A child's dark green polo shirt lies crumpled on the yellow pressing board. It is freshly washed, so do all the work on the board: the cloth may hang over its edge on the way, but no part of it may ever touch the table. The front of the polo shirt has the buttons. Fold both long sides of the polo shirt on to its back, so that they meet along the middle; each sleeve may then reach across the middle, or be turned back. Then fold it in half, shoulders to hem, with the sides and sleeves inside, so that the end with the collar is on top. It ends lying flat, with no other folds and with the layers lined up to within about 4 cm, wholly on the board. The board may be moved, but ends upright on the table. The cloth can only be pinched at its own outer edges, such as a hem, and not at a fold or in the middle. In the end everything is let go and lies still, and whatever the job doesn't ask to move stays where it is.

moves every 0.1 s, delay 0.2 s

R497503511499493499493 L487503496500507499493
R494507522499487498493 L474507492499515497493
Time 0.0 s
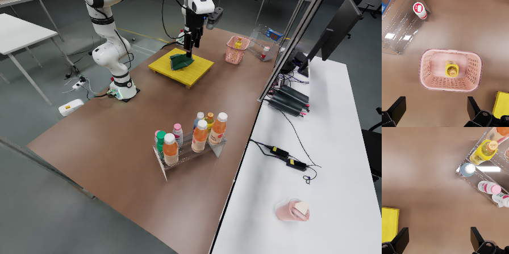C553 R508590426501600506460506408087e406550478 L644589659499600498464498407088e541554707

R490510534498483497486 L461510488499519497486
R485511542498483496492 L449511489499520496492
R481511547498483495493 L441511493499519496493
R481508536498488496500 L453508500499513497500
R481509535499488496492 L454509502500513497492
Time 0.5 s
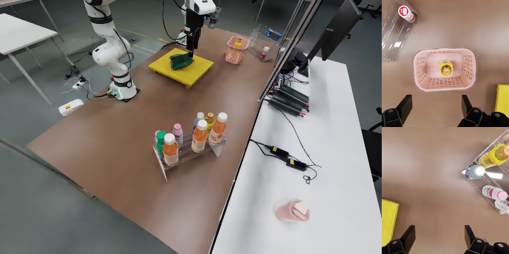C553 R508593434502600505474505403073e402549481 L637592653500600496450496414073e535551709

R482511536499488496492 L454511501500514496492
R483513540500486495493 L451514496499516496493
R486511534500489496500 L460511497499513496500
R485510536500488496493 L458511498499513496493
R485510538500487495493 L456510497498514496493
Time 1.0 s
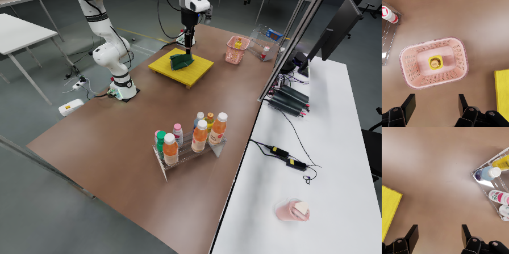C553 R503596446503600503490504401065e392547488 L622596650501600494436496423065e521547716

R485511542501486495494 L451512495498516496493
R487509534501489495500 L460509497498513497500
R485509535501489495493 L457509496498513497493
R485510537501488495492 L456509495497514497493
R484511542501486495493 L451511492496516497493
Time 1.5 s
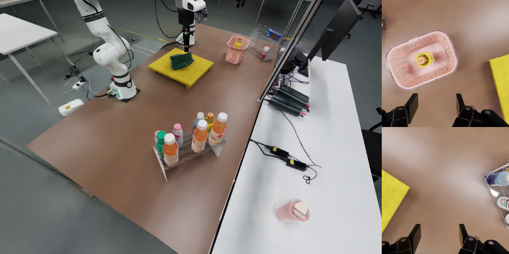C553 R500600458505600503504503400058e383547493 L609599646503600494425498434058e510545721

R487509534501489495500 L459509494496513498500
R486509535501488495493 L457509494496513498492
R485509537501487494493 L456509493495514498493
R484511541501486494493 L451510491495516498493
R487508533501489495500 L460508493496513498500
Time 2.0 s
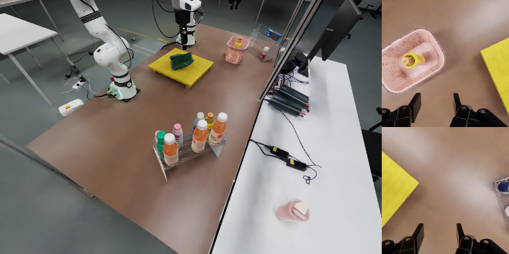C553 R496603469508600505518503402047e375547496 L596603643504600492416499447047e502546727

R486508535501489495492 L458508494496513498493
R486509536501488495493 L456508493495514498493
R485510541502486494494 L451510491494516498493
R487508533502489495500 L460508494495512498500
R486509534502489495494 L459508495495512498494
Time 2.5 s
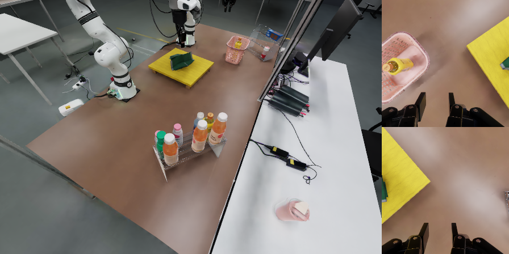C553 R493606481510599506533503406035e368549499 L582607638503599489408498461037e495547732

R485509535502488495494 L457508494495514498494
R485510540502486494494 L452509491495516499494
R487508532502489495500 L461507494495512499500
R486508533502488495500 L460508494495513499500
R486508535502487495500 L459508493494514499500
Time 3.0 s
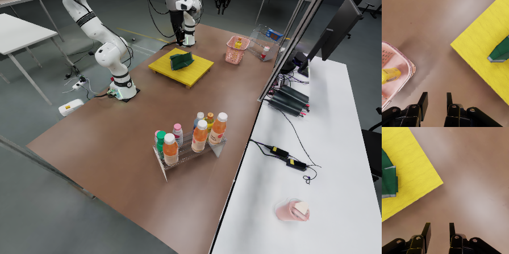C553 R490610494512599509546503411029e362550499 L568610634502599485403498477030e491548738

R485510540502486494500 L453509491494516499500
R488507532502489495500 L462507495495512499500
R486508533502489495500 L461507495495512499500
R486508535503488495500 L459507494495513499500
R485509540503486495500 L454509492494516499500
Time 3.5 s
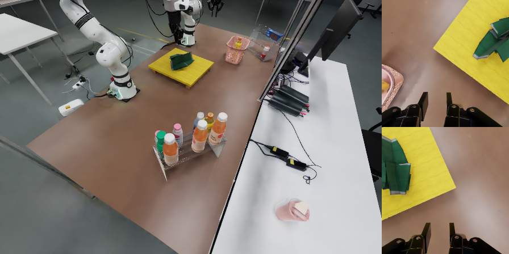C553 R486614506513599512559502419029e357552499 L554614629499598482400498492030e488550743

R487507532503489495500 L462507494495512499500
R487508532503489495500 L461507495495513499500
R486508534503488495500 L460507494494514500500
R485509539503486495500 L455508492494516500500
R487507531503489496500 L464506495495512500500
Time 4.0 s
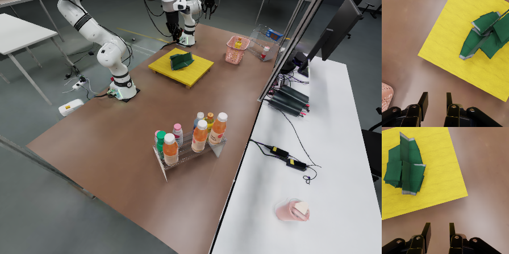C553 R483617517513598515570502428029e353553498 L541618625497598480400498508030e487551747

R487507532503489496500 L462507495495512500500
R486507533504488496500 L460507494494513500500
R486508536504487495500 L457508493494515500500
R487507531503489496500 L464506495495512500500
R488506527503490496500 L468505497495511500500
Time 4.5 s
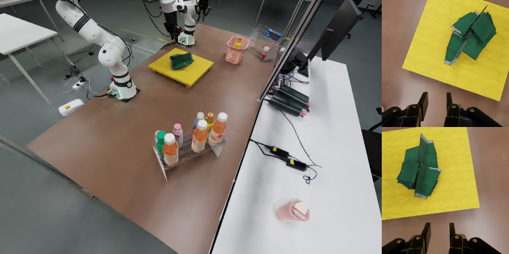C553 R479621529513597519579502439029e351554496 L527621621492597478403498524030e488552749

R489504524503491496500 L473503498495509500500
R490503521503492496500 L476502498495509500500
R491503519503493496500 L478502498496508500500
R492502516503495497500 L481501499496507501500
R492501514503495497500 L483501500496506501500
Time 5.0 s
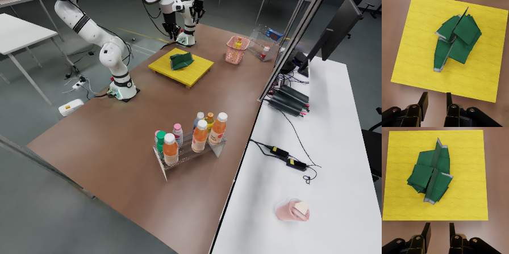C553 R476623538512597522586501449029e351554494 L517624618489597476407498536030e489552750

R493501512503496497500 L486501500497505501500
R493501512503496497500 L487501500497505501500
R494501512503496497500 L487501499497504501500
R493501512503496497500 L486501498497504501500
R494500509503497498500 L489500499497504500500
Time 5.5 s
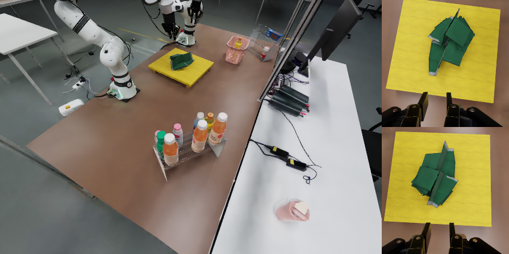C553 R475624542512596524588501453029e351554494 L512625617488596476409498541030e490552751

R495499507502498498500 L492500499497503500500
R496498505502499498500 L494499500497502501500
R497498504502499498500 L496499501498502501500
R497498504502499498500 L496499501
R497498504502499498500 L496499501
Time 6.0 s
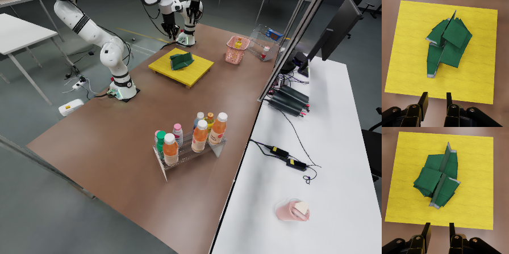C553 R474625544512596524589500455029e351554493 L510625617487596476410499543030e490552751

R497498503 L497499501
R496499502 L498499502
R497499500 L499499502
R498500500 L499499502
L499498502
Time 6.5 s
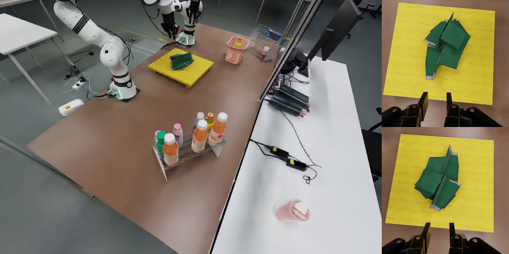C553 R474625545513596526590500456029e350554493 L509625616486596475410498544030e490552751

L500498502
hold
hold
hold
hold
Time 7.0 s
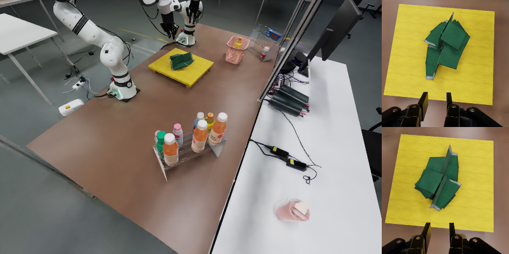C553 R473625545514596526590499456029e348555493 L509625617486596474410499544030e490553752

hold
R508512505502505501500 L502514493501499502500
R514524510503511502500 L503528487503499504500
R516529510503513503500 L504533485504499505500
R520536512503515505500 L505541479505500506500
R523539512503516505500 L506545474505500506500
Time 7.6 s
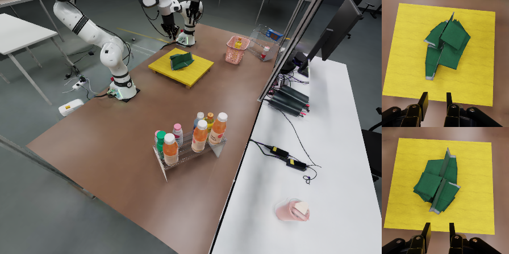C553 R475627547515595528588500452029e350554493 L509628617485595474410498543030e490552751

R526540513504517505500 L507548471506500506500
R520531510502513504500 L506538476505501505500
R520531510503513504500 L505539476505501505495
R521532512503514504500 L505538474505501506495
R524536514504516504500 L506541472505500507500
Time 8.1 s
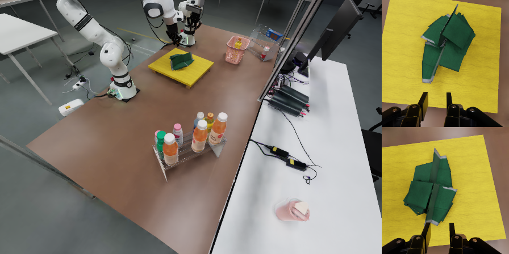C553 R481640551517594529579505439029e358551496 L511642612481596478410491542030e495548740

R519530510503512504500 L505532475504500506500
R519532512503512504500 L506535473504500506500
R521533513504513503500 L506538471504501506500
R524537515504516503500 L506542469505501506500
R519530512503512503500 L506535473504501505500
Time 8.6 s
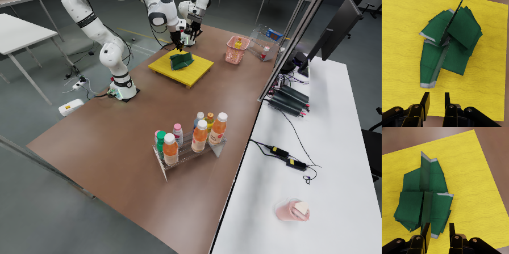C553 R487651555520593530569509428029e369548499 L512655607476595481410485541025e501546727

R518533513504512504500 L506538472505500506500
R520534514505513503500 L506541471505500507500
R522535515505515503500 L506543471504500507500
R518530514504512503500 L505537474504501506500
R516529513504511503500 L505536477504501505500
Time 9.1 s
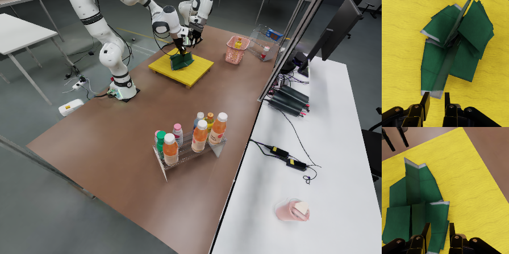C553 R493662559524592531557512419029e382547501 L513667601471595485411479540025e507546713

R515524512504509503500 L504532479503501505500
R515521512504508502500 L503528481502500505500
R513518512504507502500 L503525482502500504500
R512515512504507502500 L503523484502500504500
R511513511503506503500 L502520485502501503500
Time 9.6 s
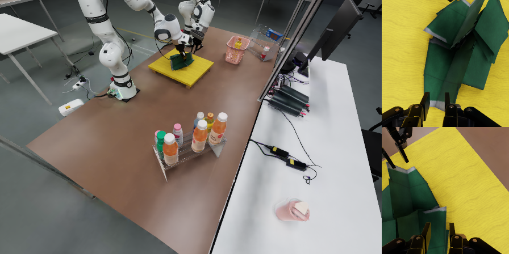C553 R497672561527591531548515413029e394548502 L514677596467594488412474539025e513548701

R510511511503505503500 L502518486502501503500
R510510510503504502500 L502518487502501503500
R510510510502504502500 L503518487502500503500
R509510510502504502500 L503518488502500503500
R508508510502503502500 L503516489
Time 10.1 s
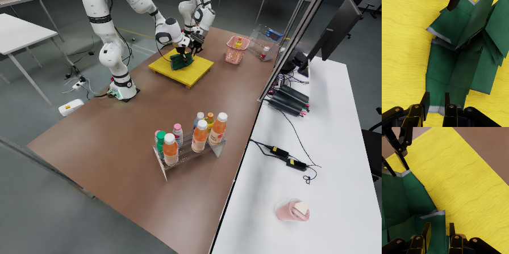C553 R499677562528591531543517411029e400549502 L515682595465593490412471539025e515550697

R507505509 L502513490
R507503508 L501511490
R506501508 L501509491
R506501508 L501508492
R506501507 L501506494
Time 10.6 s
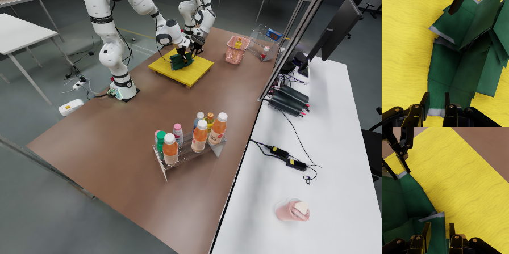C553 R499679562528591531540518410029e403550502 L515684593464593490413470538025e516551694

R505502506 L500504497
R504502504
R502502502 L498498501
L498496502
L498496503
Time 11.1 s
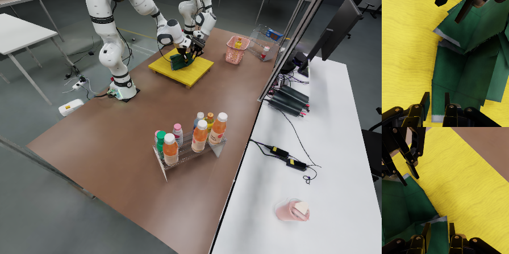C553 R501679564527591532540520410029e404550502 L516687591463592491413469538025e518553690

R498499499 L498497503
R498499499 L498497504
R498499499 L499497504
R498499498 L500497503
R498499498 L500497503
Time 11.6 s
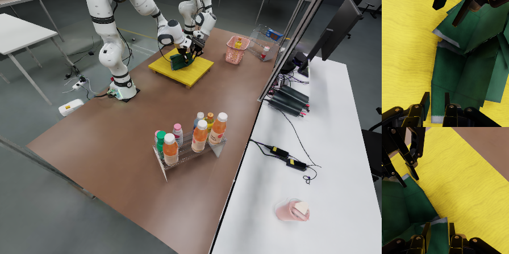C553 R501679565527591532540520410029e405550502 L515687591462592491413468539025e518553690

R498499498 L500497503
R498499498 L500498503
R498499498 L501499503
R498499498 L501500503
R498499498 L500501503
R498499498 L500501502
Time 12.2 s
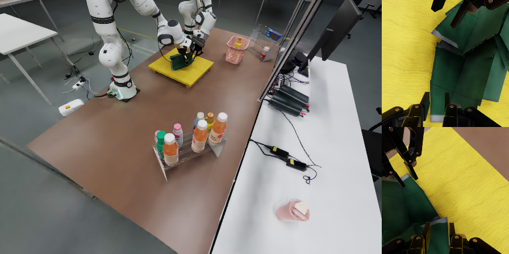C553 R501679565527591532540520410029e405550502 L515686591462592491413468539025e518553691

R498499498
R499498498
R499499499
R499499499
hold
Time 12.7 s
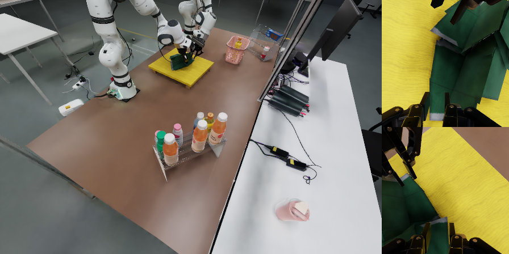C553 R501679565527591532540520410029e405550502 L515686592462592491413468539025e518552691

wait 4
R500503501 L500503499
R500506501 L500506499
R500509501 L500509499
R501509501 L500509499
R502510502 L500511499
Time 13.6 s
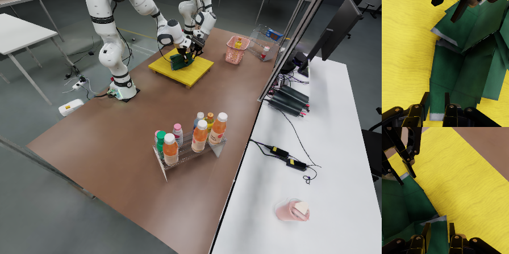C553 R500679564527591532540520410029e405550502 L515686592463592491413468539025e518552691

R503512503 L500513498
R504514504 L500515497
R505513504 L500514496
R505515505 L500516496
R505516505 L500518495
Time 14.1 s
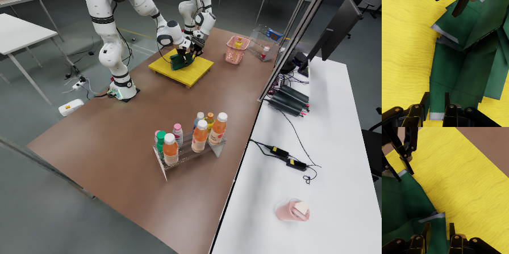C553 R499681563526591531539519410029e405550502 L515687593463593491413469538025e518553691

R505517506 L500519495
R505515506 L500517495
R505515505 L500518494
R506515505 L500518494
R506516505 L500519494
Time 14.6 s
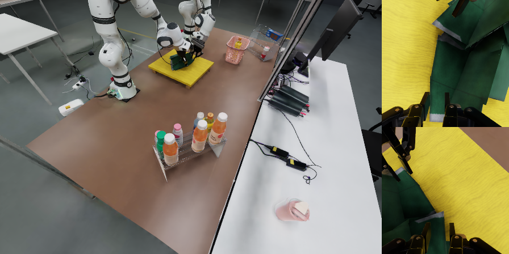C553 R499684563526591531539520410029e408551502 L515690593463593491412469537025e518553690

R506514506 L500517494
R505515506 L500518494
R505515506 L500518494
R505516506 L500519494
R506514506 L500517494
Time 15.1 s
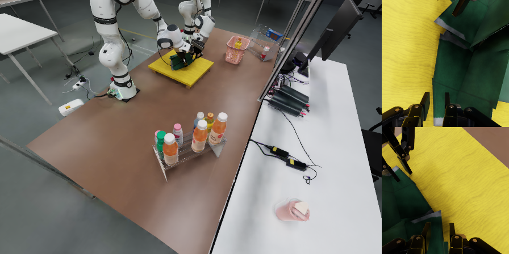C553 R499687563526591531538520410029e411552502 L515693593463593491412469537025e519554688

R506512506 L500515494
R506509506 L500512494
R506508506 L500510494
R506507506 L500509494
R500500500500500500500 L500500500500500500500
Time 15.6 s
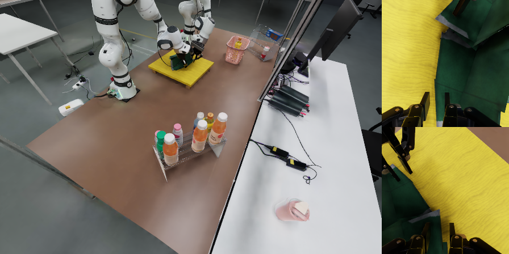C553 R499689563526591531538520410029e413553502 L515695593463593491413469537025e520555687

R500500500
R500498500
R501497500
R501497500
R501497500
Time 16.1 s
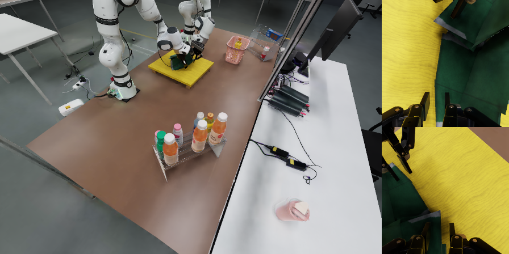C553 R499690563527591531539519410029e414553502 L515695593463593491413469538025e520555686

R502495501500500500500 L500499499
R503492502 L500498497500501500500
R504490504501500499500 L500497496
R503489504 L500497495
R502491502 L500497495
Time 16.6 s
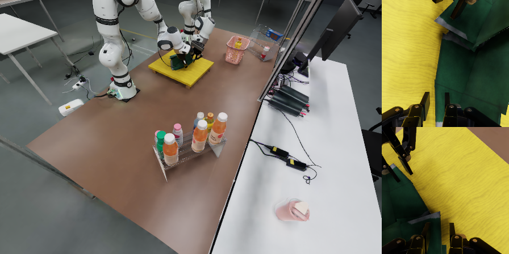C553 R500689564527591531539520410029e414553503 L515695593463593491413469538025e520555686

R500493501 L500497495
R499494500500500500470 L500497496500501501475
R498495500500500500470 L500498497500501501475
R498495500500500500473 L500498497500501501477
R498495500500500500488 L500498497500501501489
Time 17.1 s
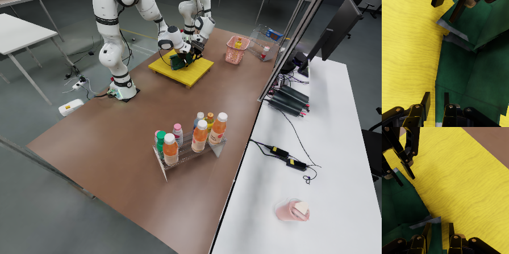C553 R501688565528591532539520410019e414553503 L515695592463593491413469538018e520555686

R498495499500500500489 L500498497500501501489
R497496499500500501489 L499499498500501501489
R497498499
R498500498
R499501498
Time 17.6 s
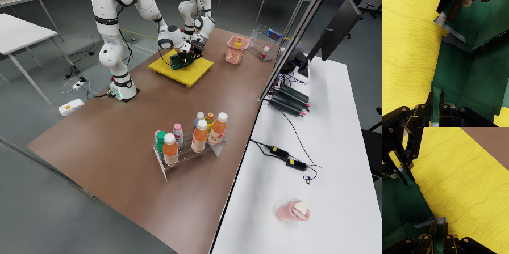C553 R501687565528590532540520410011e413553503 L515694592463592490413469538011e520555686

R499502498
R499502498
R499502498
R499502498
R499501499
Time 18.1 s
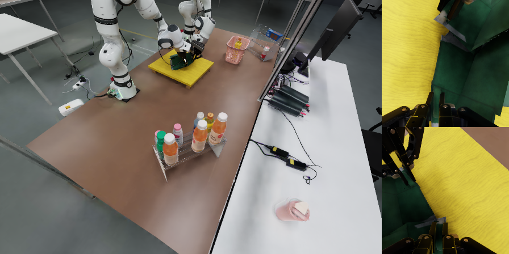C553 R501687565527591532539520410011e412552503 L515694592462592491413469539011e520555686

R500501499
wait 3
R502491498 L502490499
R503482497499500499490 L503480498499501499490
R503469497498498497490 L504467497496502498490
R503459497497497495490 L505455497493504496490
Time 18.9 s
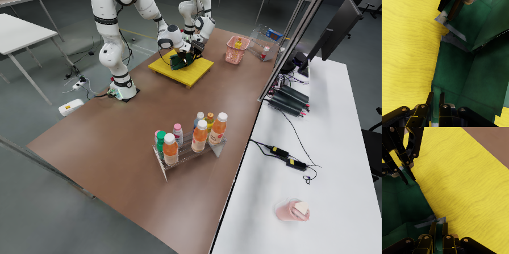C553 R501687565527591532539520410011e411552503 L515694591462592491413468539011e520555687

R502452498495494493490 L506447500490508493490
R500449497493491492490 L507442503488512490490
R497451497491489492490 L507444506487515488490
R495453498490488493490 L508449509488517486490
R494453499489486495490 L510452512491519483490
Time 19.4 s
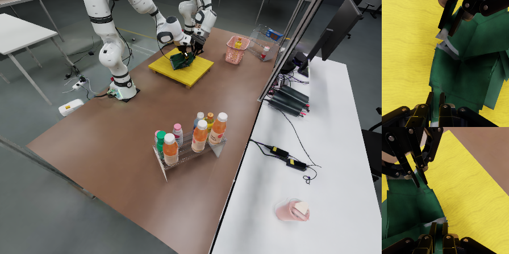C553 R502673566531590531547514413011e400549502 L517680585465592483416477549011e517552693

R494452500488485496490 L511453512492519481490
R497442502488484497490 L510444512495515482490
R501431503490484498490 L508435513496511484490
R505423501493487498490 L506426515498504488490
R508418499496489498490 L504420516499497492490
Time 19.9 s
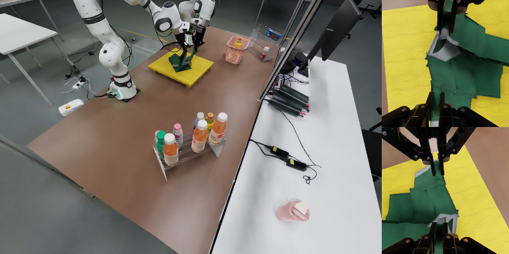C553 R498656567530592526563501423011e384547502 L519662584476594478426497568012e511548705

R509418498497490498490 L503418517501492494490
R509419498498490499490 L503419517501489495490
R510421500499489499490 L503420516501487496490
R511421500499489499490 L504421515501487496490
R513421501499490500490 L505422515501487496490
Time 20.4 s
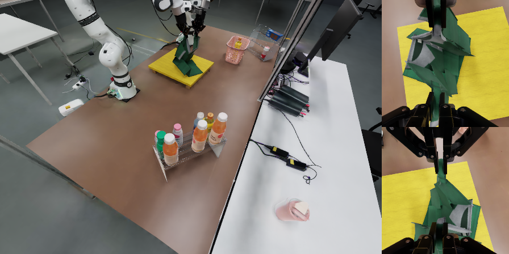C553 R498627567528593526574497433011e373548500 L518634587481595476426502567011e504545719

R514421501499491500490 L506422514501487496490
R516421501499492500490 L508422513501488496490
R519422501499493500490 L509422513501489496490
R521428501499495500490 L511426512502491496490
R525433502498497500490 L513429511502492496490
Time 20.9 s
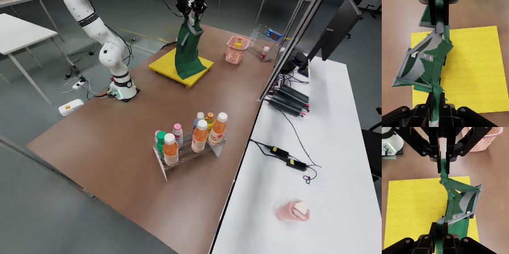C553 R498598568525592530582497443011e372548499 L516605590484595474419502558011e500546726

R526445501 L514441509501493496490
R527455501 L515451507501494496490
R526472498 L514470504501495497490
R524486497499503502490 L513485501502495497490
R521496496499504502490 L513495499502495497490
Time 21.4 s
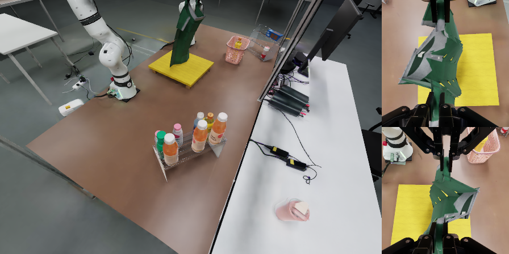C553 R499575570524592531586495449011e378547499 L517582594486595473417503555011e500546726

R519500494499504501490 L512500498502495497490
R518500494498505501490 L511500499502495497490
R517499493498505500490 L511499500502495497490
R514499495499504500490 L508497500501496498490
R510500498 L504497500
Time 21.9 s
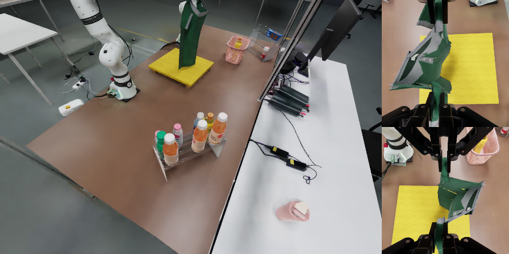C553 R502573570523592531585496448011e383547499 L519580594487596474416504554011e500546725

R506500499
hold
hold
R497499500
R496500500
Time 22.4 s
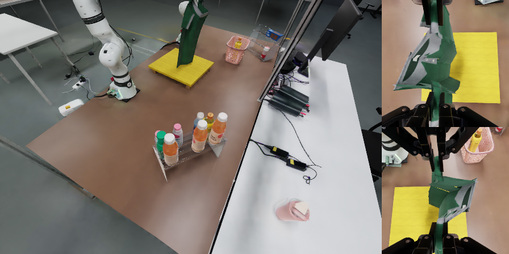C553 R506573569524593530584496446011e386547499 L520579594490596474414505551011e501546725

R497500500
R498500499
R498500498
R498501498
R498501498
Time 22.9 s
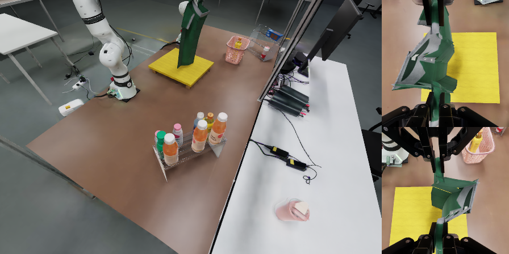C553 R505572570524593530584496446011e386547499 L520579594489596474414504551011e501546725

R498501499
R498501499
R498501499
R498501499
R499502499
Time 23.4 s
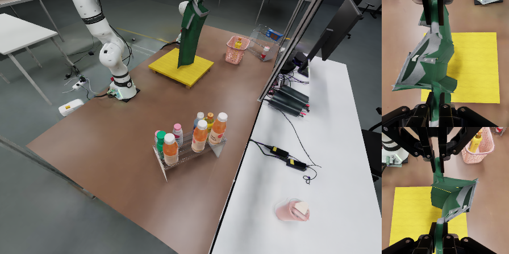C553 R505572570524593530584496446011e386547499 L520579594489596474414504551011e501546725

R499502499
hold
hold
hold
hold
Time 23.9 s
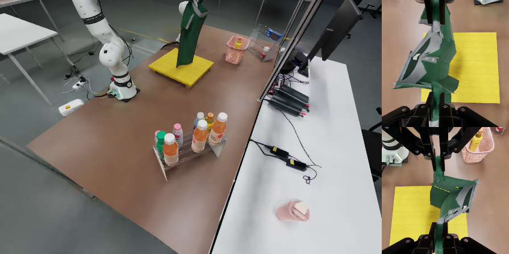C553 R504573569524593529584496446011e385547499 L520579594489596474414504551011e501546725

hold
hold
hold
hold
hold
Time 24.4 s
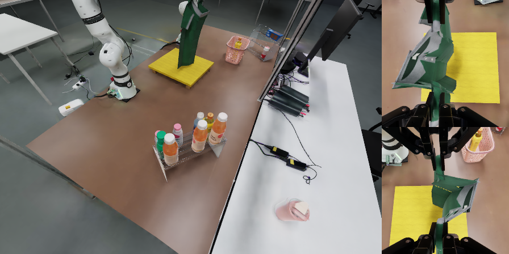C553 R504573569524593529584496446011e385547499 L520579594489596474414504551011e501546725

hold
hold
hold
hold
hold
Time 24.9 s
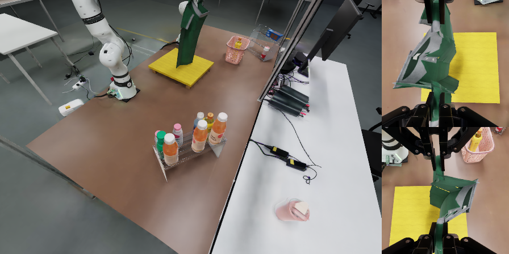C553 R505573569524593529584496446011e385547499 L520579594489596474414504551011e501546725

hold
hold
hold
hold
hold
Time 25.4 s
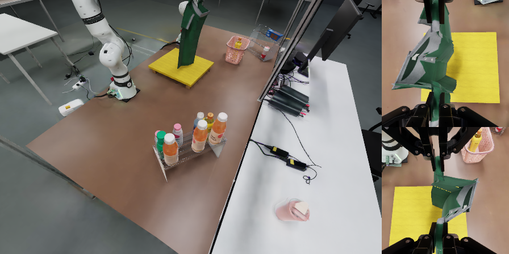C553 R505573569524593529584496446011e385547499 L520579594489596474414504551011e501546725

hold
hold
hold
hold
hold
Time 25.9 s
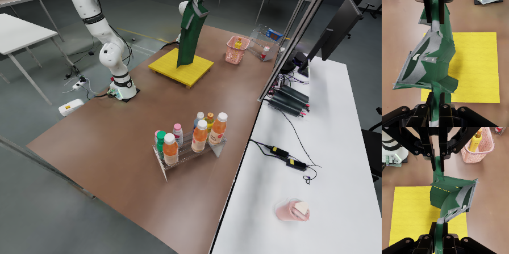C553 R505573569524593529584496446011e385547499 L520579594489596474414504551011e501546725

hold
hold
hold
hold
hold
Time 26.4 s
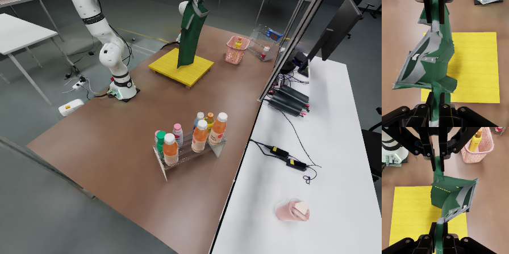C553 R505573569524593529584496446011e385547499 L520579594489596474414504551011e501546725

hold
hold
hold
hold
hold
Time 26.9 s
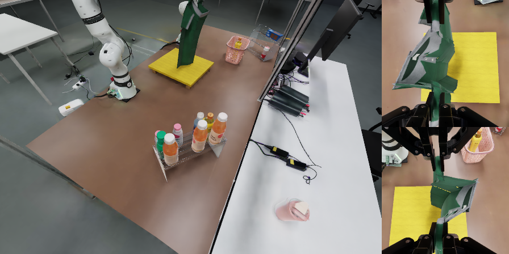C553 R505573569524593529584496446011e385547499 L520579594489596474414504551011e501546725

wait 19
R505500490499500501490 L511500499
R510500479498500502490 L523501499501500499490
R515501466496500503490 L536501500502500499490
R517501457495500504490 L545502500503500499490
R516500459495500505490 L544502499504500498490
R519499458494500505490 L546503497505500498490
R521498458493499505490 L547502495506501498490
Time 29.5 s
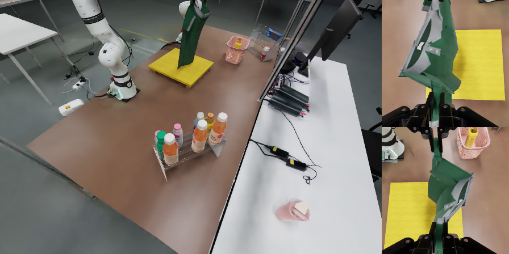C553 R508573560523593527584496446011e386547498 L529579595490596473414506551011e502545725

R521498460493499504490 L544500493506501498490
R525498459493500504490 L547500489506501498490
R528499458493500504490 L549500486506500498490
R527499461493500504490 L546500485506500498490
R531499462494500503490 L547500481505501499490
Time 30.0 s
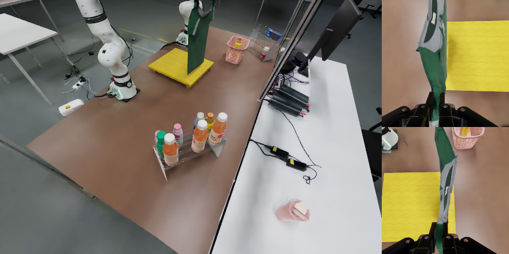C553 R514574546519595524584496446011e392547497 L545580596492597475414506551011e506545720

R535499463495500503490 L547501477505501499490
R534499467495500502490 L544501476505501499490
R538504468496500502490 L544505473505500499490
R539508470496500502490 L544509470504500499490
R537510472496500502490 L541511471504500499490
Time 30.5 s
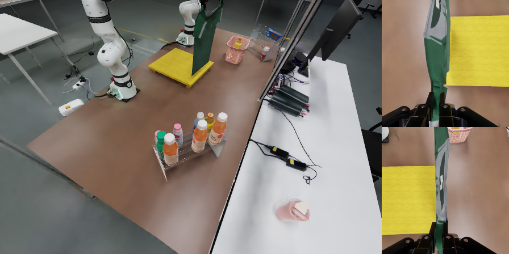C553 R525574534518596521584496446011e402549495 L560580591493597477414506551011e513546711

R533513476496500502490 L536515474504501500490
R527513480496500502490 L531516478504501500490
R521513483496500502490 L525515482504501499490
R517511485496501502490 L521513486504500499490
R513507487496501501490 L516510489503500499490
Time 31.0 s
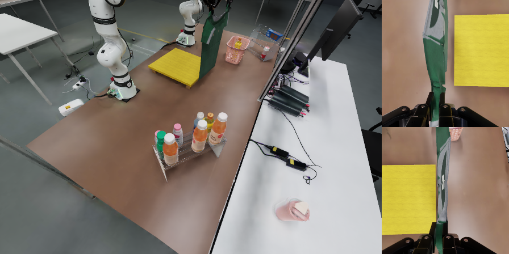C553 R536578527517596521584497446011e413552493 L572584584492597478414505551011e521549701

R511506489495501501490 L514509491503500499490
R511506489495500501490 L513509491503500498490
R511507490496500500490 L513509491503500498490
R511508490496500500490 L514510489503500498490
R512509489496501500490 L515511489
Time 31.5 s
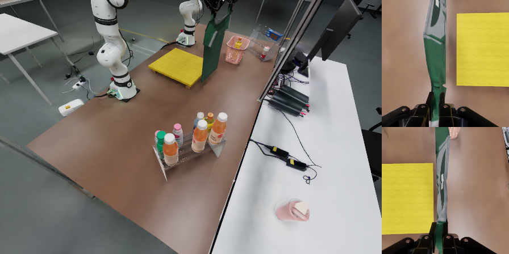C553 R540581524516596521584498446011e416553492 L575587582492597479414504551011e523551698

R511509490496501500490 L515511488
R509507491496501500490 L513509490
R507505492496501500490 L511507491
R506504493496500500490 L509505492
R505503493496500500490 L509504492
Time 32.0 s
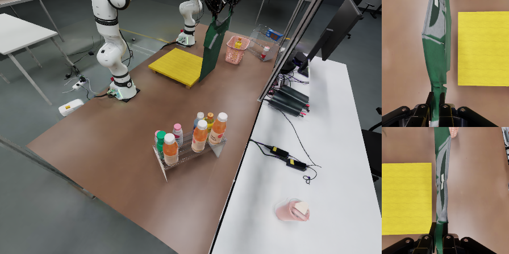C553 R542583523516596521584498446011e417553492 L577589581492597479414504551011e525551697

R504502495496500501490 L509504493
R504501498 L507504493
R502500500 L503502494
L500500497
R498500501 L498497499
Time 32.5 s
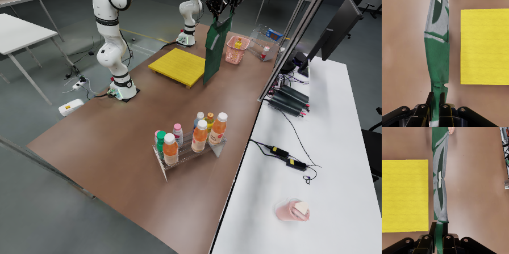C553 R543584521517597518584495447011e418554492 L579591579494598480414505551011e526552695

R497499500 L497496502
R498499500 L497497502
L498499502
L498501502
L499501502
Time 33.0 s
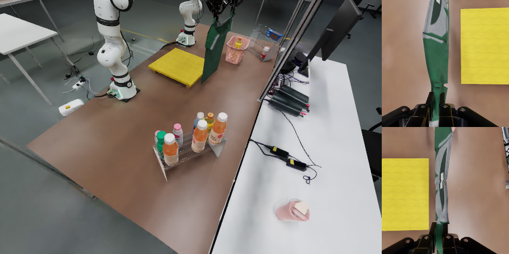C553 R543584521515597517585496447011e420555492 L579590578494598481415505552011e527554693

L499501502
L499501502
L499501502
L499501502
L499501502
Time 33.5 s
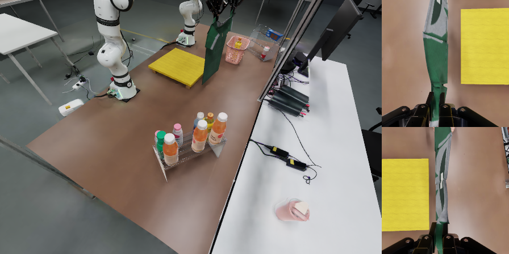C553 R543584521515597517584496446011e420555492 L579590578494598481414505552011e527554693

L499501502
L499501502
L499501502
L499500502
L499499502
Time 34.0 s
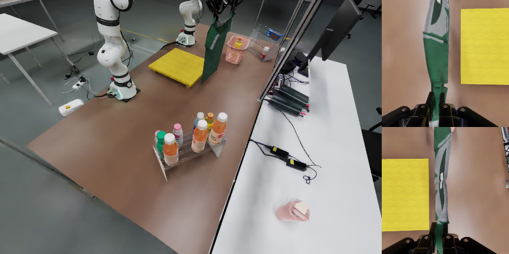C553 R543584521515597517584496446011e420555492 L579590578494598481414504551011e527553693

L499499501
hold
hold
hold
L501500498
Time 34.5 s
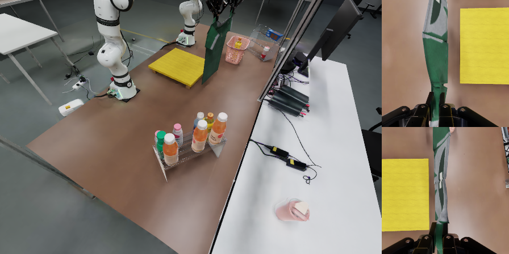C553 R543584521515597517584496446011e420555492 L579590579494598481414504551011e527553694

L501500498
hold
hold
hold
hold
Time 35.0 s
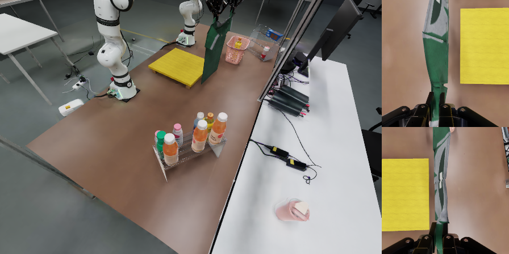C553 R543584521515597517584496446011e420555492 L579590579494598481414504551011e526553694

hold
hold
hold
hold
hold
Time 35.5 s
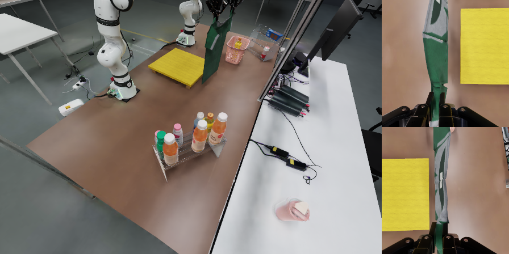C553 R543584521515597517584496446011e420555492 L579590579494598481414505551011e526553694

hold
hold
hold
hold
hold
hold
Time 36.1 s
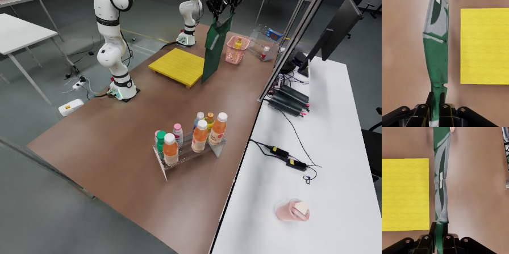C553 R543584521515597517584496446011e420555492 L579590579494598481414505551011e526553694

hold
hold
hold
hold
hold
hold
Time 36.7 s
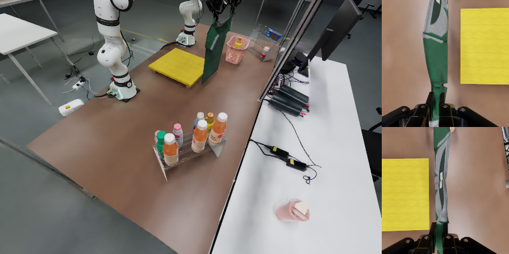C553 R543584521515597517584496446011e420555492 L579590579494598481414505551011e526553694

hold
hold
hold
hold
hold
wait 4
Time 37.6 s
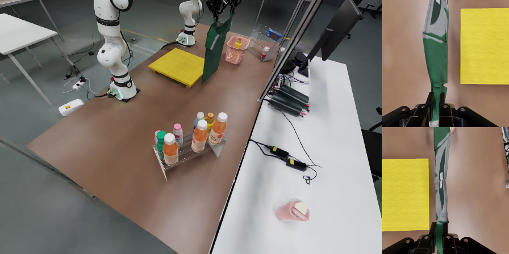C553 R543584521515597517584496446011e420555492 L579590579494598481414505551011e526553694

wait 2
R491500505 L492500505
R483500511 L484501510
R471501518 L471501519
R461501524 L461501527
R467501519 L466499527
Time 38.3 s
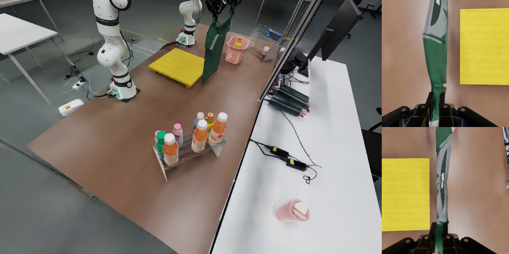C553 R541584523515597517585496447011e417554493 L577591579494598481414504552011e526553695

R463502521 L462500532
R462504523503501500490 L460503533
R460506526504501500490 L456507534
R457511528504501500490 L453512535
R456514529503501500490 L452516536
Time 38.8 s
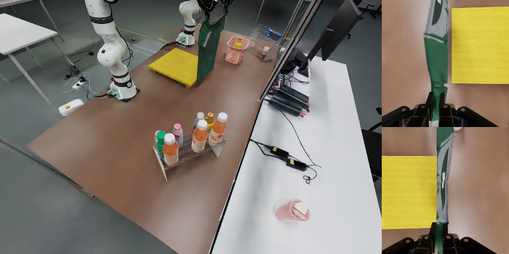C553 R529584530516598515585494447011e405549495 L566591585495598482415505552011e518548704

R456517529503501500490 L453519536
R467513522504501501490 L465515529
R469516520504500501490 L467518528498500501490
R470519520504500500490 L468522527497501501490
R468523524504499500490 L465526527497502502490
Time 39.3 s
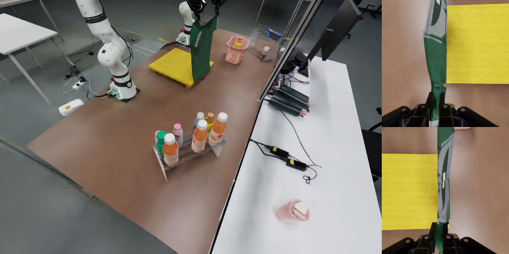C553 R515590538516598514585494447011e390547497 L552596594495598483415505552011e508546716

R474517521504499500490 L471521523498502502490
R472517521504499500490 L470521525498503501490
R471518522504499500490 L470522525498503501490
R468522525504498500490 L466526526497504501490
R474516521504499500490 L472520523497503501490
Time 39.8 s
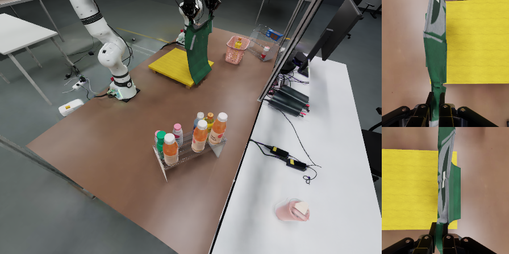C553 R506599544516598514586493449011e381547498 L543604600495598483416505554011e502545724

R473517521504499500490 L472521524497503501490
R471517522504499500490 L471521525497504500490
R468521525504499500490 L467525527497504500490
R474514522504499500490 L473519522497504500490
R473515523503500498490 L472520524496503499490
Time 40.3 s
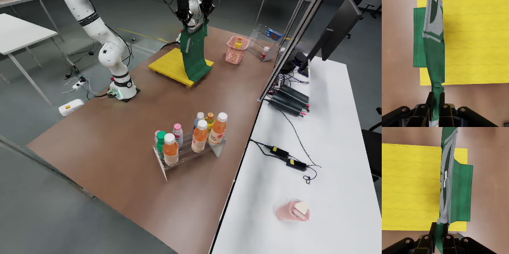C553 R496608549515598513587493452011e373548498 L534614606495599484417505556011e497546732

R472516524502500497490 L471520524495502498490
R468520526502500495490 L468524526494502496490
R474514522502500496490 L473518523494501497490
R472514522502500496490 L473519525494501497490
R471514522502500496490 L472520526494500497490
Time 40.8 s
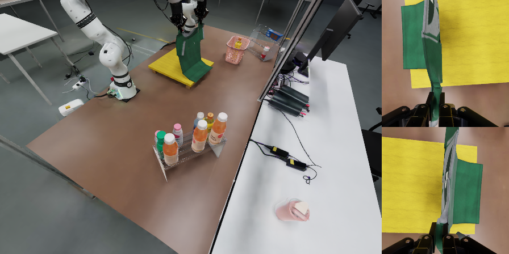C553 R487618556518598511588489453011e365549498 L525623611498598482420509559011e492548739

R468518526502500495490 L469523527494500496490
R474512522502500496490 L475517522494500497490
R472514523502500496490 L474518523494500497490
R471515523501500496490 L474519524494500497490
R468518527501500495490 L470523526494500496490
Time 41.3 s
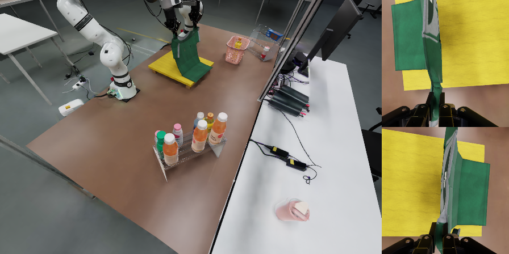C553 R478627561524597508587482455011e356552498 L516632617504598479422516560011e487552749

R474512523502500497490 L476518522494500497490
R473514523502500496490 L476519522494500497490
R472515523502500496490 L477519523494499496490
R468519527501500496490 L473523524493500496490
R473513523502500497490 L479517520494500497490
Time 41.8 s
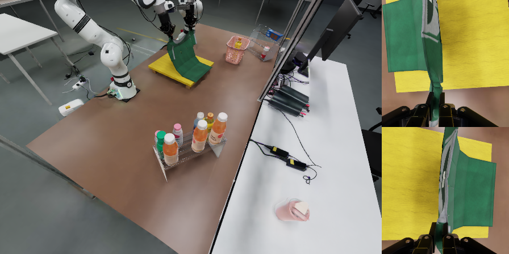C553 R469636566530595504586475456011e350555498 L507641623509597476424523561011e484557757

R472514524502500496490 L479518521494500497490
R472515524502500496490 L479520521494500496490
R468520527501500496490 L475524522493500496490
R474514523501500497490 L481518519494500497490
R473515524501500497490 L481518520494500497490
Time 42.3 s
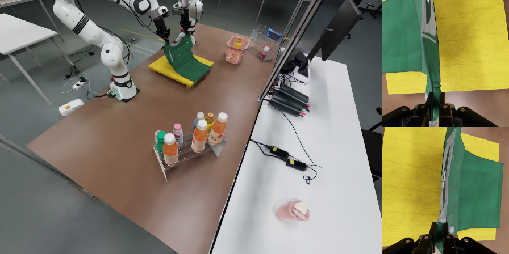C553 R460646572535594501585468458011e345557499 L498650628515595472426529561011e483561764

R473516524501499496490 L481519520494500496490
R469520527501499495490 L477523521493500496490e499524530
R475514523501500496490 L483517517494500497490e498522527
R474515523500500496490 L484517517494500496490
R474516524500500496490 L485517517494499496490
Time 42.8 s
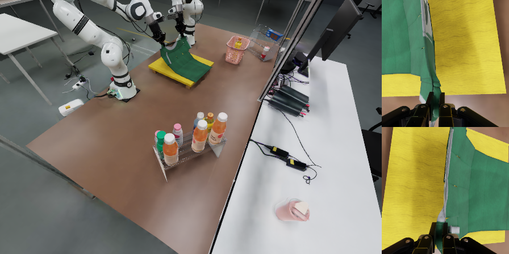C553 R451656578540592498584462460011e342559501 L488661634520593469429536560011e483564769

R472520527499500495490 L480522518493500495490
R479514523500500496490 L485516515494500497490
R480516523499500496490 L485519515494500497490
R481518524499500495490 L484522515495500497490
R479521526499500495490 L482526515495500496490
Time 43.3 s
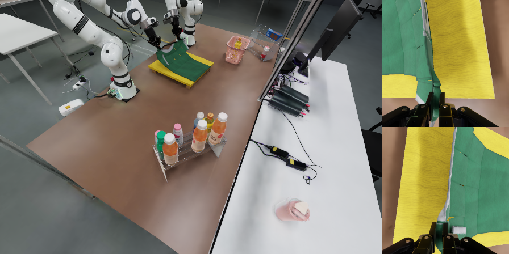C553 R441666582545589495582457462011e339561504 L481669640527590465432543559011e481568773

R481516525500499496490 L484523513496500497490
R482513525 L485523512
R485509525501499499490 L488521510500500501490
R486508525 L489521509e493498494
R486506525501500499490 L491520508501500502490e492499494
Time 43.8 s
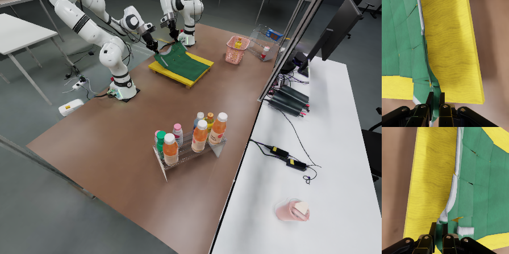C553 R436677585550586492580451464011e337564509 L475677644533585460436551557011e480570775

R487504525 L493517506
R487501525 L494513504501499501490
R489500524 L494511504
R489499524 L493510504
R489499523502500500490 L491510504501499502490
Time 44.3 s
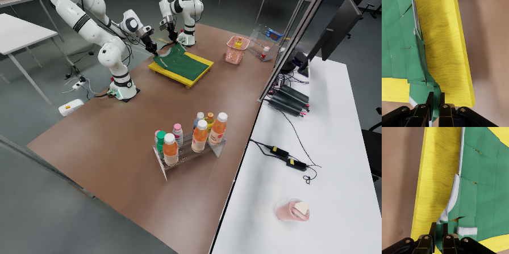C553 R433682587551586490579449465011e337566513 L473683646534585459437553558011e477571774

R488499523 L491510504
R489497523 L492508504
R491494522 L494506503501498503490e496501499
R492492522 L495503502501498503490e497501500
R493491521503499500490 L496502501501499503490
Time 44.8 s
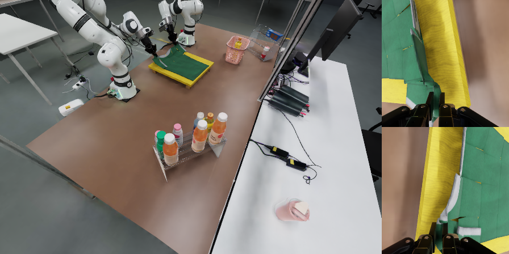C553 R432685587551585489579449466011e337567515 L472686647534584459438553558011e475570773

R493491521503499500490 L497500500
R492491521503499500490 L497500500
R493492518 L498500500
R495494513
R497497506
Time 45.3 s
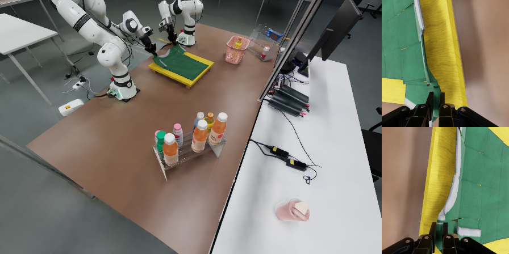C553 R431684590551585491579449466011e337567515 L471686647533585459436552557011e475571772

hold
hold
R501500498
hold
hold
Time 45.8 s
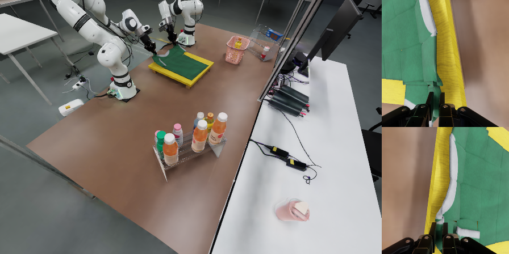C553 R430683593551585492579449465011e337567515 L471686647533586460436551557011e475571772

hold
hold
hold
R500500500500500500519 L500500501500500500519
R500500500500500500519 L500500501500500500519
R500500500500500500519 L500500501500500500519
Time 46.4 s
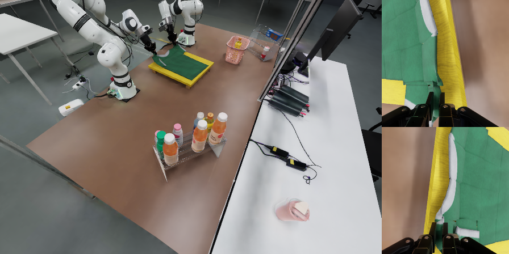C553 R430683593551585492579449465011e337567515 L471686647532586460436551557011e475571772

R500500500500500500508 L500500501500500500509
hold
hold
hold
hold
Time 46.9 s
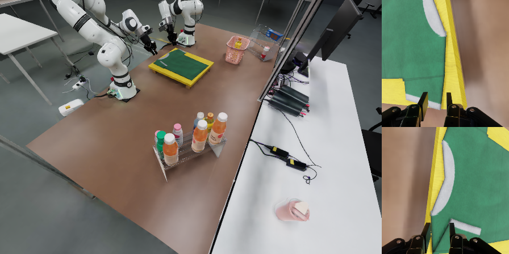C553 R430683593551585492579449465030e337567515 L471686647532586460436551557030e475571772

hold
hold
hold
R498486497501500501500 L499496502501497500500
R496473494503500503500 L499491503501495501500
R503466485505500505500 L500486501502490502500
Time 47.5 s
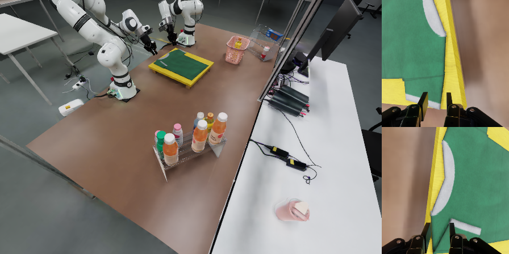C553 R430683593551585492579449465030e337566514 L471686647532586460436551557030e475570772

R510467475506498506500 L501481498502487502500
R516475465507498507500 L504478496501484502500
R520485458507498508500 L509478490500482501500
R521491457507498509500 L515479484499481500500e476515500
R522494459508497509500 L519481481498481499500e471514495
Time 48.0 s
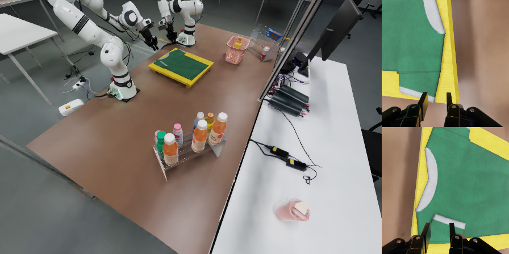C553 R435669588548588496580454460030e338563504 L469684650531590470427543553030e476569771

R514499470507497507500 L518484483498485498500
R514498471507497507500 L517487483498485498500
R515497470508497506500 L517489484498484499500
R519494465509497507500 L519491483499482499500
R514497471507498505500 L516492486499486499500
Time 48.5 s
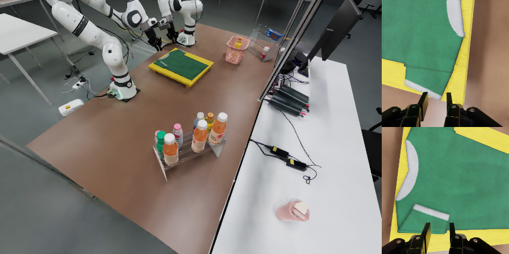C553 R444664575541591503583464458030e341559495 L473681646532592479417538541030e470569767

R515496469507498505500 L516493485499485499500
R515496469507498505500 L514495486500484500500
R519493465508498506500 L515497486500482501500
R513497472507498505500 L511498488501486501500
R512497471507498506500 L511500488501486502500
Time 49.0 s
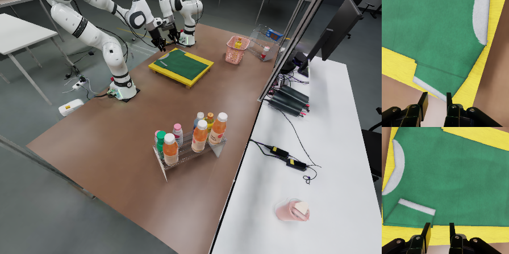C553 R454659565535593510585473455030e344557489 L478679642533593485410536526030e465569761

R511497470507498507500 L510501488501485503500e484498474
R514495466508498507500 L511502487502482503500e484497471
R509498473507498506500e500501492 L508502489501485502500
R510498473507498506500e502500495 L508502488501485503500
R513497472507498507500 L507503488501484503500
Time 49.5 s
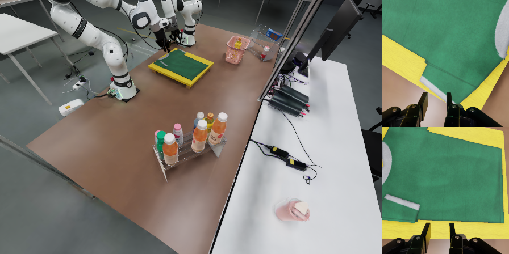C553 R463654554530594518587481454030e346556485 L482679638531595491406532512030e461568754

R519493467508498507500 L508503488501482504500
R515495475507498506500 L506503490501486503500
R517494476507498507500 L507503489501485504500
R518494476507498508500 L507503488501484504500
R522494473508498509500 L509503487501482504500
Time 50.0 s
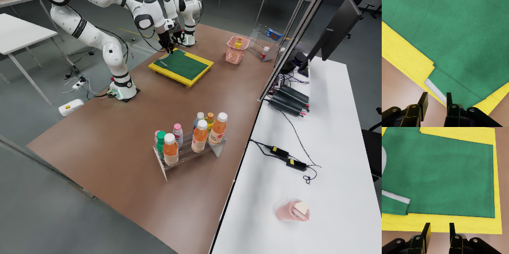C553 R470650542525594525588489453030e348555483 L486679634528596496404528497030e458567746

R519498479507498507500 L506503489501486503500
R523499479507498508500 L506503488500485503500
R524500478507498508500 L506503488500484504500
R528498474508498509500 L508503487500482504500
R523501480507498508500 L507502489501486503500
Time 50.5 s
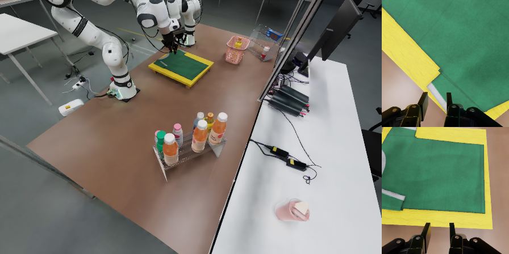C553 R477644532520593532588498453030e351554482 L490679630523597500404523482030e457565738

R525501479507498508500 L507503488500485504500
R527500479508498508500 L507503488500484504500
R530498476509498509500 L508504487500482504500
R525501482508498507500 L507503489500486503500
R527500480508498507500 L507504488500485504500
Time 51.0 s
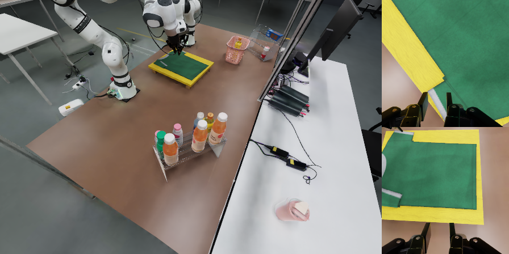C553 R485640521513591538588507453030e360551482 L493679626518598503408518466030e457563731

R528500480508498507500 L507505488500484504500
R531498476509498508500 L508506486499482504500
R527501482507498507500 L506505489500486503500
R529501480508498507500 L506507488499485503500
R530501481508498507500 L506508488499485503500
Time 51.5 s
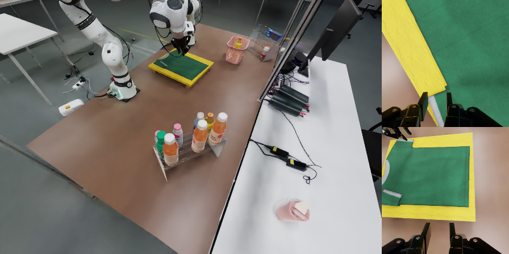C553 R493635511507589546587516454030e370548482 L497680623512599504414513451030e458562724

R530500480508498507500 L506508487498484503500e508495478
R529501481508498506500 L507508487498486503500e509495479
R523505489506498504500 L507510485497484504500
R516509498504498503500 L507512485497482504500
R510512504503498502500 L508513485497482504500
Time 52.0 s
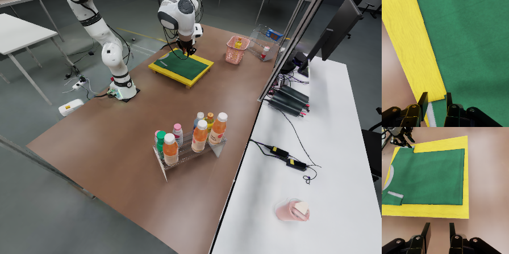C553 R501630501502586551586525456030e382547483 L500682620507600504422508438030e460561718

R506512507503498502500 L506510488498486503500
R505511508503499501500 L505509489498488502500
R505511508503499501500 L503508490498489502500
R505511506 L503509490498489501500
R504509504 L503509490498489501500
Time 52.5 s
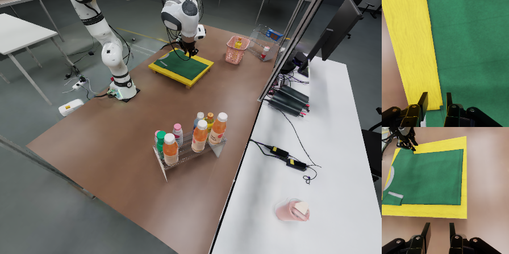C553 R503631500500585553586527456030e387547483 L503685617502600502433503426030e462560712

R503505502 L504509490498488501500
R502501500 L504508491498489501500
R501498500 L503506493499492501500
R500497499 L501505494499495501500
R500497499 L500503494499496500500
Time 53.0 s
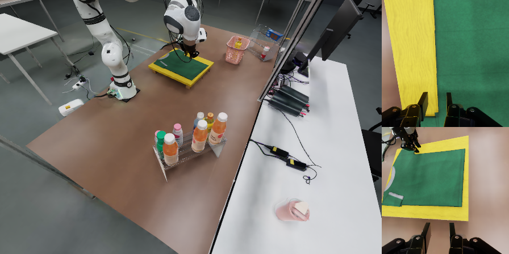C553 R504634502498584554586529458030e390547484 L504688615500600500441500419030e463560709

R499498500 L499503494499497500500
L499502495500497500500
R498499500 L499503496500497500500
R498499500 L500502496
R498499500 L501501497
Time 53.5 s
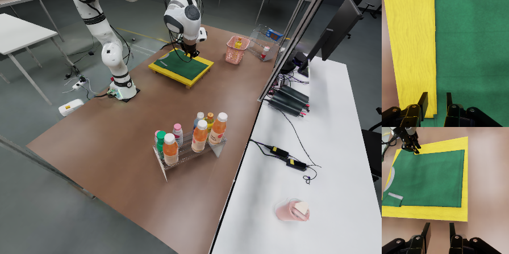C553 R505633501499584554586528458030e390547484 L504689615499600500443499418030e464560708

R498499500
R498500500
R498500501
R498501501
R498501501
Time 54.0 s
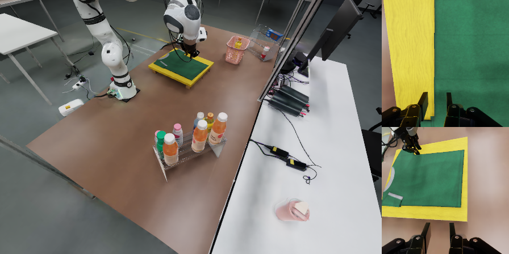C553 R505633501499584554586528458030e390547484 L504689614499600500444499417030e464560707

R498502500
R498502500
hold
hold
hold
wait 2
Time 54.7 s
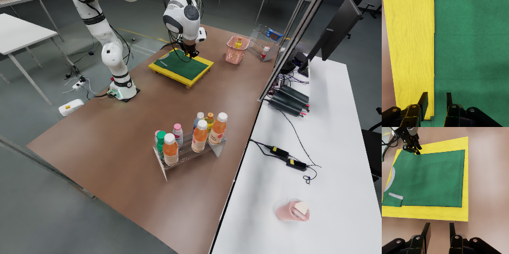C553 R504633501499584554586528458030e389547484 L504689614499600500444499417030e464560707

hold
L500503501
L500506501
L500509501
L502509501
L502510501
L502510501
L502511501
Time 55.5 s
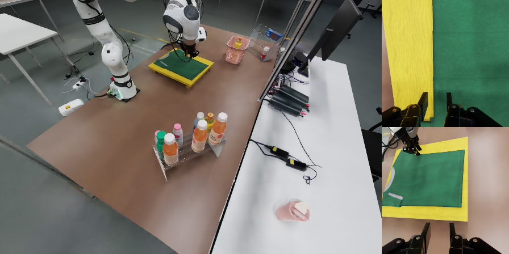C553 R504633501499584554586528457030e389547484 L504691614500600500443500418030e464560706

L501510501
L501510501
L501510500
L501511501
L501510501
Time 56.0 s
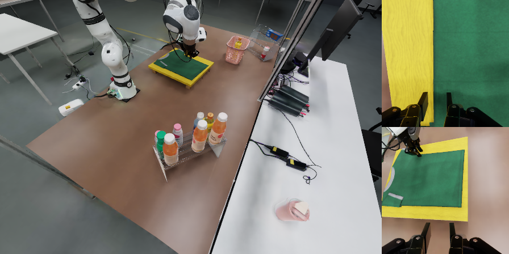C553 R504633501499584554586528457030e389547484 L504694614501600500444501417030e464561704

L501510501
L501511500
L502512500
L500500500500500500500
L500500500
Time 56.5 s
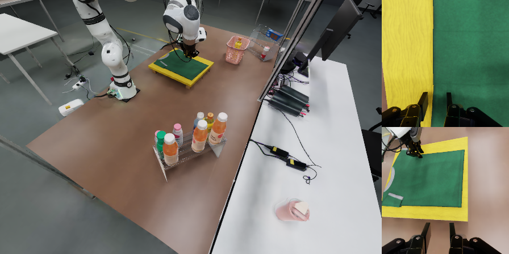C553 R504633501499584554586528457030e389547484 L504696614501600500445500417030e464561702

L500499501
hold
L500497501
L500495501
L500495501
L500496502
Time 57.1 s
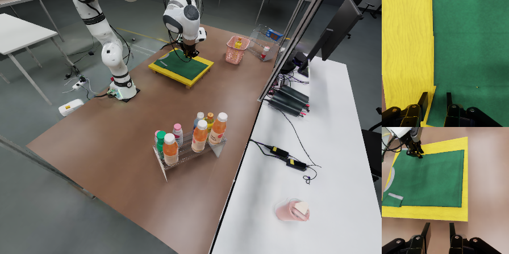C553 R504633501499584554586528457030e389547484 L504696613500600500445500417030e464561702

L501497502501500500470
L501497503501500500470
L502497503501500500472
L501497503501500500488
L501498503501500499488
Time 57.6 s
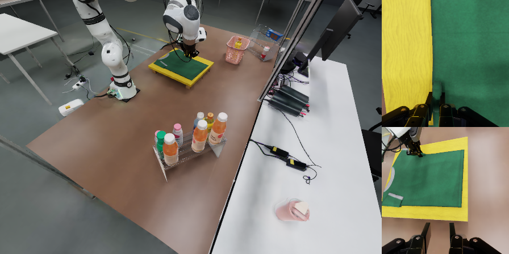C553 R504633501499584554586528457030e389547484 L503695613500600499445499417012e464561703

L501499502501500499488
L502500502
L503501502
L504501501
L504501501
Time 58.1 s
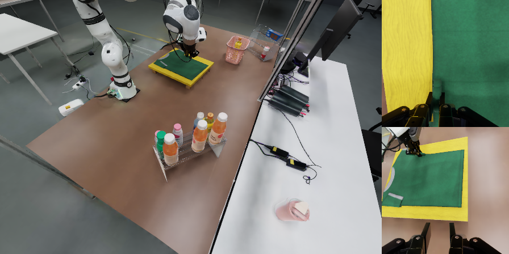C553 R504633501499584554586528457030e389547484 L503695613499600500445499417012e464561703

L504501501
L504501501
L503501501
L503501500
L503501500
hold
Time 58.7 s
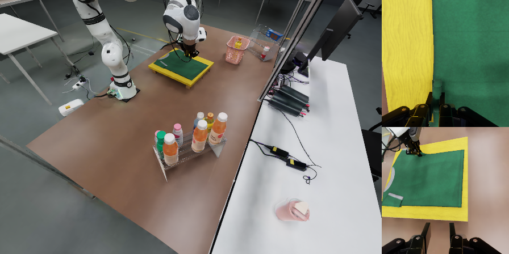C553 R504633501499584554586528457030e389547484 L503695614500600500445500417012e464561703

hold
hold
hold
hold
hold
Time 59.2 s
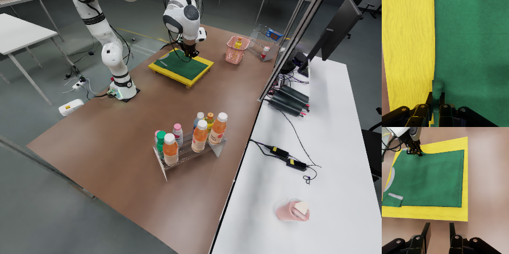C553 R504633501499584554586528457030e389547484 L504695614501600500445501417012e463561704

L498492499
L497484498
L495470494501500500490
L491458489502500499490
L486452481504500497490
L483451476506501494490
L480456469510501491490
L479461464513501489490
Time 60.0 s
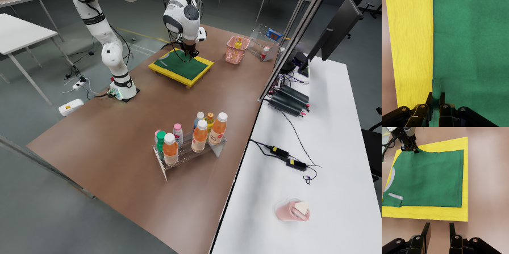C553 R504633502499584554586528457030e389547484 L502684612501600504445504416012e463561706

L479474459516500487490
L480485455517500487490
L487493462513501490490
L489502463511501490490
L490506465509501491490
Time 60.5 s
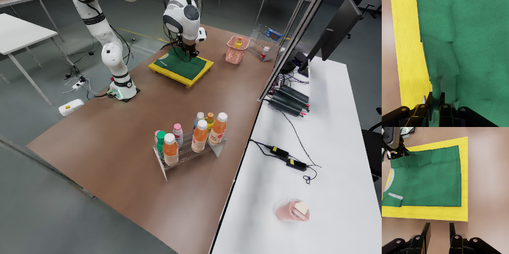C553 R504633501499584554586528457030e389547484 L492673601513596523447526419012e458568697

L487506466508502492490
L491501470505502494490
L493500472503502496490
L494499475502502497490
L493498477
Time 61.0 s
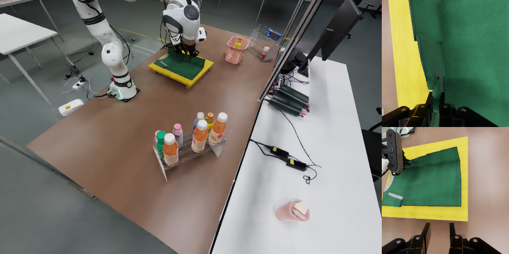C553 R504633501499584554586528457030e389547484 L488679594523590536451543424012e454581682

L493497478500502500490
L493495479500502500490
L493494480
L493493480499501501490
L493493480499501501490
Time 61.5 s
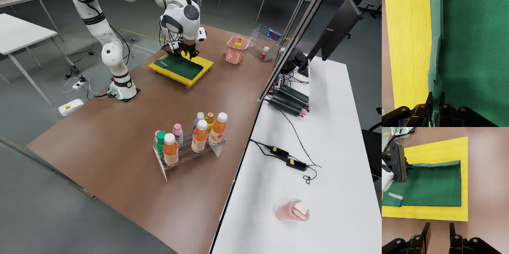C553 R504633501499584554586528457030e389547484 L487683591527587540453549426012e454588676

L493492481
L494490481498502502490
L494490483497502502490
L494489484496502502490
L495489485496502502490
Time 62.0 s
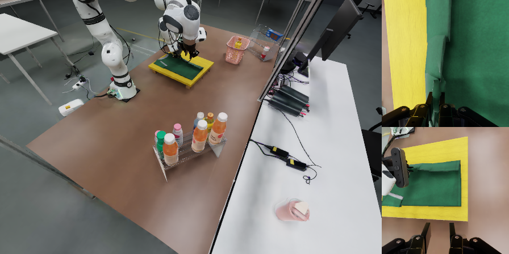C553 R504633501499584554586528457030e389547484 L486685589529586543454552428012e454591673

L495489485496501503490
L495489485496501503490
L496490487496501503490
L497491490497501502490
L497494494498500502490
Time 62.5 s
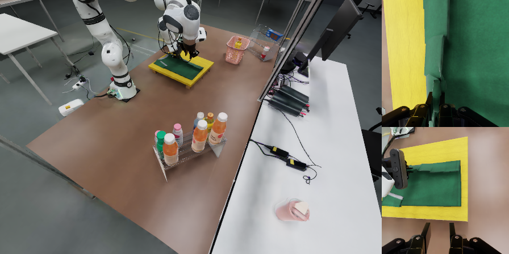C553 R504633501499584554586528457030e389547484 L485684587529586542453551428012e454591672

L498496498
L498498500
L498499501
L497499502
L498499502
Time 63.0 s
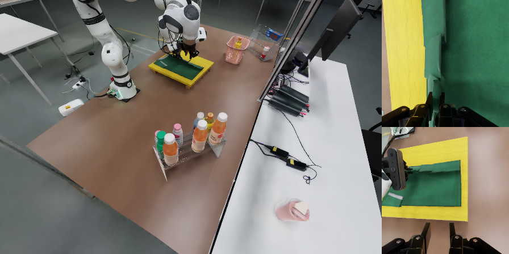C553 R504633501499584554586528457030e389547484 L485682585529587540453549427012e455591672

L498500502
L499500502
L500501503
L500501503
L500501503
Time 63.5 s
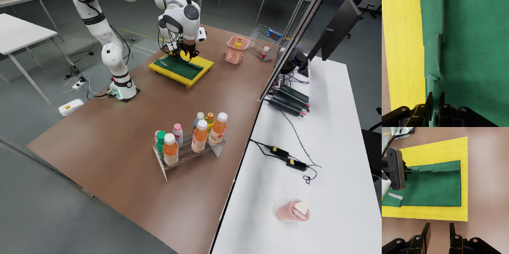C553 R504633501499584554586528457030e389547484 L484682585528588539452548426012e455591672

L500501503
L500501502
L499501502
hold
hold
hold
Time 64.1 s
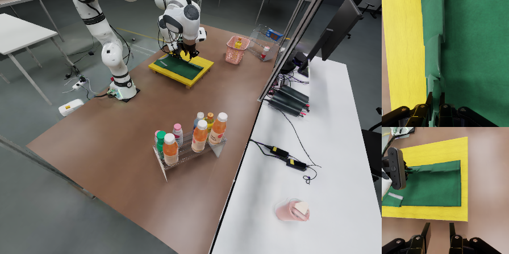C553 R504633501499584554586528457030e389547484 L485682585528587540453548426012e455591672

hold
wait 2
L501500500500501500519
L501499500500501500519
L501499500500500500519
L501499500500500500508
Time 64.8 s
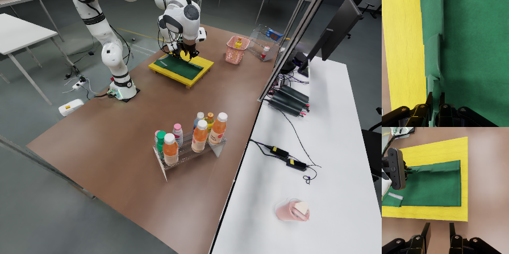C553 R504633501499584554586528457030e389547484 L484682585527588540452548427017e455591672

hold
hold
hold
hold
hold
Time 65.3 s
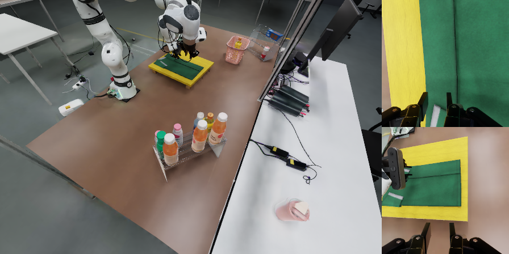C553 R504633501499584554586528457030e389547484 L484682585527588540452548427030e455590672

hold
hold
R496504505498507500500 L500491498498503499500
R493508511496514500500 L500482496497505499500
R486515520494519500500 L506471500493512500500
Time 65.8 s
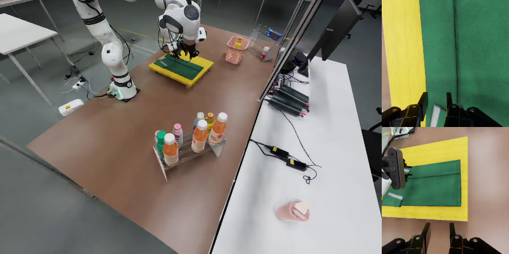C553 R505633501499584554586528457030e389547484 L484682585527588540452548427030e455590673

R475519529494522499500 L512463505490518500500
R466520534494523499500 L522463517489522500500
R461521534494523499500 L528467528489523501500
R460521533493523500500 L532474536489523502500
R461523530493524500500 L534479538489523503500
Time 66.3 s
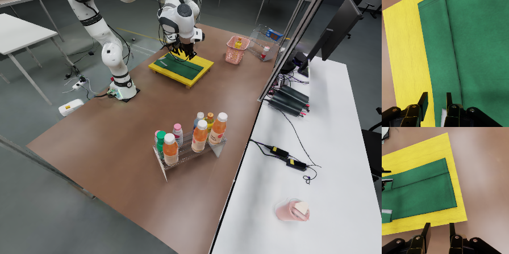C553 R504640509510588546572526435030e382547485 L488671584533591524439541432030e453582683

R470516518495517500500 L524489531493517503500
R471518515495517500500 L523490529493517504500
R472519514494519501500 L524487525492519504500
R478515508495516500500 L520487516493515502500
R475518512494517501500 L521484519493517503500
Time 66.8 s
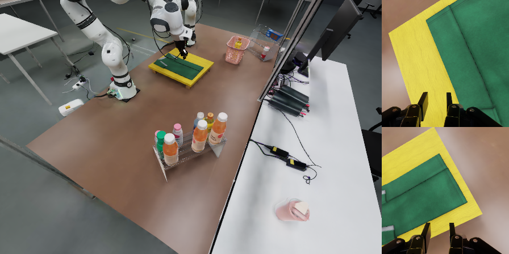C553 R495647522518592536553522418030e370548486 L499664594533594504422529445030e456567705

R474520513494519501500 L523483519492519503500
R478515506495515501500 L518485512493516502500
R476518508494517501500 L521483515492517503500
R476519509494519502500 L522481515491519504500
R480515503495516501500 L516482509492515503500
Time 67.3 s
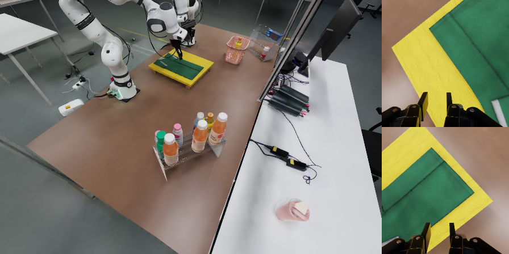C553 R489653531520594527534519408030e366549490 L508659602527596490411521460030e463559721

R478518507494517501500 L518479512491516505500
R478520508494519502500 L519477513490518506500
R482516502495516501500 L515478508491514504500
R481518505494517502500 L519474512490515505500
R480520507494519502500 L522470514490517505500
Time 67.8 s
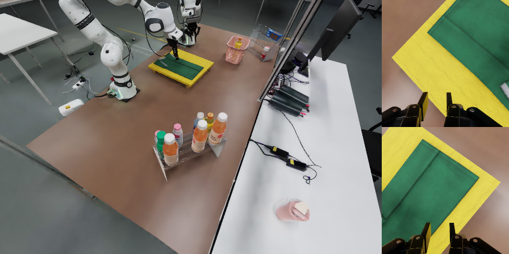C553 R482659540520596519514516402030e364549495 L517655609515596478403511479030e470555732

R485517501495516502500 L517471510491514503500
R483520505495517503500 L521467513490515504500
R482523507495519504500 L521465516490517505500
R486520503496516504500 L515467513491513503500
R484523508496517505500 L518464517491514505500
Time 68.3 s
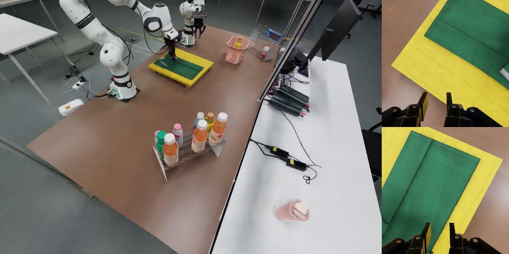C553 R476664547520597511493513401030e363550499 L525652615501595470400500499030e478553740

R484524511496519506500 L519462519491517506500
R489520507497515505500 L513465514492514504500
R487521512497516506500 L517463515492515506500
R485523515498519508500 L519460516492517507500
R489519509498515507500 L514463510493514506500
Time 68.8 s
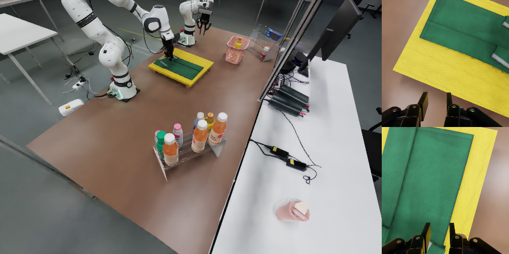C553 R469670554517598505472509404030e365550504 L534647623485593465402491519030e484552745

R486521513498517507500 L521459511493515507500
R485523514498519508500 L524459513494517507500
R488519510498515507500 L522464508496514505500
R487520511498515507500 L520472503498508502500
R488520511499515507500 L515480497500504499500
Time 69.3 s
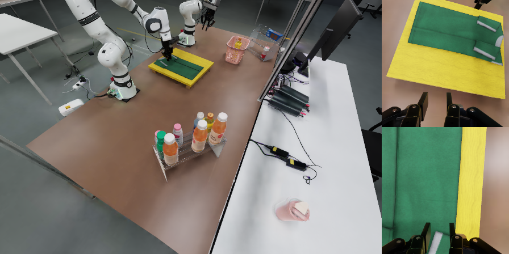C553 R464676562511599501452506412030e370550507 L539640630467587463410482539030e488551747

R488520510499515507500 L510484495501502497500
R491516506499511506500 L509484496500502497500
R493514504499509505500 L509483496500501496500
R494512502499509504500 L508485497500501497500
R494512502499508504500 L506490499
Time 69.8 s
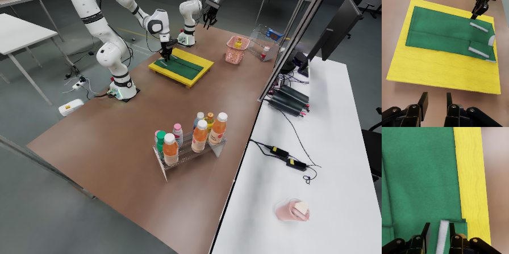C553 R459682568506600500439504421030e378549509 L541637631463586464412480543030e491550746

R494512501499507504500 L504496500
R495511501499507503500 L502500501
R496511500499507503500 L501502501
R496510500499506503500 L500502500
R497510500499506503500
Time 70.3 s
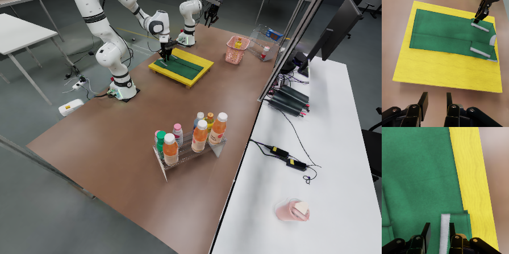C553 R457684571502600500432502427030e382549509 L543633630465586464412483544030e490550745

R498508498499504502500
R499507497500503502500e506501502
R500506495
R500505494
R500504495
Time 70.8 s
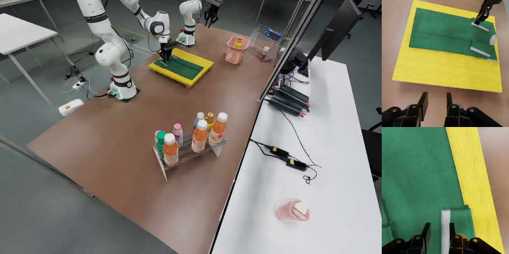C553 R456686573500600500428500430030e386549509 L543634630465586464412482544030e490550745

R499504495
R499504496
R499503496
R498503497
R498502498
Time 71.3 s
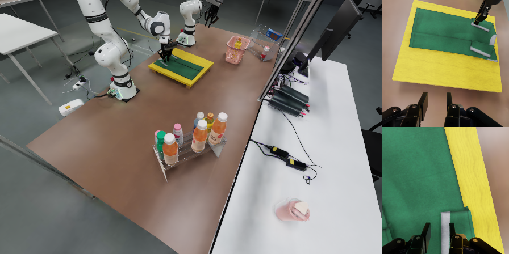C553 R457686572500600499428500431030e386549509 L543634630465586464412482544030e490550745

R498502498
R499501498
hold
hold
hold
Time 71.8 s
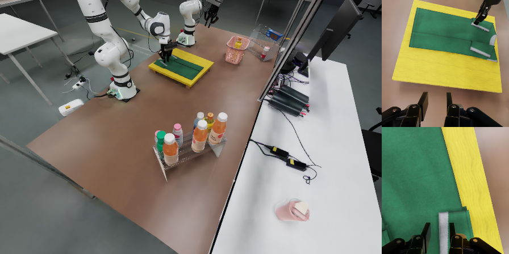C553 R456687571499600500427499432030e386549509 L543634630465586464412482544030e490550745

hold
hold
R501502499
R500505499
R500508499
R500508500
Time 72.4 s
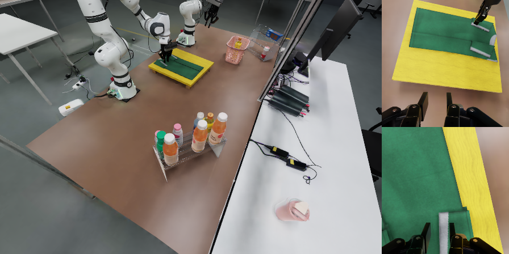C553 R456687571499600500427499431030e387549509 L543634630465586464412482544030e490550745

R500510501
R500511502
R499512503
R498510504
R498510504
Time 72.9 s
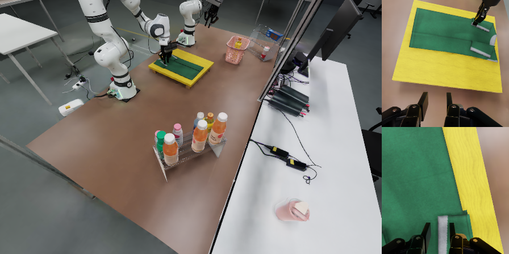C553 R456690570500600499428500430030e389549509 L543634630465586464412482544030e490550745

R499511504
R499511503
R498510504
R498510504
R499511504
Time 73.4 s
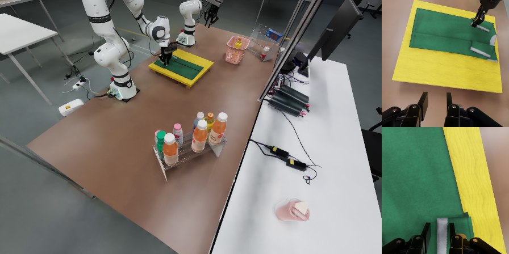C553 R456693571500600499428500430030e396549506 L543634630465586464412482544030e490550745

R500512503
R499510504
R500500500500500500500
R500500500
R499499499
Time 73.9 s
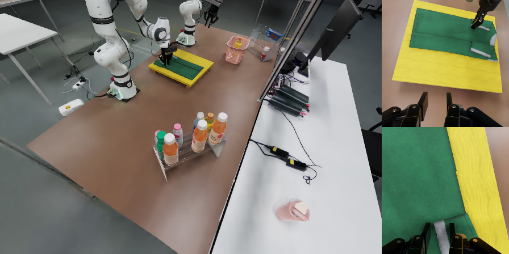C553 R457694571501600499428500430030e402550504 L543634630465586464412482544030e490550745

hold
R499498499
R499497499
R500497499
R500497499
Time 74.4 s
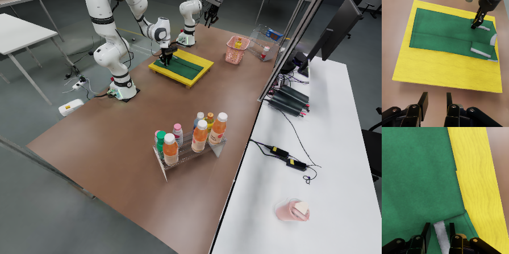C553 R457694572500600500428500430030e402550504 L543634630465586464412482544030e490550745

R500497498498500498470
R500497498498500498470
R501497498498500498473
R501498496498500498476
R502498495498501499478
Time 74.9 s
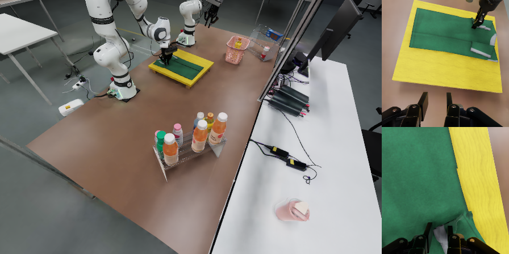C553 R456694572500600501429501430023e402550504 L543634630465586464412482544030e490550745

R501499495498501499479
R501499497499500499479
hold
hold
hold
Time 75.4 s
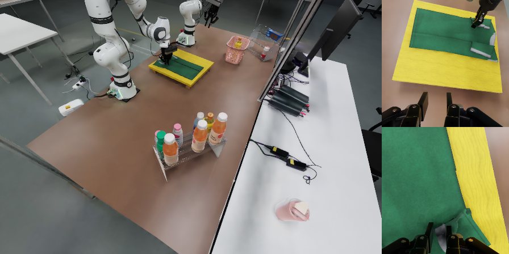C553 R457694571501600500428501430021e400549505 L543634630465586464412482544030e490550745

hold
hold
hold
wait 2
R500500501500500501514
R500500501500500501509
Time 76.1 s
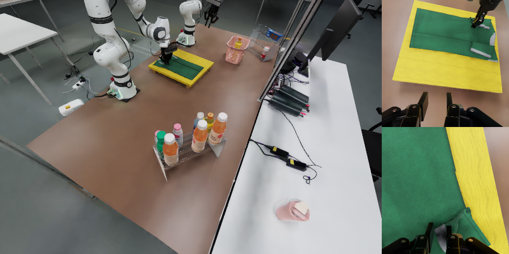C553 R457693571502600499429501430021e399549505 L543634630465586464412482544030e490550745

R500500501500500501509
hold
hold
hold
hold
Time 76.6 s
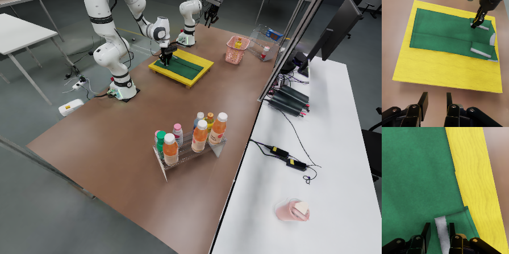C553 R457694571501600499429500430030e399549505 L543634630465586464412482544030e490550745

hold
hold
hold
hold
R498496502
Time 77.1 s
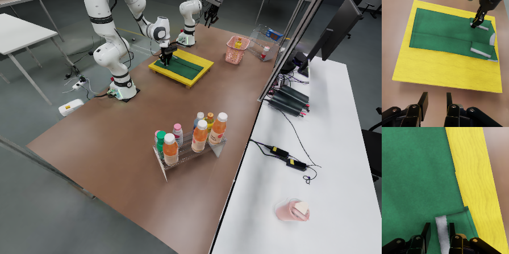C553 R457693571501600499428500430030e399549505 L543634630465586464412482544030e490550745

R496490503501501501500
R494490504
R494491503499501499500
R494493501497501497500
R493494501497501497500
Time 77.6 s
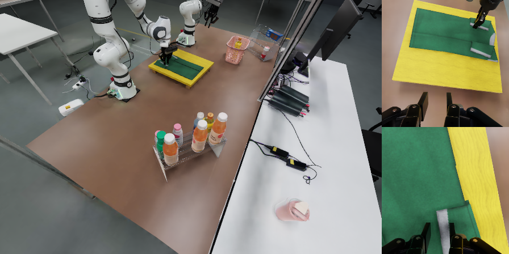C553 R455692573497600502428499431030e398549505 L543634630465586464412482544030e490550745

R495495499498502497500
R497496498498502497500
R499496497498501497500
R500497496498500497500
R500497497498500497500
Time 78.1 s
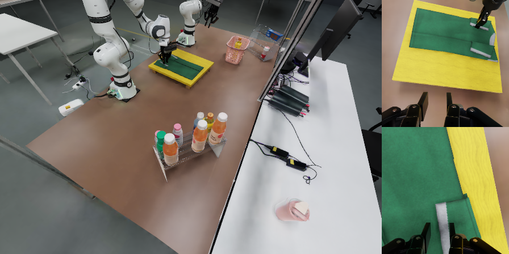C553 R454691574496600501427498431030e396549507 L543634630465586464412482544030e490550745

R500497497498500497500
R500497497498500497500
R500497497498500497500
R501499496498500497500
R501500496
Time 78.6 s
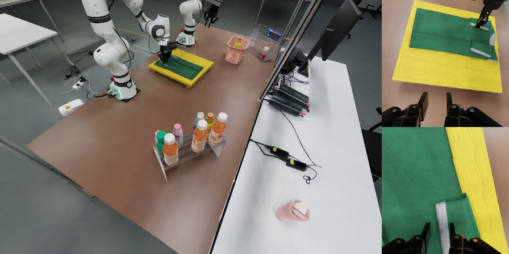C553 R453691574497600501427499431030e394549507 L543634630465586464412482544030e490550745

R500502497
R499503498
R499502500
R499502502
R500501502
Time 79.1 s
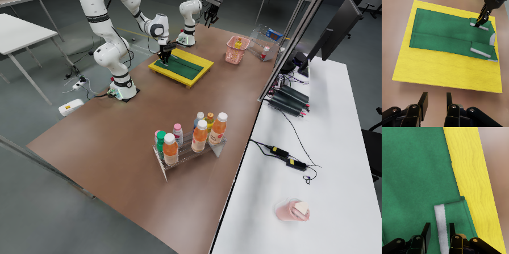C553 R454690573500600498428499431030e390549509 L543634630465586464412482544030e490550745

R500501503
R500501503
R500501503
R500501503
R500501502
R500501502
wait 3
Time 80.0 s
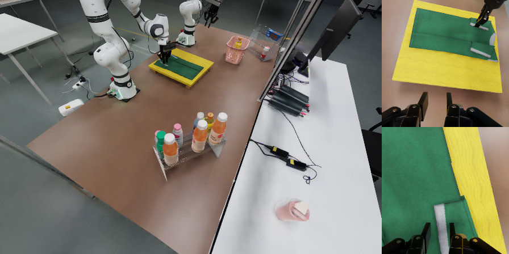C553 R453690573500600499427499431030e390549509 L543634630465586464412482544030e490550745

hold
hold
hold
hold
hold
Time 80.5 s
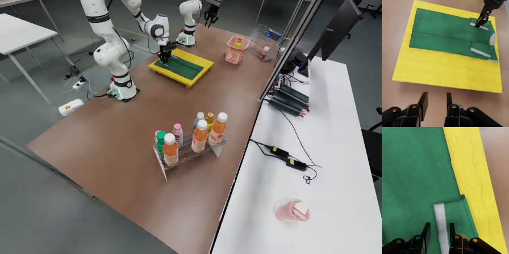C553 R453691573499600500427499432030e392549508 L543634630465586464412482544030e490550745

R502501499500495500500
R503502498500490500500
R503503497500489500500
R503504497500491500500
R502504497500494500500
R501503498501495501500
R500503498501496501500
R500502498500497500500
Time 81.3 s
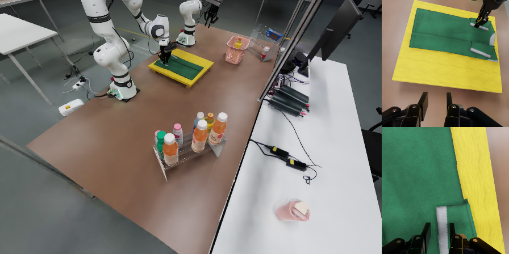C553 R454691573500600499432499427030e393549508 L543634630465586464412482544030e490550745

R500504498
R499505498
R499507499
R498507500
R498506501
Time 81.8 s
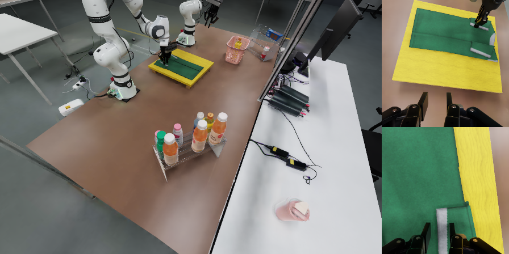C553 R455692572500600499435500424030e395549507 L543634630465586464412482544030e490550745

R498504502
R498502501500502501470
R499501500500502500470
R500500500500501500472
R501499500500501500488
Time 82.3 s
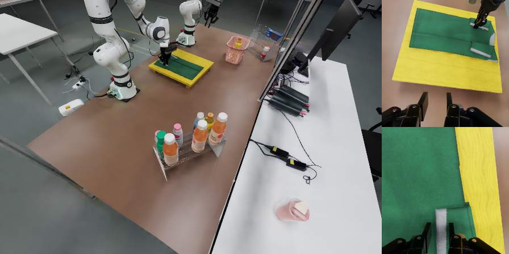C553 R454694572499600500435499424020e399549505 L543634630465586464412482544030e490550745

R500499500500501500488
R500499500500501500488
hold
hold
hold
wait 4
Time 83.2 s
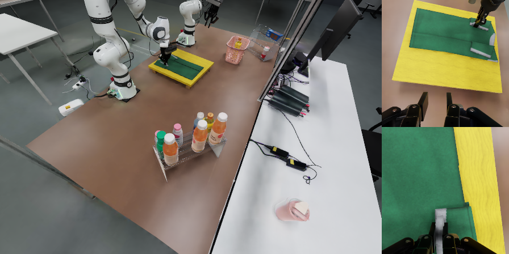C553 R454694572499600500434499425012e399549505 L543634630465586464412482544030e490550745

hold
hold
hold
hold
hold
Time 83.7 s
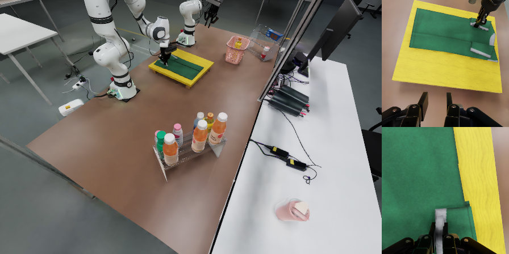C553 R454694573498600500434499425012e399549505 L543634630465586464412482544030e490550745

R501492498502499501490
R500485497504499504490
R499473491506496506490
R498465483506495506490
R495452480506492506490
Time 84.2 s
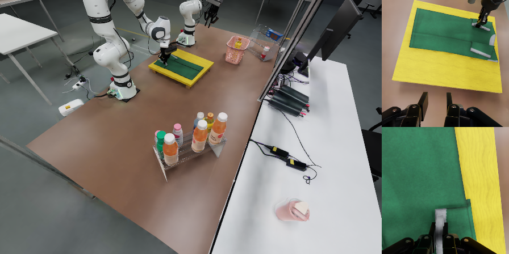C553 R453692574493600506433500426012e394549507 L543634630465586464412482544030e490550745

R490443479507490505490
R492437487504490505490
R494435494501490504490
R503441510497493504490
R510448523495495505490
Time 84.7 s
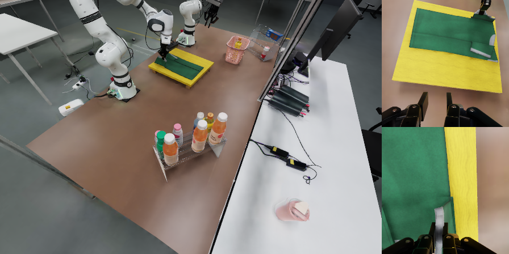C553 R452675567483598513439500420012e373550510 L543634630465586464412482544030e490550745

R518464530493498506490
R525478533492501507490
R525490530494503508490
R526503533495504509490
R527510534496505509490
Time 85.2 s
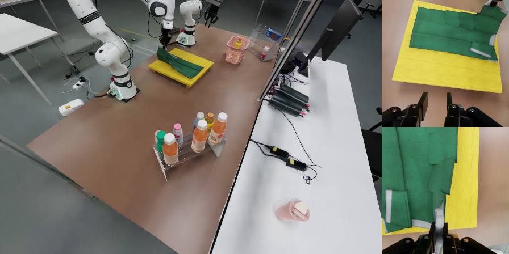C553 R455658577484599505443495418012e373550511 L543634630465586464412482544030e490550745

R525513533497505508490
R525520536500505507490
R526528537501506505490
R523531532500505504490
R519539530498505503490
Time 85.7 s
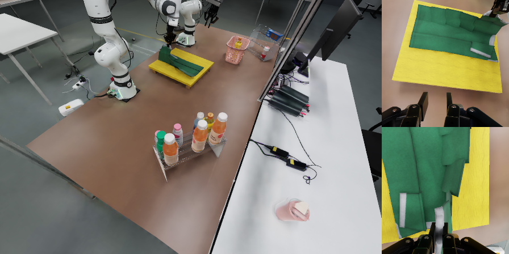C553 R463660587481598499439487421012e401550505 L543634630465586464412482544030e490550745

R518542526497505501490
R518542523496505500490
R514534516497504500490
R513532511497503499490
R513530508497503498490
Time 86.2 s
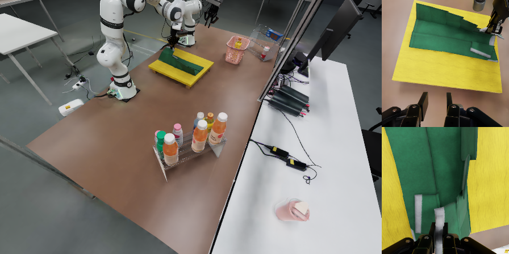C553 R468670597480598499435486425012e422557504 L543634630465586464412482544030e490550745

R512530506496503498490
R510529505496502498490
R509528505496502499490
R509527504496502499490
R510526503497502499490
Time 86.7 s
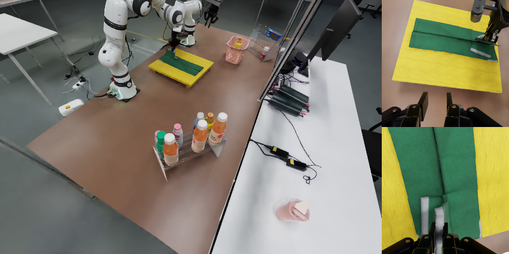C553 R470675600482598498433486427012e427561506 L543634630465586464412482544030e490550745

R510526503497502499490
R509526503497502499490
R508525502497501499490
R507522501497501499490
R506520499497501499490
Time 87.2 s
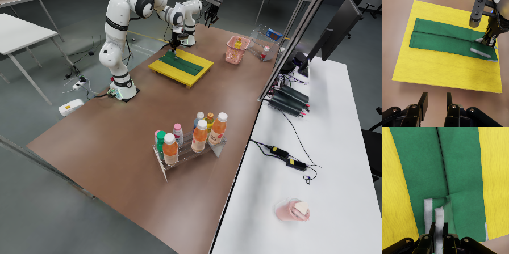C553 R471678602483598497432486428012e430563508 L543634630465586464412482544030e490550745

R506519498
R506518498
R506518498
R505517499
R503512501
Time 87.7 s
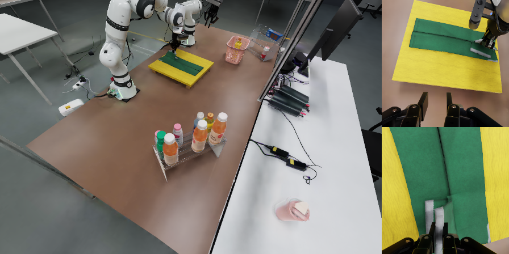C553 R472680602484599496432486428012e431564509 L543634630465586464412482544030e490550745

R502506501
hold
R501497500
R500496499
R499497498
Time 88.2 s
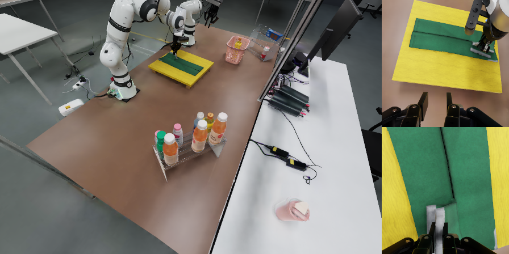C553 R473685602483598495431484429012e434567510 L543634630465586464412482544030e490550745

R498497497
R499498497
R499498496
R499498496
R499498496
R498498496
R498499496
R498500497
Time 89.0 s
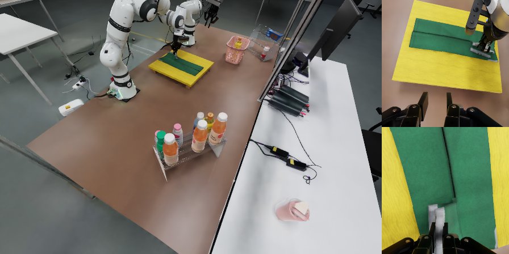C553 R473684603484599495431485429012e434566510 L543634630465586464412482544030e490550745

R498501497
R498501498
hold
hold
hold
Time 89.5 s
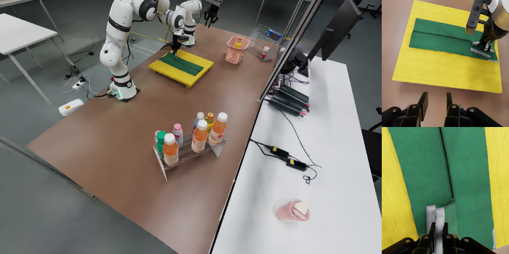C553 R473684602484599494431485429012e433566510 L543634630465586464412482544030e490550745

hold
hold
R501499500501500501518
R500500500501500501518
R500500501501500501518
R499500502501500501508
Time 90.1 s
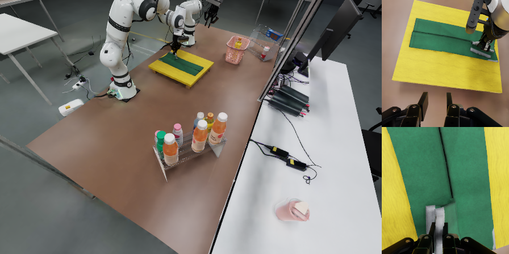C553 R473684602484599494431485429017e433566510 L543634630465586464412482544030e490550745

R498500502
R498500502
R499500502
hold
hold
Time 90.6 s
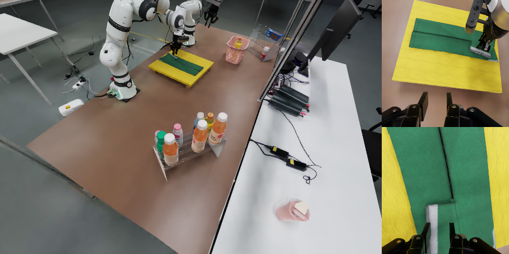C553 R473684602484599494431485429029e433566510 L543634630465586464412482544030e490550745

hold
hold
R500496501500496499500
R500491501499493498500
R498485500498486496500
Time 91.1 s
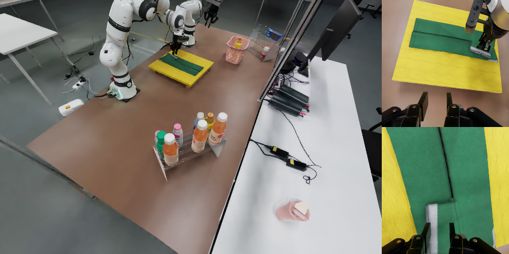C553 R473683602483598495431485429029e433566510 L543634630465586464412482544030e490550745

R497479498497479494500
R494477494496475491500
R491478492496473489500
R488484489496473488500 L487508499500500499500
R486490486496474488500 L474515497501499497500
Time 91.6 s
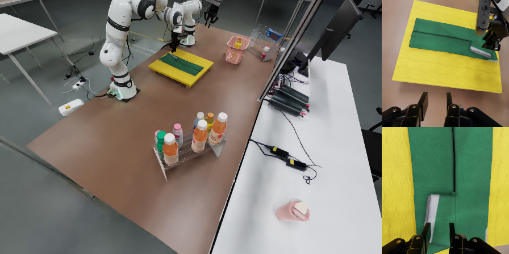C553 R470679604487599493446487417029e430564510 L543634630465586464412482544030e490550745

R491495486497480489500 L472516497501499497500
R494497488498482490500 L466519498501498496500
R497498489499482490500 L463519499500497496500
R497498491500482490500 L460521499500496496500
R500498493500486491500 L468516500500496497500
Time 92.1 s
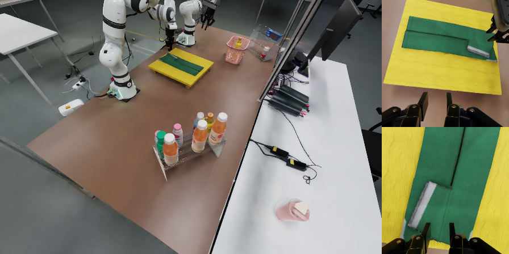C553 R462676602498599489469488406029e422558509 L535639628466587466412483545030e488551746

R499497493500485491500 L467516501500497497500
R498497494500484491500 L466517500500497497500
R496496495501482490500 L462520498500497497500
R499496495500486491500 L469516499500497497500
R499495494500486490500 L468517499500497496500
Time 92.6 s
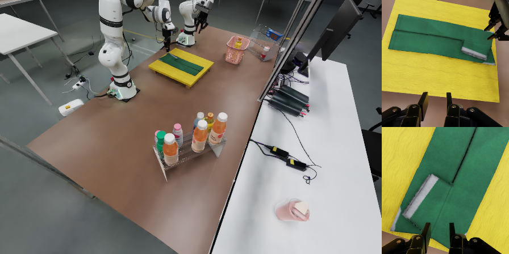C553 R458677600504599490486491401029e416555508 L522646627469588465411485544030e485554751

R498495494501485490500 L467517499500497496500
R496495496502482490500 L462519498500497496500
R498494495501486491500 L469515499500497497500
R497494495501486491500 L469516499500497497500
R495493496501486492500 L467516499500497497500
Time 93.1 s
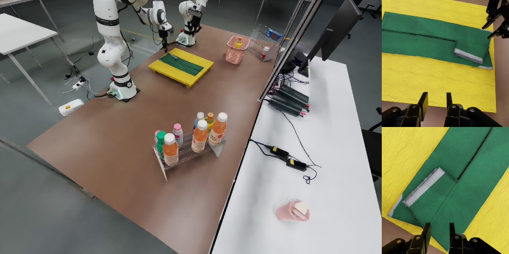C553 R453678599512599494504493400029e408552507 L509654626472590466410488542030e483555753

R493494498502484492500 L462519498500497497500
R496493497502487492500 L469516498500498497500
R497494497502487491500 L467518497501498497500
R497494497502485490500 L465520496501498498500
R495495499503483490500 L459524494502498498500
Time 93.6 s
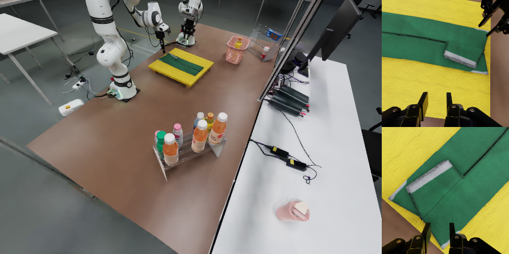C553 R449679598516599499520496402029e396549508 L496660625476591465409492541030e483556755

R495494501502487491500 L466522495
R494494501503487492500 L464524494502499499500
R494494503503485492500 L461524493502498500500
R492496503504483493500 L455526491502498500500e502487464
R494495503504486493500 L460521492e501489467
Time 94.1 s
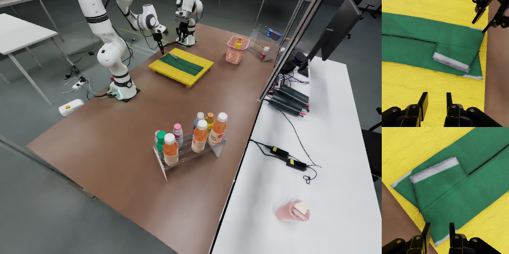C553 R446680596521598504536496407029e384549510 L486667624481591464408496539030e483555753

R493497503504486494500 L457521491503499501500
R492498504505485494500 L456522489503499500500
R491499505505484494500 L454524488503499500500
R492498505504487495500 L459522489503499501500
R493498505504488495500 L462520489503499502500
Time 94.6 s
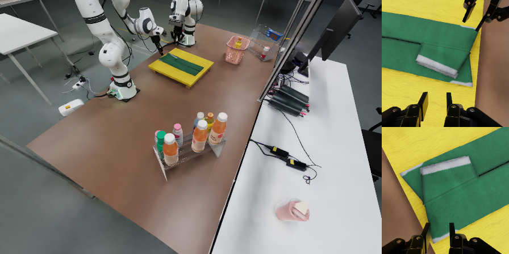C553 R443683595524596512552498414029e380549509 L474674624485592464407499538030e483552745

R494497506503489495500 L467518489503499502500
R495497506503489496500 L469516490503499502500
R495497506503490496500 L471514491503500502500
R495496507503491497500 L474512492502500502500
R495496507503493497500 L477510492
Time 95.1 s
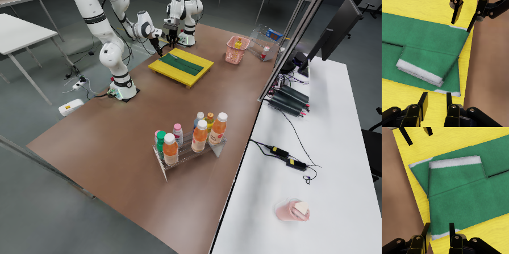C553 R441685594525595519562499421029e379549508 L464681622487593465407500536030e482550735

R495496508502493498500 L478508493
R495496508502494498500 L479507494
R495496509502493498500 L479506494
R495497509503493498500 L479506494e502499479
R495497509502494498500 L481505494e501499482
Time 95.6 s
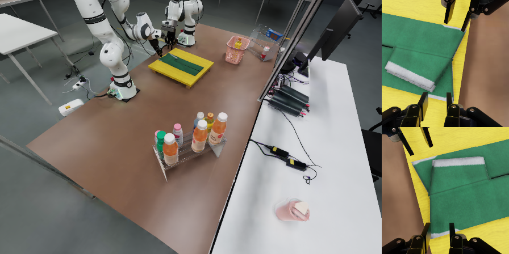C553 R440686594526594521566499425029e379549508 L460684622487593465407501536030e483549728

R495497509502495499500 L483502494
R495496509502496499500 L485500493502500503500
R496496510502496499500 L485499494501500503500
R496496510502496499500 L485499495502500503500
R496497508501497500500 L486499496502500503500
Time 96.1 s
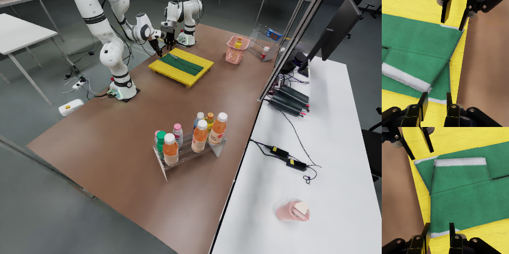C553 R440686594526594523568499427029e379549508 L459686621488593466407501536030e482549725

R497498506 L488499497502500503500
R498499505 L492500498
R499500504 L496501500
R499500503 L498502501
R500500503
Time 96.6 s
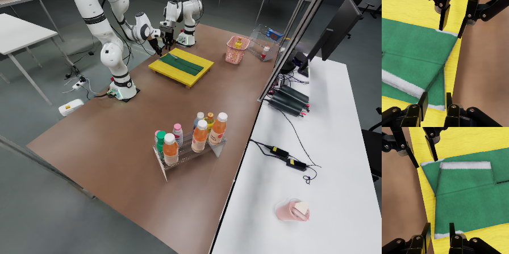C553 R439685595526593525570499429029e379549508 L455685620486593466407499536030e482549724

R500500502
hold
hold
hold
hold
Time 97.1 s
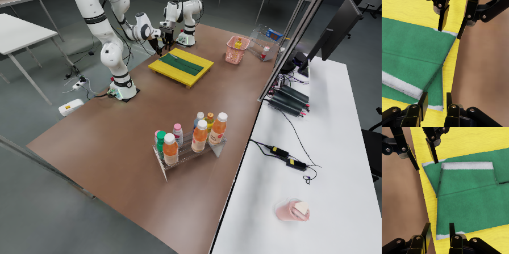C553 R439685596525593525570500429029e381549508 L455686620485593468407498536030e483549723

hold
L502499500
L502499500
L502499500
L502499500
L502499500
L502499500
L502499500
L502499500
L502499500
R500505501 L501505500
R499510501 L500510500
R499513501 L499514499
R499514502 L498516500
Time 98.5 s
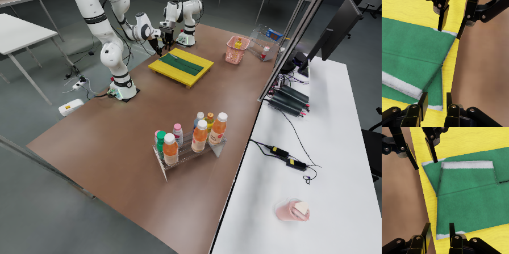C553 R439686596526594524570499429029e381549508 L455686620485593467407498536030e483549722

R498512505 L495515500
R497510507503499501500 L493513500500500504500
R497506507503499501500 L491508500500501505500
R497503507503498501500 L490503500500501505500
R497500506503498501500 L489498499500501506500e518496485
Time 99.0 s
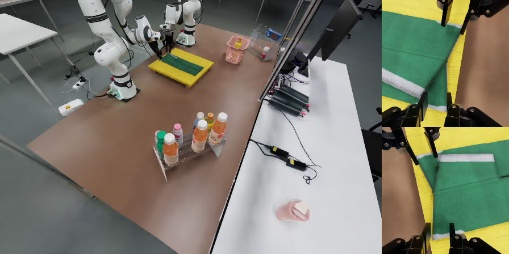C553 R439691595527594522569497428029e383550512 L457691620490594467407503536030e482550717

R498498506503498501500 L489496499499500505500
R498497506503499501500 L489496499499501505500
R497499506503499501500 L490497498499501505500
R497501506503499501500 L491499498499501505500
R498503505503499501500 L493501498500501504500
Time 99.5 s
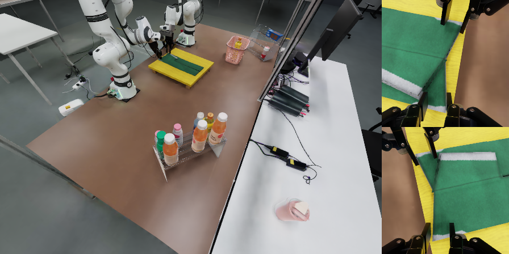C553 R439692595527594522569497428029e383550514 L456693620490594467407502536030e483550714

R498504504 L495501498500501504500
R499503503 L495499497500501503500
R500501503 L494496496500501503500
R500500503502499500471 L493495497500501503470
R500499503502499500471 L493496498500501503470
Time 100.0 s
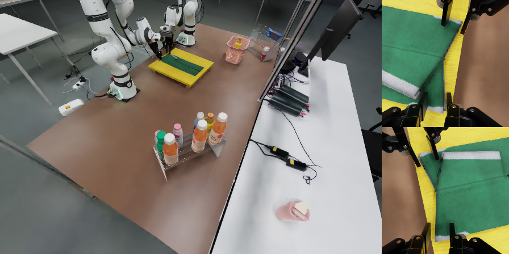C553 R438693596526594523570498428029e384550515 L456694621488594467407501536030e484550710

R499499503502499500473 L493496498500501503472
R500499502501499500488 L495497500500501502488
R500499502501499500488 L496497499500500502488
R500499501501499500488 L497497498500500501488
L498498498
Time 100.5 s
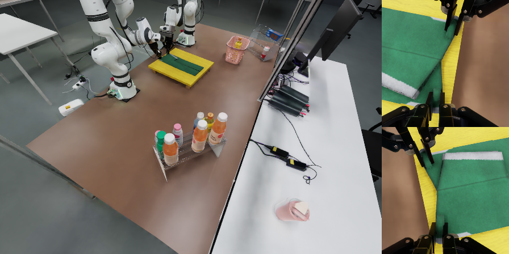C553 R438693596526594524570499428012e384550515 L455694620487593467407500536012e485550710

L499498498
L498498498
L497499499
L497499499
L498499499
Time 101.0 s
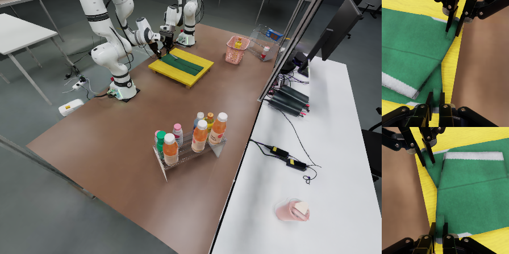C553 R438693596526593524570499429012e384550515 L455693620486593467407499536012e486549710

L499499498
L500499498
L500500498
L500500498
L500500498
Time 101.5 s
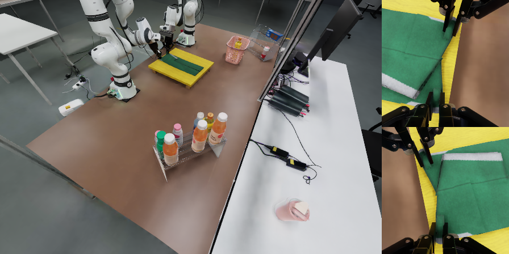C553 R438693596526593525570499429012e384550515 L454693621486593467407498536012e486549710

L500500498
L500500497
L500499497
L501499497
L501499497
R495492504499500501490 L496491500501500499490
R491484507498500503490 L492484503503500499490
R489472507497499505490 L491470504506501499490e481501557
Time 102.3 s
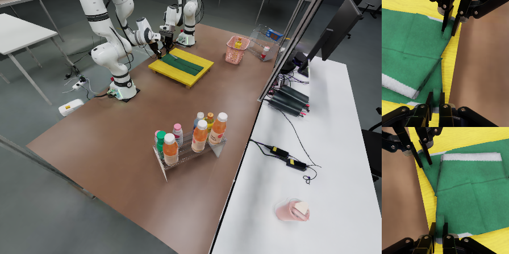C553 R438693596526593525570499429012e384550515 L454693621486594468407498536012e486549710

R488462508495498508490 L490459505508501498490e473505573
R497450501497495510490e467493462 L502444497507504499490e475506579
R506438495498492511490e459494456 L514430488505506500490e478507579
R516426487502491512490e454495449 L525422483503507502490e485507570
R522416480505490512490e452497445 L536426484503508504490
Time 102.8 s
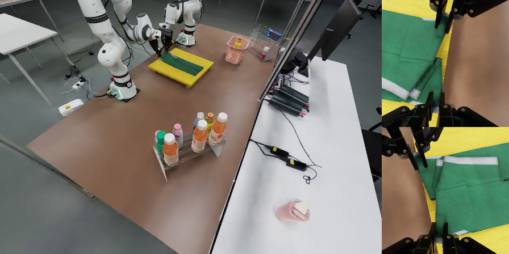C553 R439687597521595523571501429012e383549508 L451687621481596478408491538012e486549719

R514429484505492508490e458498453 L529449490501505502490
R515434481506493508490 L529457488502505505490
R517445480506495508490 L530462488504505507490
R526452475507496511490 L538461484507505510490
R535454472508496513490 L547461479508504512490
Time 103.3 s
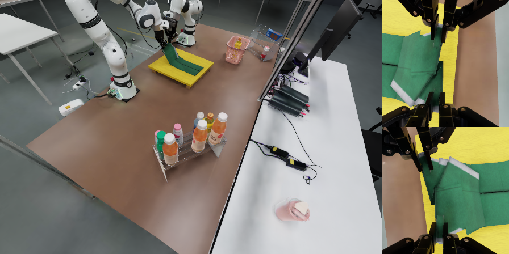C553 R449665591508595529576513436012e373547496 L461663613475595483412484544012e484549733

R535462473508497513490 L547469478509504513490
R533469475507497513490 L542480478510504513490
R527477478506497513490 L535490480510504513490
R527484480505497513490 L533498480511504514490
R530490480505497514490 L534501479511504514490
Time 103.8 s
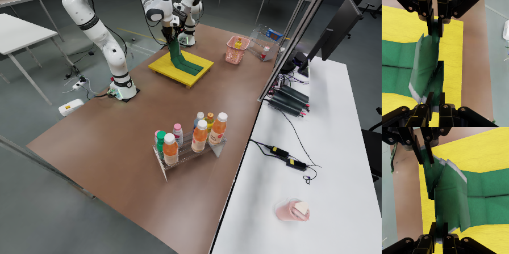C553 R464649580496591540575529441012e374547490 L478647605463592489416472546012e490548726

R531494480505497514490 L534503480511503514490
R533500480506497515490 L535508479510503515490
R535504480506497515490 L535512478510503515490
R533507481506497515490 L534516479510504515490
R533512481506497515490 L533521479510504515490
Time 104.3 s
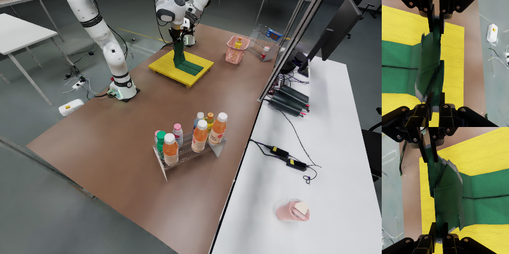C553 R477645571484586548572543446012e384547491 L492643596450587497421457544012e504547711

R533516481506497514490 L532526479510504515490
R531518482506497514490 L530528480509504514490
R529522483506497513490 L529533481509504513490
R528525484506497513490 L527536482508504513490
R526526485505497513490 L525537484508504512490
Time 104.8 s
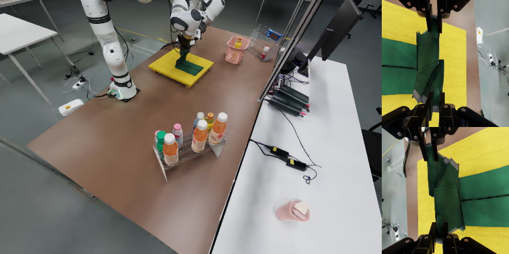C553 R491650562473579555567556452012e402549496 L506648587439579505429442541012e522552694

R525528485505497512490 L524539485507504511490
R525529485505497511490 L523541485507504510490
R523528486504497510490 L522540486506504509490
R523529486504497509490 L521542486505504508490
R522529486503497508490 L520543486504504507490
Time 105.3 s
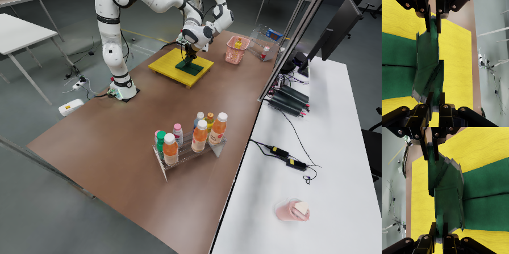C553 R503662554465572560562565457012e420556499 L518659579431571510436433538012e537564681

R520527487503497507490 L518541487503504506490
R513518491502497507490 L510533492503504505490
R509514493502498506490 L506530494503504504490
R507511495502498506490 L503527496503504503490
R505509496502498505490 L502525497502504502490
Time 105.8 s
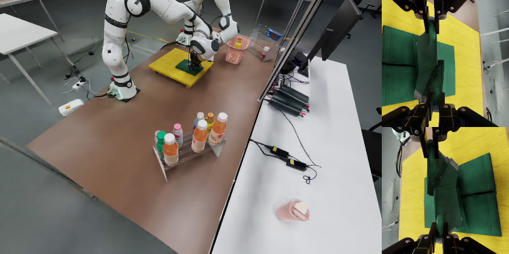C553 R512674548462570561561568460012e434564500 L528670573427567512440429537012e547577672

R503507496502498505490 L501524499502504502490
R502507496502498505490 L500523500502504502490
R500507497501498505490 L498522501502504502490
R498506498501498505490 L498521502502504502490
R497506499501498505490 L497521502502504502490
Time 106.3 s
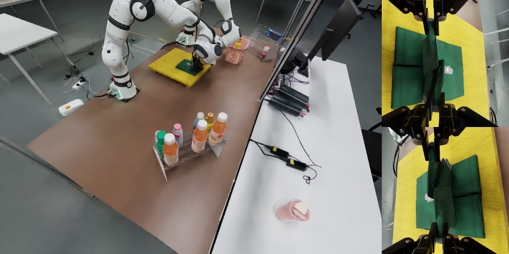C553 R517678546462569561561569461012e440569500 L532675570426566512441428538012e549583668

R496506499501498505490 L498521502502503501490
R496506499501498505490 L498521502502503501490
R494504499501498506490 L496519504503503501490
R493502500501498506490 L494517505503504501490
R491500501501498505490 L492515506503504501490
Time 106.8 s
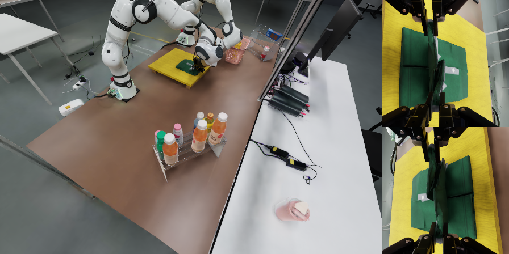C553 R519680545462569561561569461012e442571500 L534677568426566512442428538012e551586667

R491498501501498505490 L492514506503503501490
R490497501501498505490 L492514507503503501490
R490497501501499505490 L492514508503503501490
R492498501501499505490 L493513506502503501490
R494499501500500504490 L495510504
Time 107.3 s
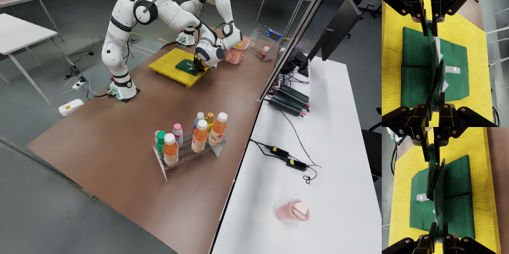C553 R519681545460568561561570462012e443572500 L534678568426566513443427538012e551588666

R497500501 L497505502
hold
hold
L501498500
hold
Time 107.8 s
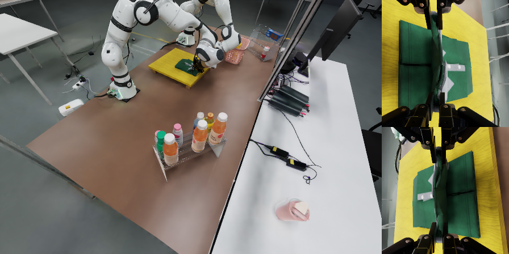C553 R517681545458566562558572463012e444573499 L532682570425565516444426538012e551590664

hold
hold
R499500498
hold
hold
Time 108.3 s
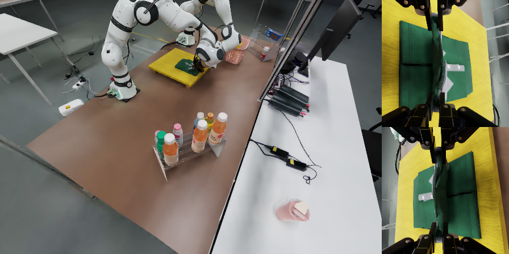C553 R517681545457566562558573462012e444573499 L532681569426565516444426538012e551590664

hold
hold
hold
hold
hold
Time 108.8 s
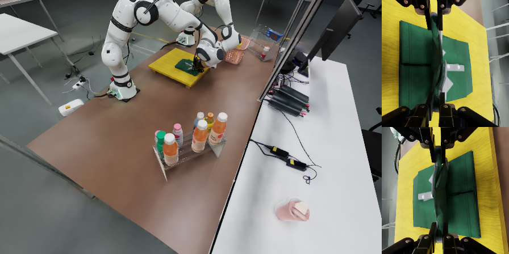C553 R517681545457566561558572462012e444573499 L532681569426565516444426538012e551590664

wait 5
R500499500500500499518 L500499501500499500519
R500499500500500499518 L500499501500499500519
R500500500500500499518 L500499501500499500519
R500500500500500500508 L500499501500499500508
hold
hold
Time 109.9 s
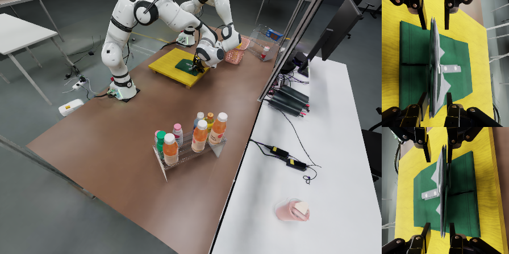C553 R517680545457566561558572462029e444573499 L532681569426565516444427538031e551590664

L499500502
hold
hold
hold
L498499499
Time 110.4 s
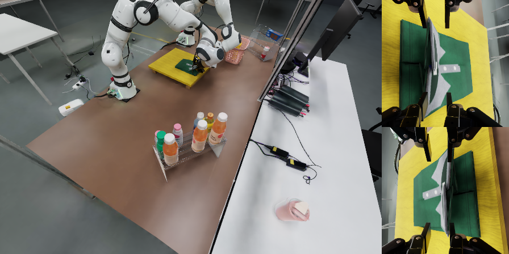C553 R517680545457566561558572462029e443573499 L533681570426565516444427538030e551589665

R500488495498499497500 L504484500498499498500
R501474489496499494500 L509470502496499495500
R492458489494498489500 L504455514493498490500
R481446490492498485500 L496445526491497486500
R466443495490499482500 L484443540489497483500
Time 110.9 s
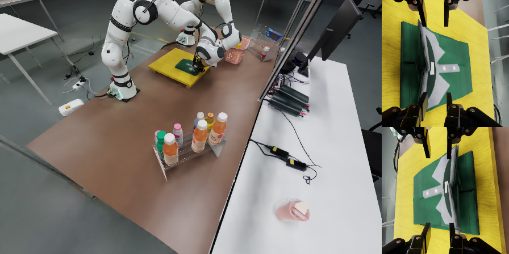C553 R518678543458569559561570462029e441570499 L534678570427567514441429539030e549585668

R453444500489499482500 L475445552489497482500
R445447504489499481500 L471449559489497481500
R441450504490499482500 L472453561489497480500
R442453503490499482500 L473454559489497480500
R444454502491499482500 L474453555489497480500
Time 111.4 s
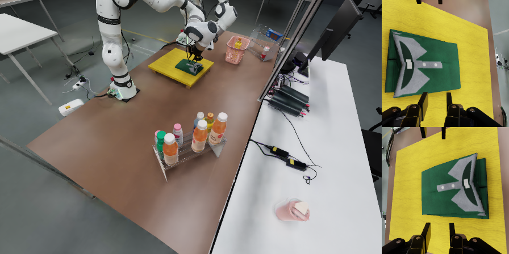C553 R509658542473583548575550457029e417555497 L528658580441581501428447544030e533560687

R446454502491499481500 L475451552488497480500
R448453502492498481500 L475449549488497480500
R448453502492498481500 L474447547487497480500
R449452502492498481500 L473445545487498480500
R450452502492499480500 L471443544487498480500
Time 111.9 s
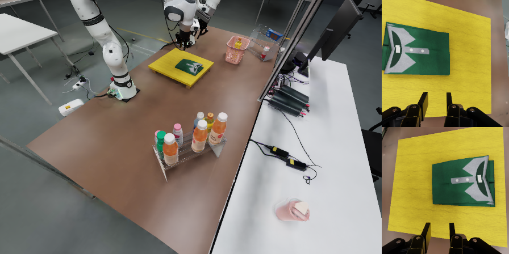C553 R491640543491593536585526455029e384547490 L519642600462592489416470545030e502547715

R451452502493499480500 L469442543487497481500
R465467502496500485500 L475455530490497487500
R478481500498500491500 L481468519494498493500
R491494499500500496500 L488481508497500498500
L491488499
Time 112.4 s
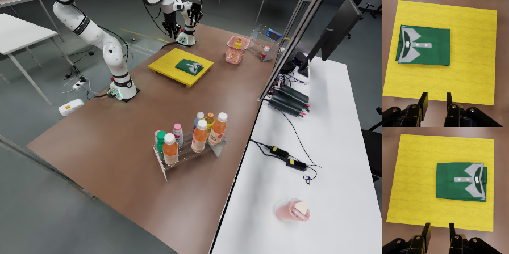C553 R475623544512596525590501456029e356552483 L511627615486596476410498544030e476554742

R503502502 L490490494499502503500
R503501502 L490488492499502503500
R503500502 L490488492499502503500
R502500503 L491489493500502503500
R501500503 L493492494
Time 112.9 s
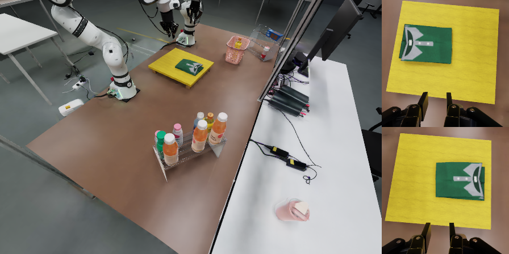C553 R473622543514596525590498456029e351554481 L511625617488596474410500543030e472557747

R501499503 L496496496
R500499502 L498500497
R500498501 L500502499
R501498501
R501498500
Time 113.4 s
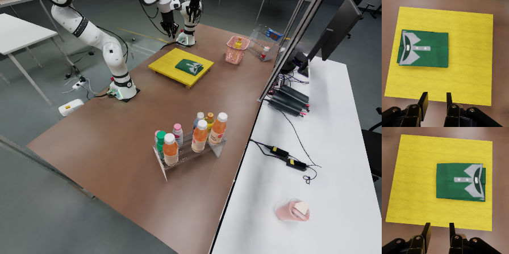C553 R473623544514596526590499456029e352554481 L508622615485595474410498545030e473556746

R501498500
R501498500 L501499502
L501499502
L501499502
L501499502
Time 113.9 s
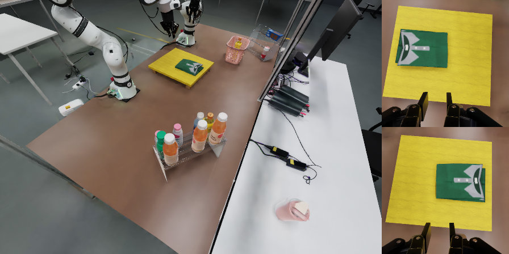C553 R474622544514596526590499456029e352554481 L508623615484596475410497544030e474556745

L501499502
L501499502
L501499502
L501499502
L501499502
L501500502
L501500502
L501500502
L501501502
L502502502
L502502501
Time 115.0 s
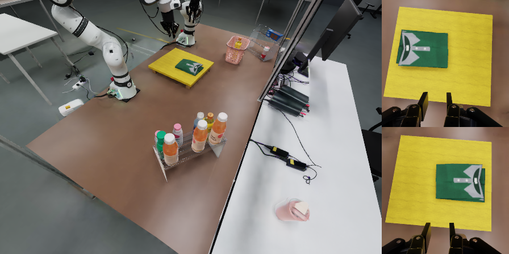C553 R474622544514596526590499456029e353553481 L508622615485595474410498544030e474556746

L502502501
L502502501
L501502501
L501502501
hold
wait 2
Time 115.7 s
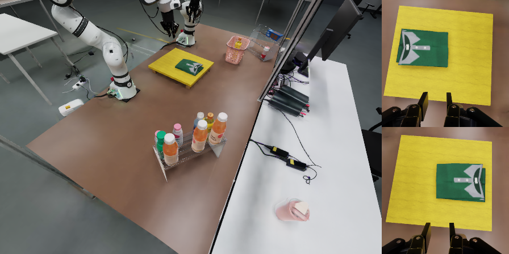C553 R474622544514596526590499456029e353553481 L508623616485596475410498544030e474556746

hold
hold
hold
hold
hold
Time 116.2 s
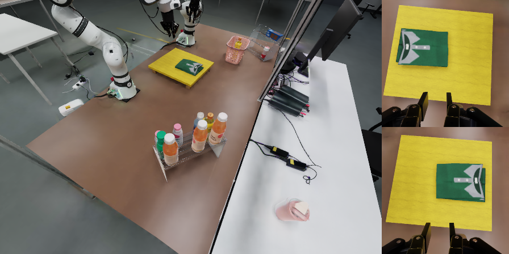C553 R474622544514596526590499456029e353553481 L508623616485596475410498544030e474556746

done
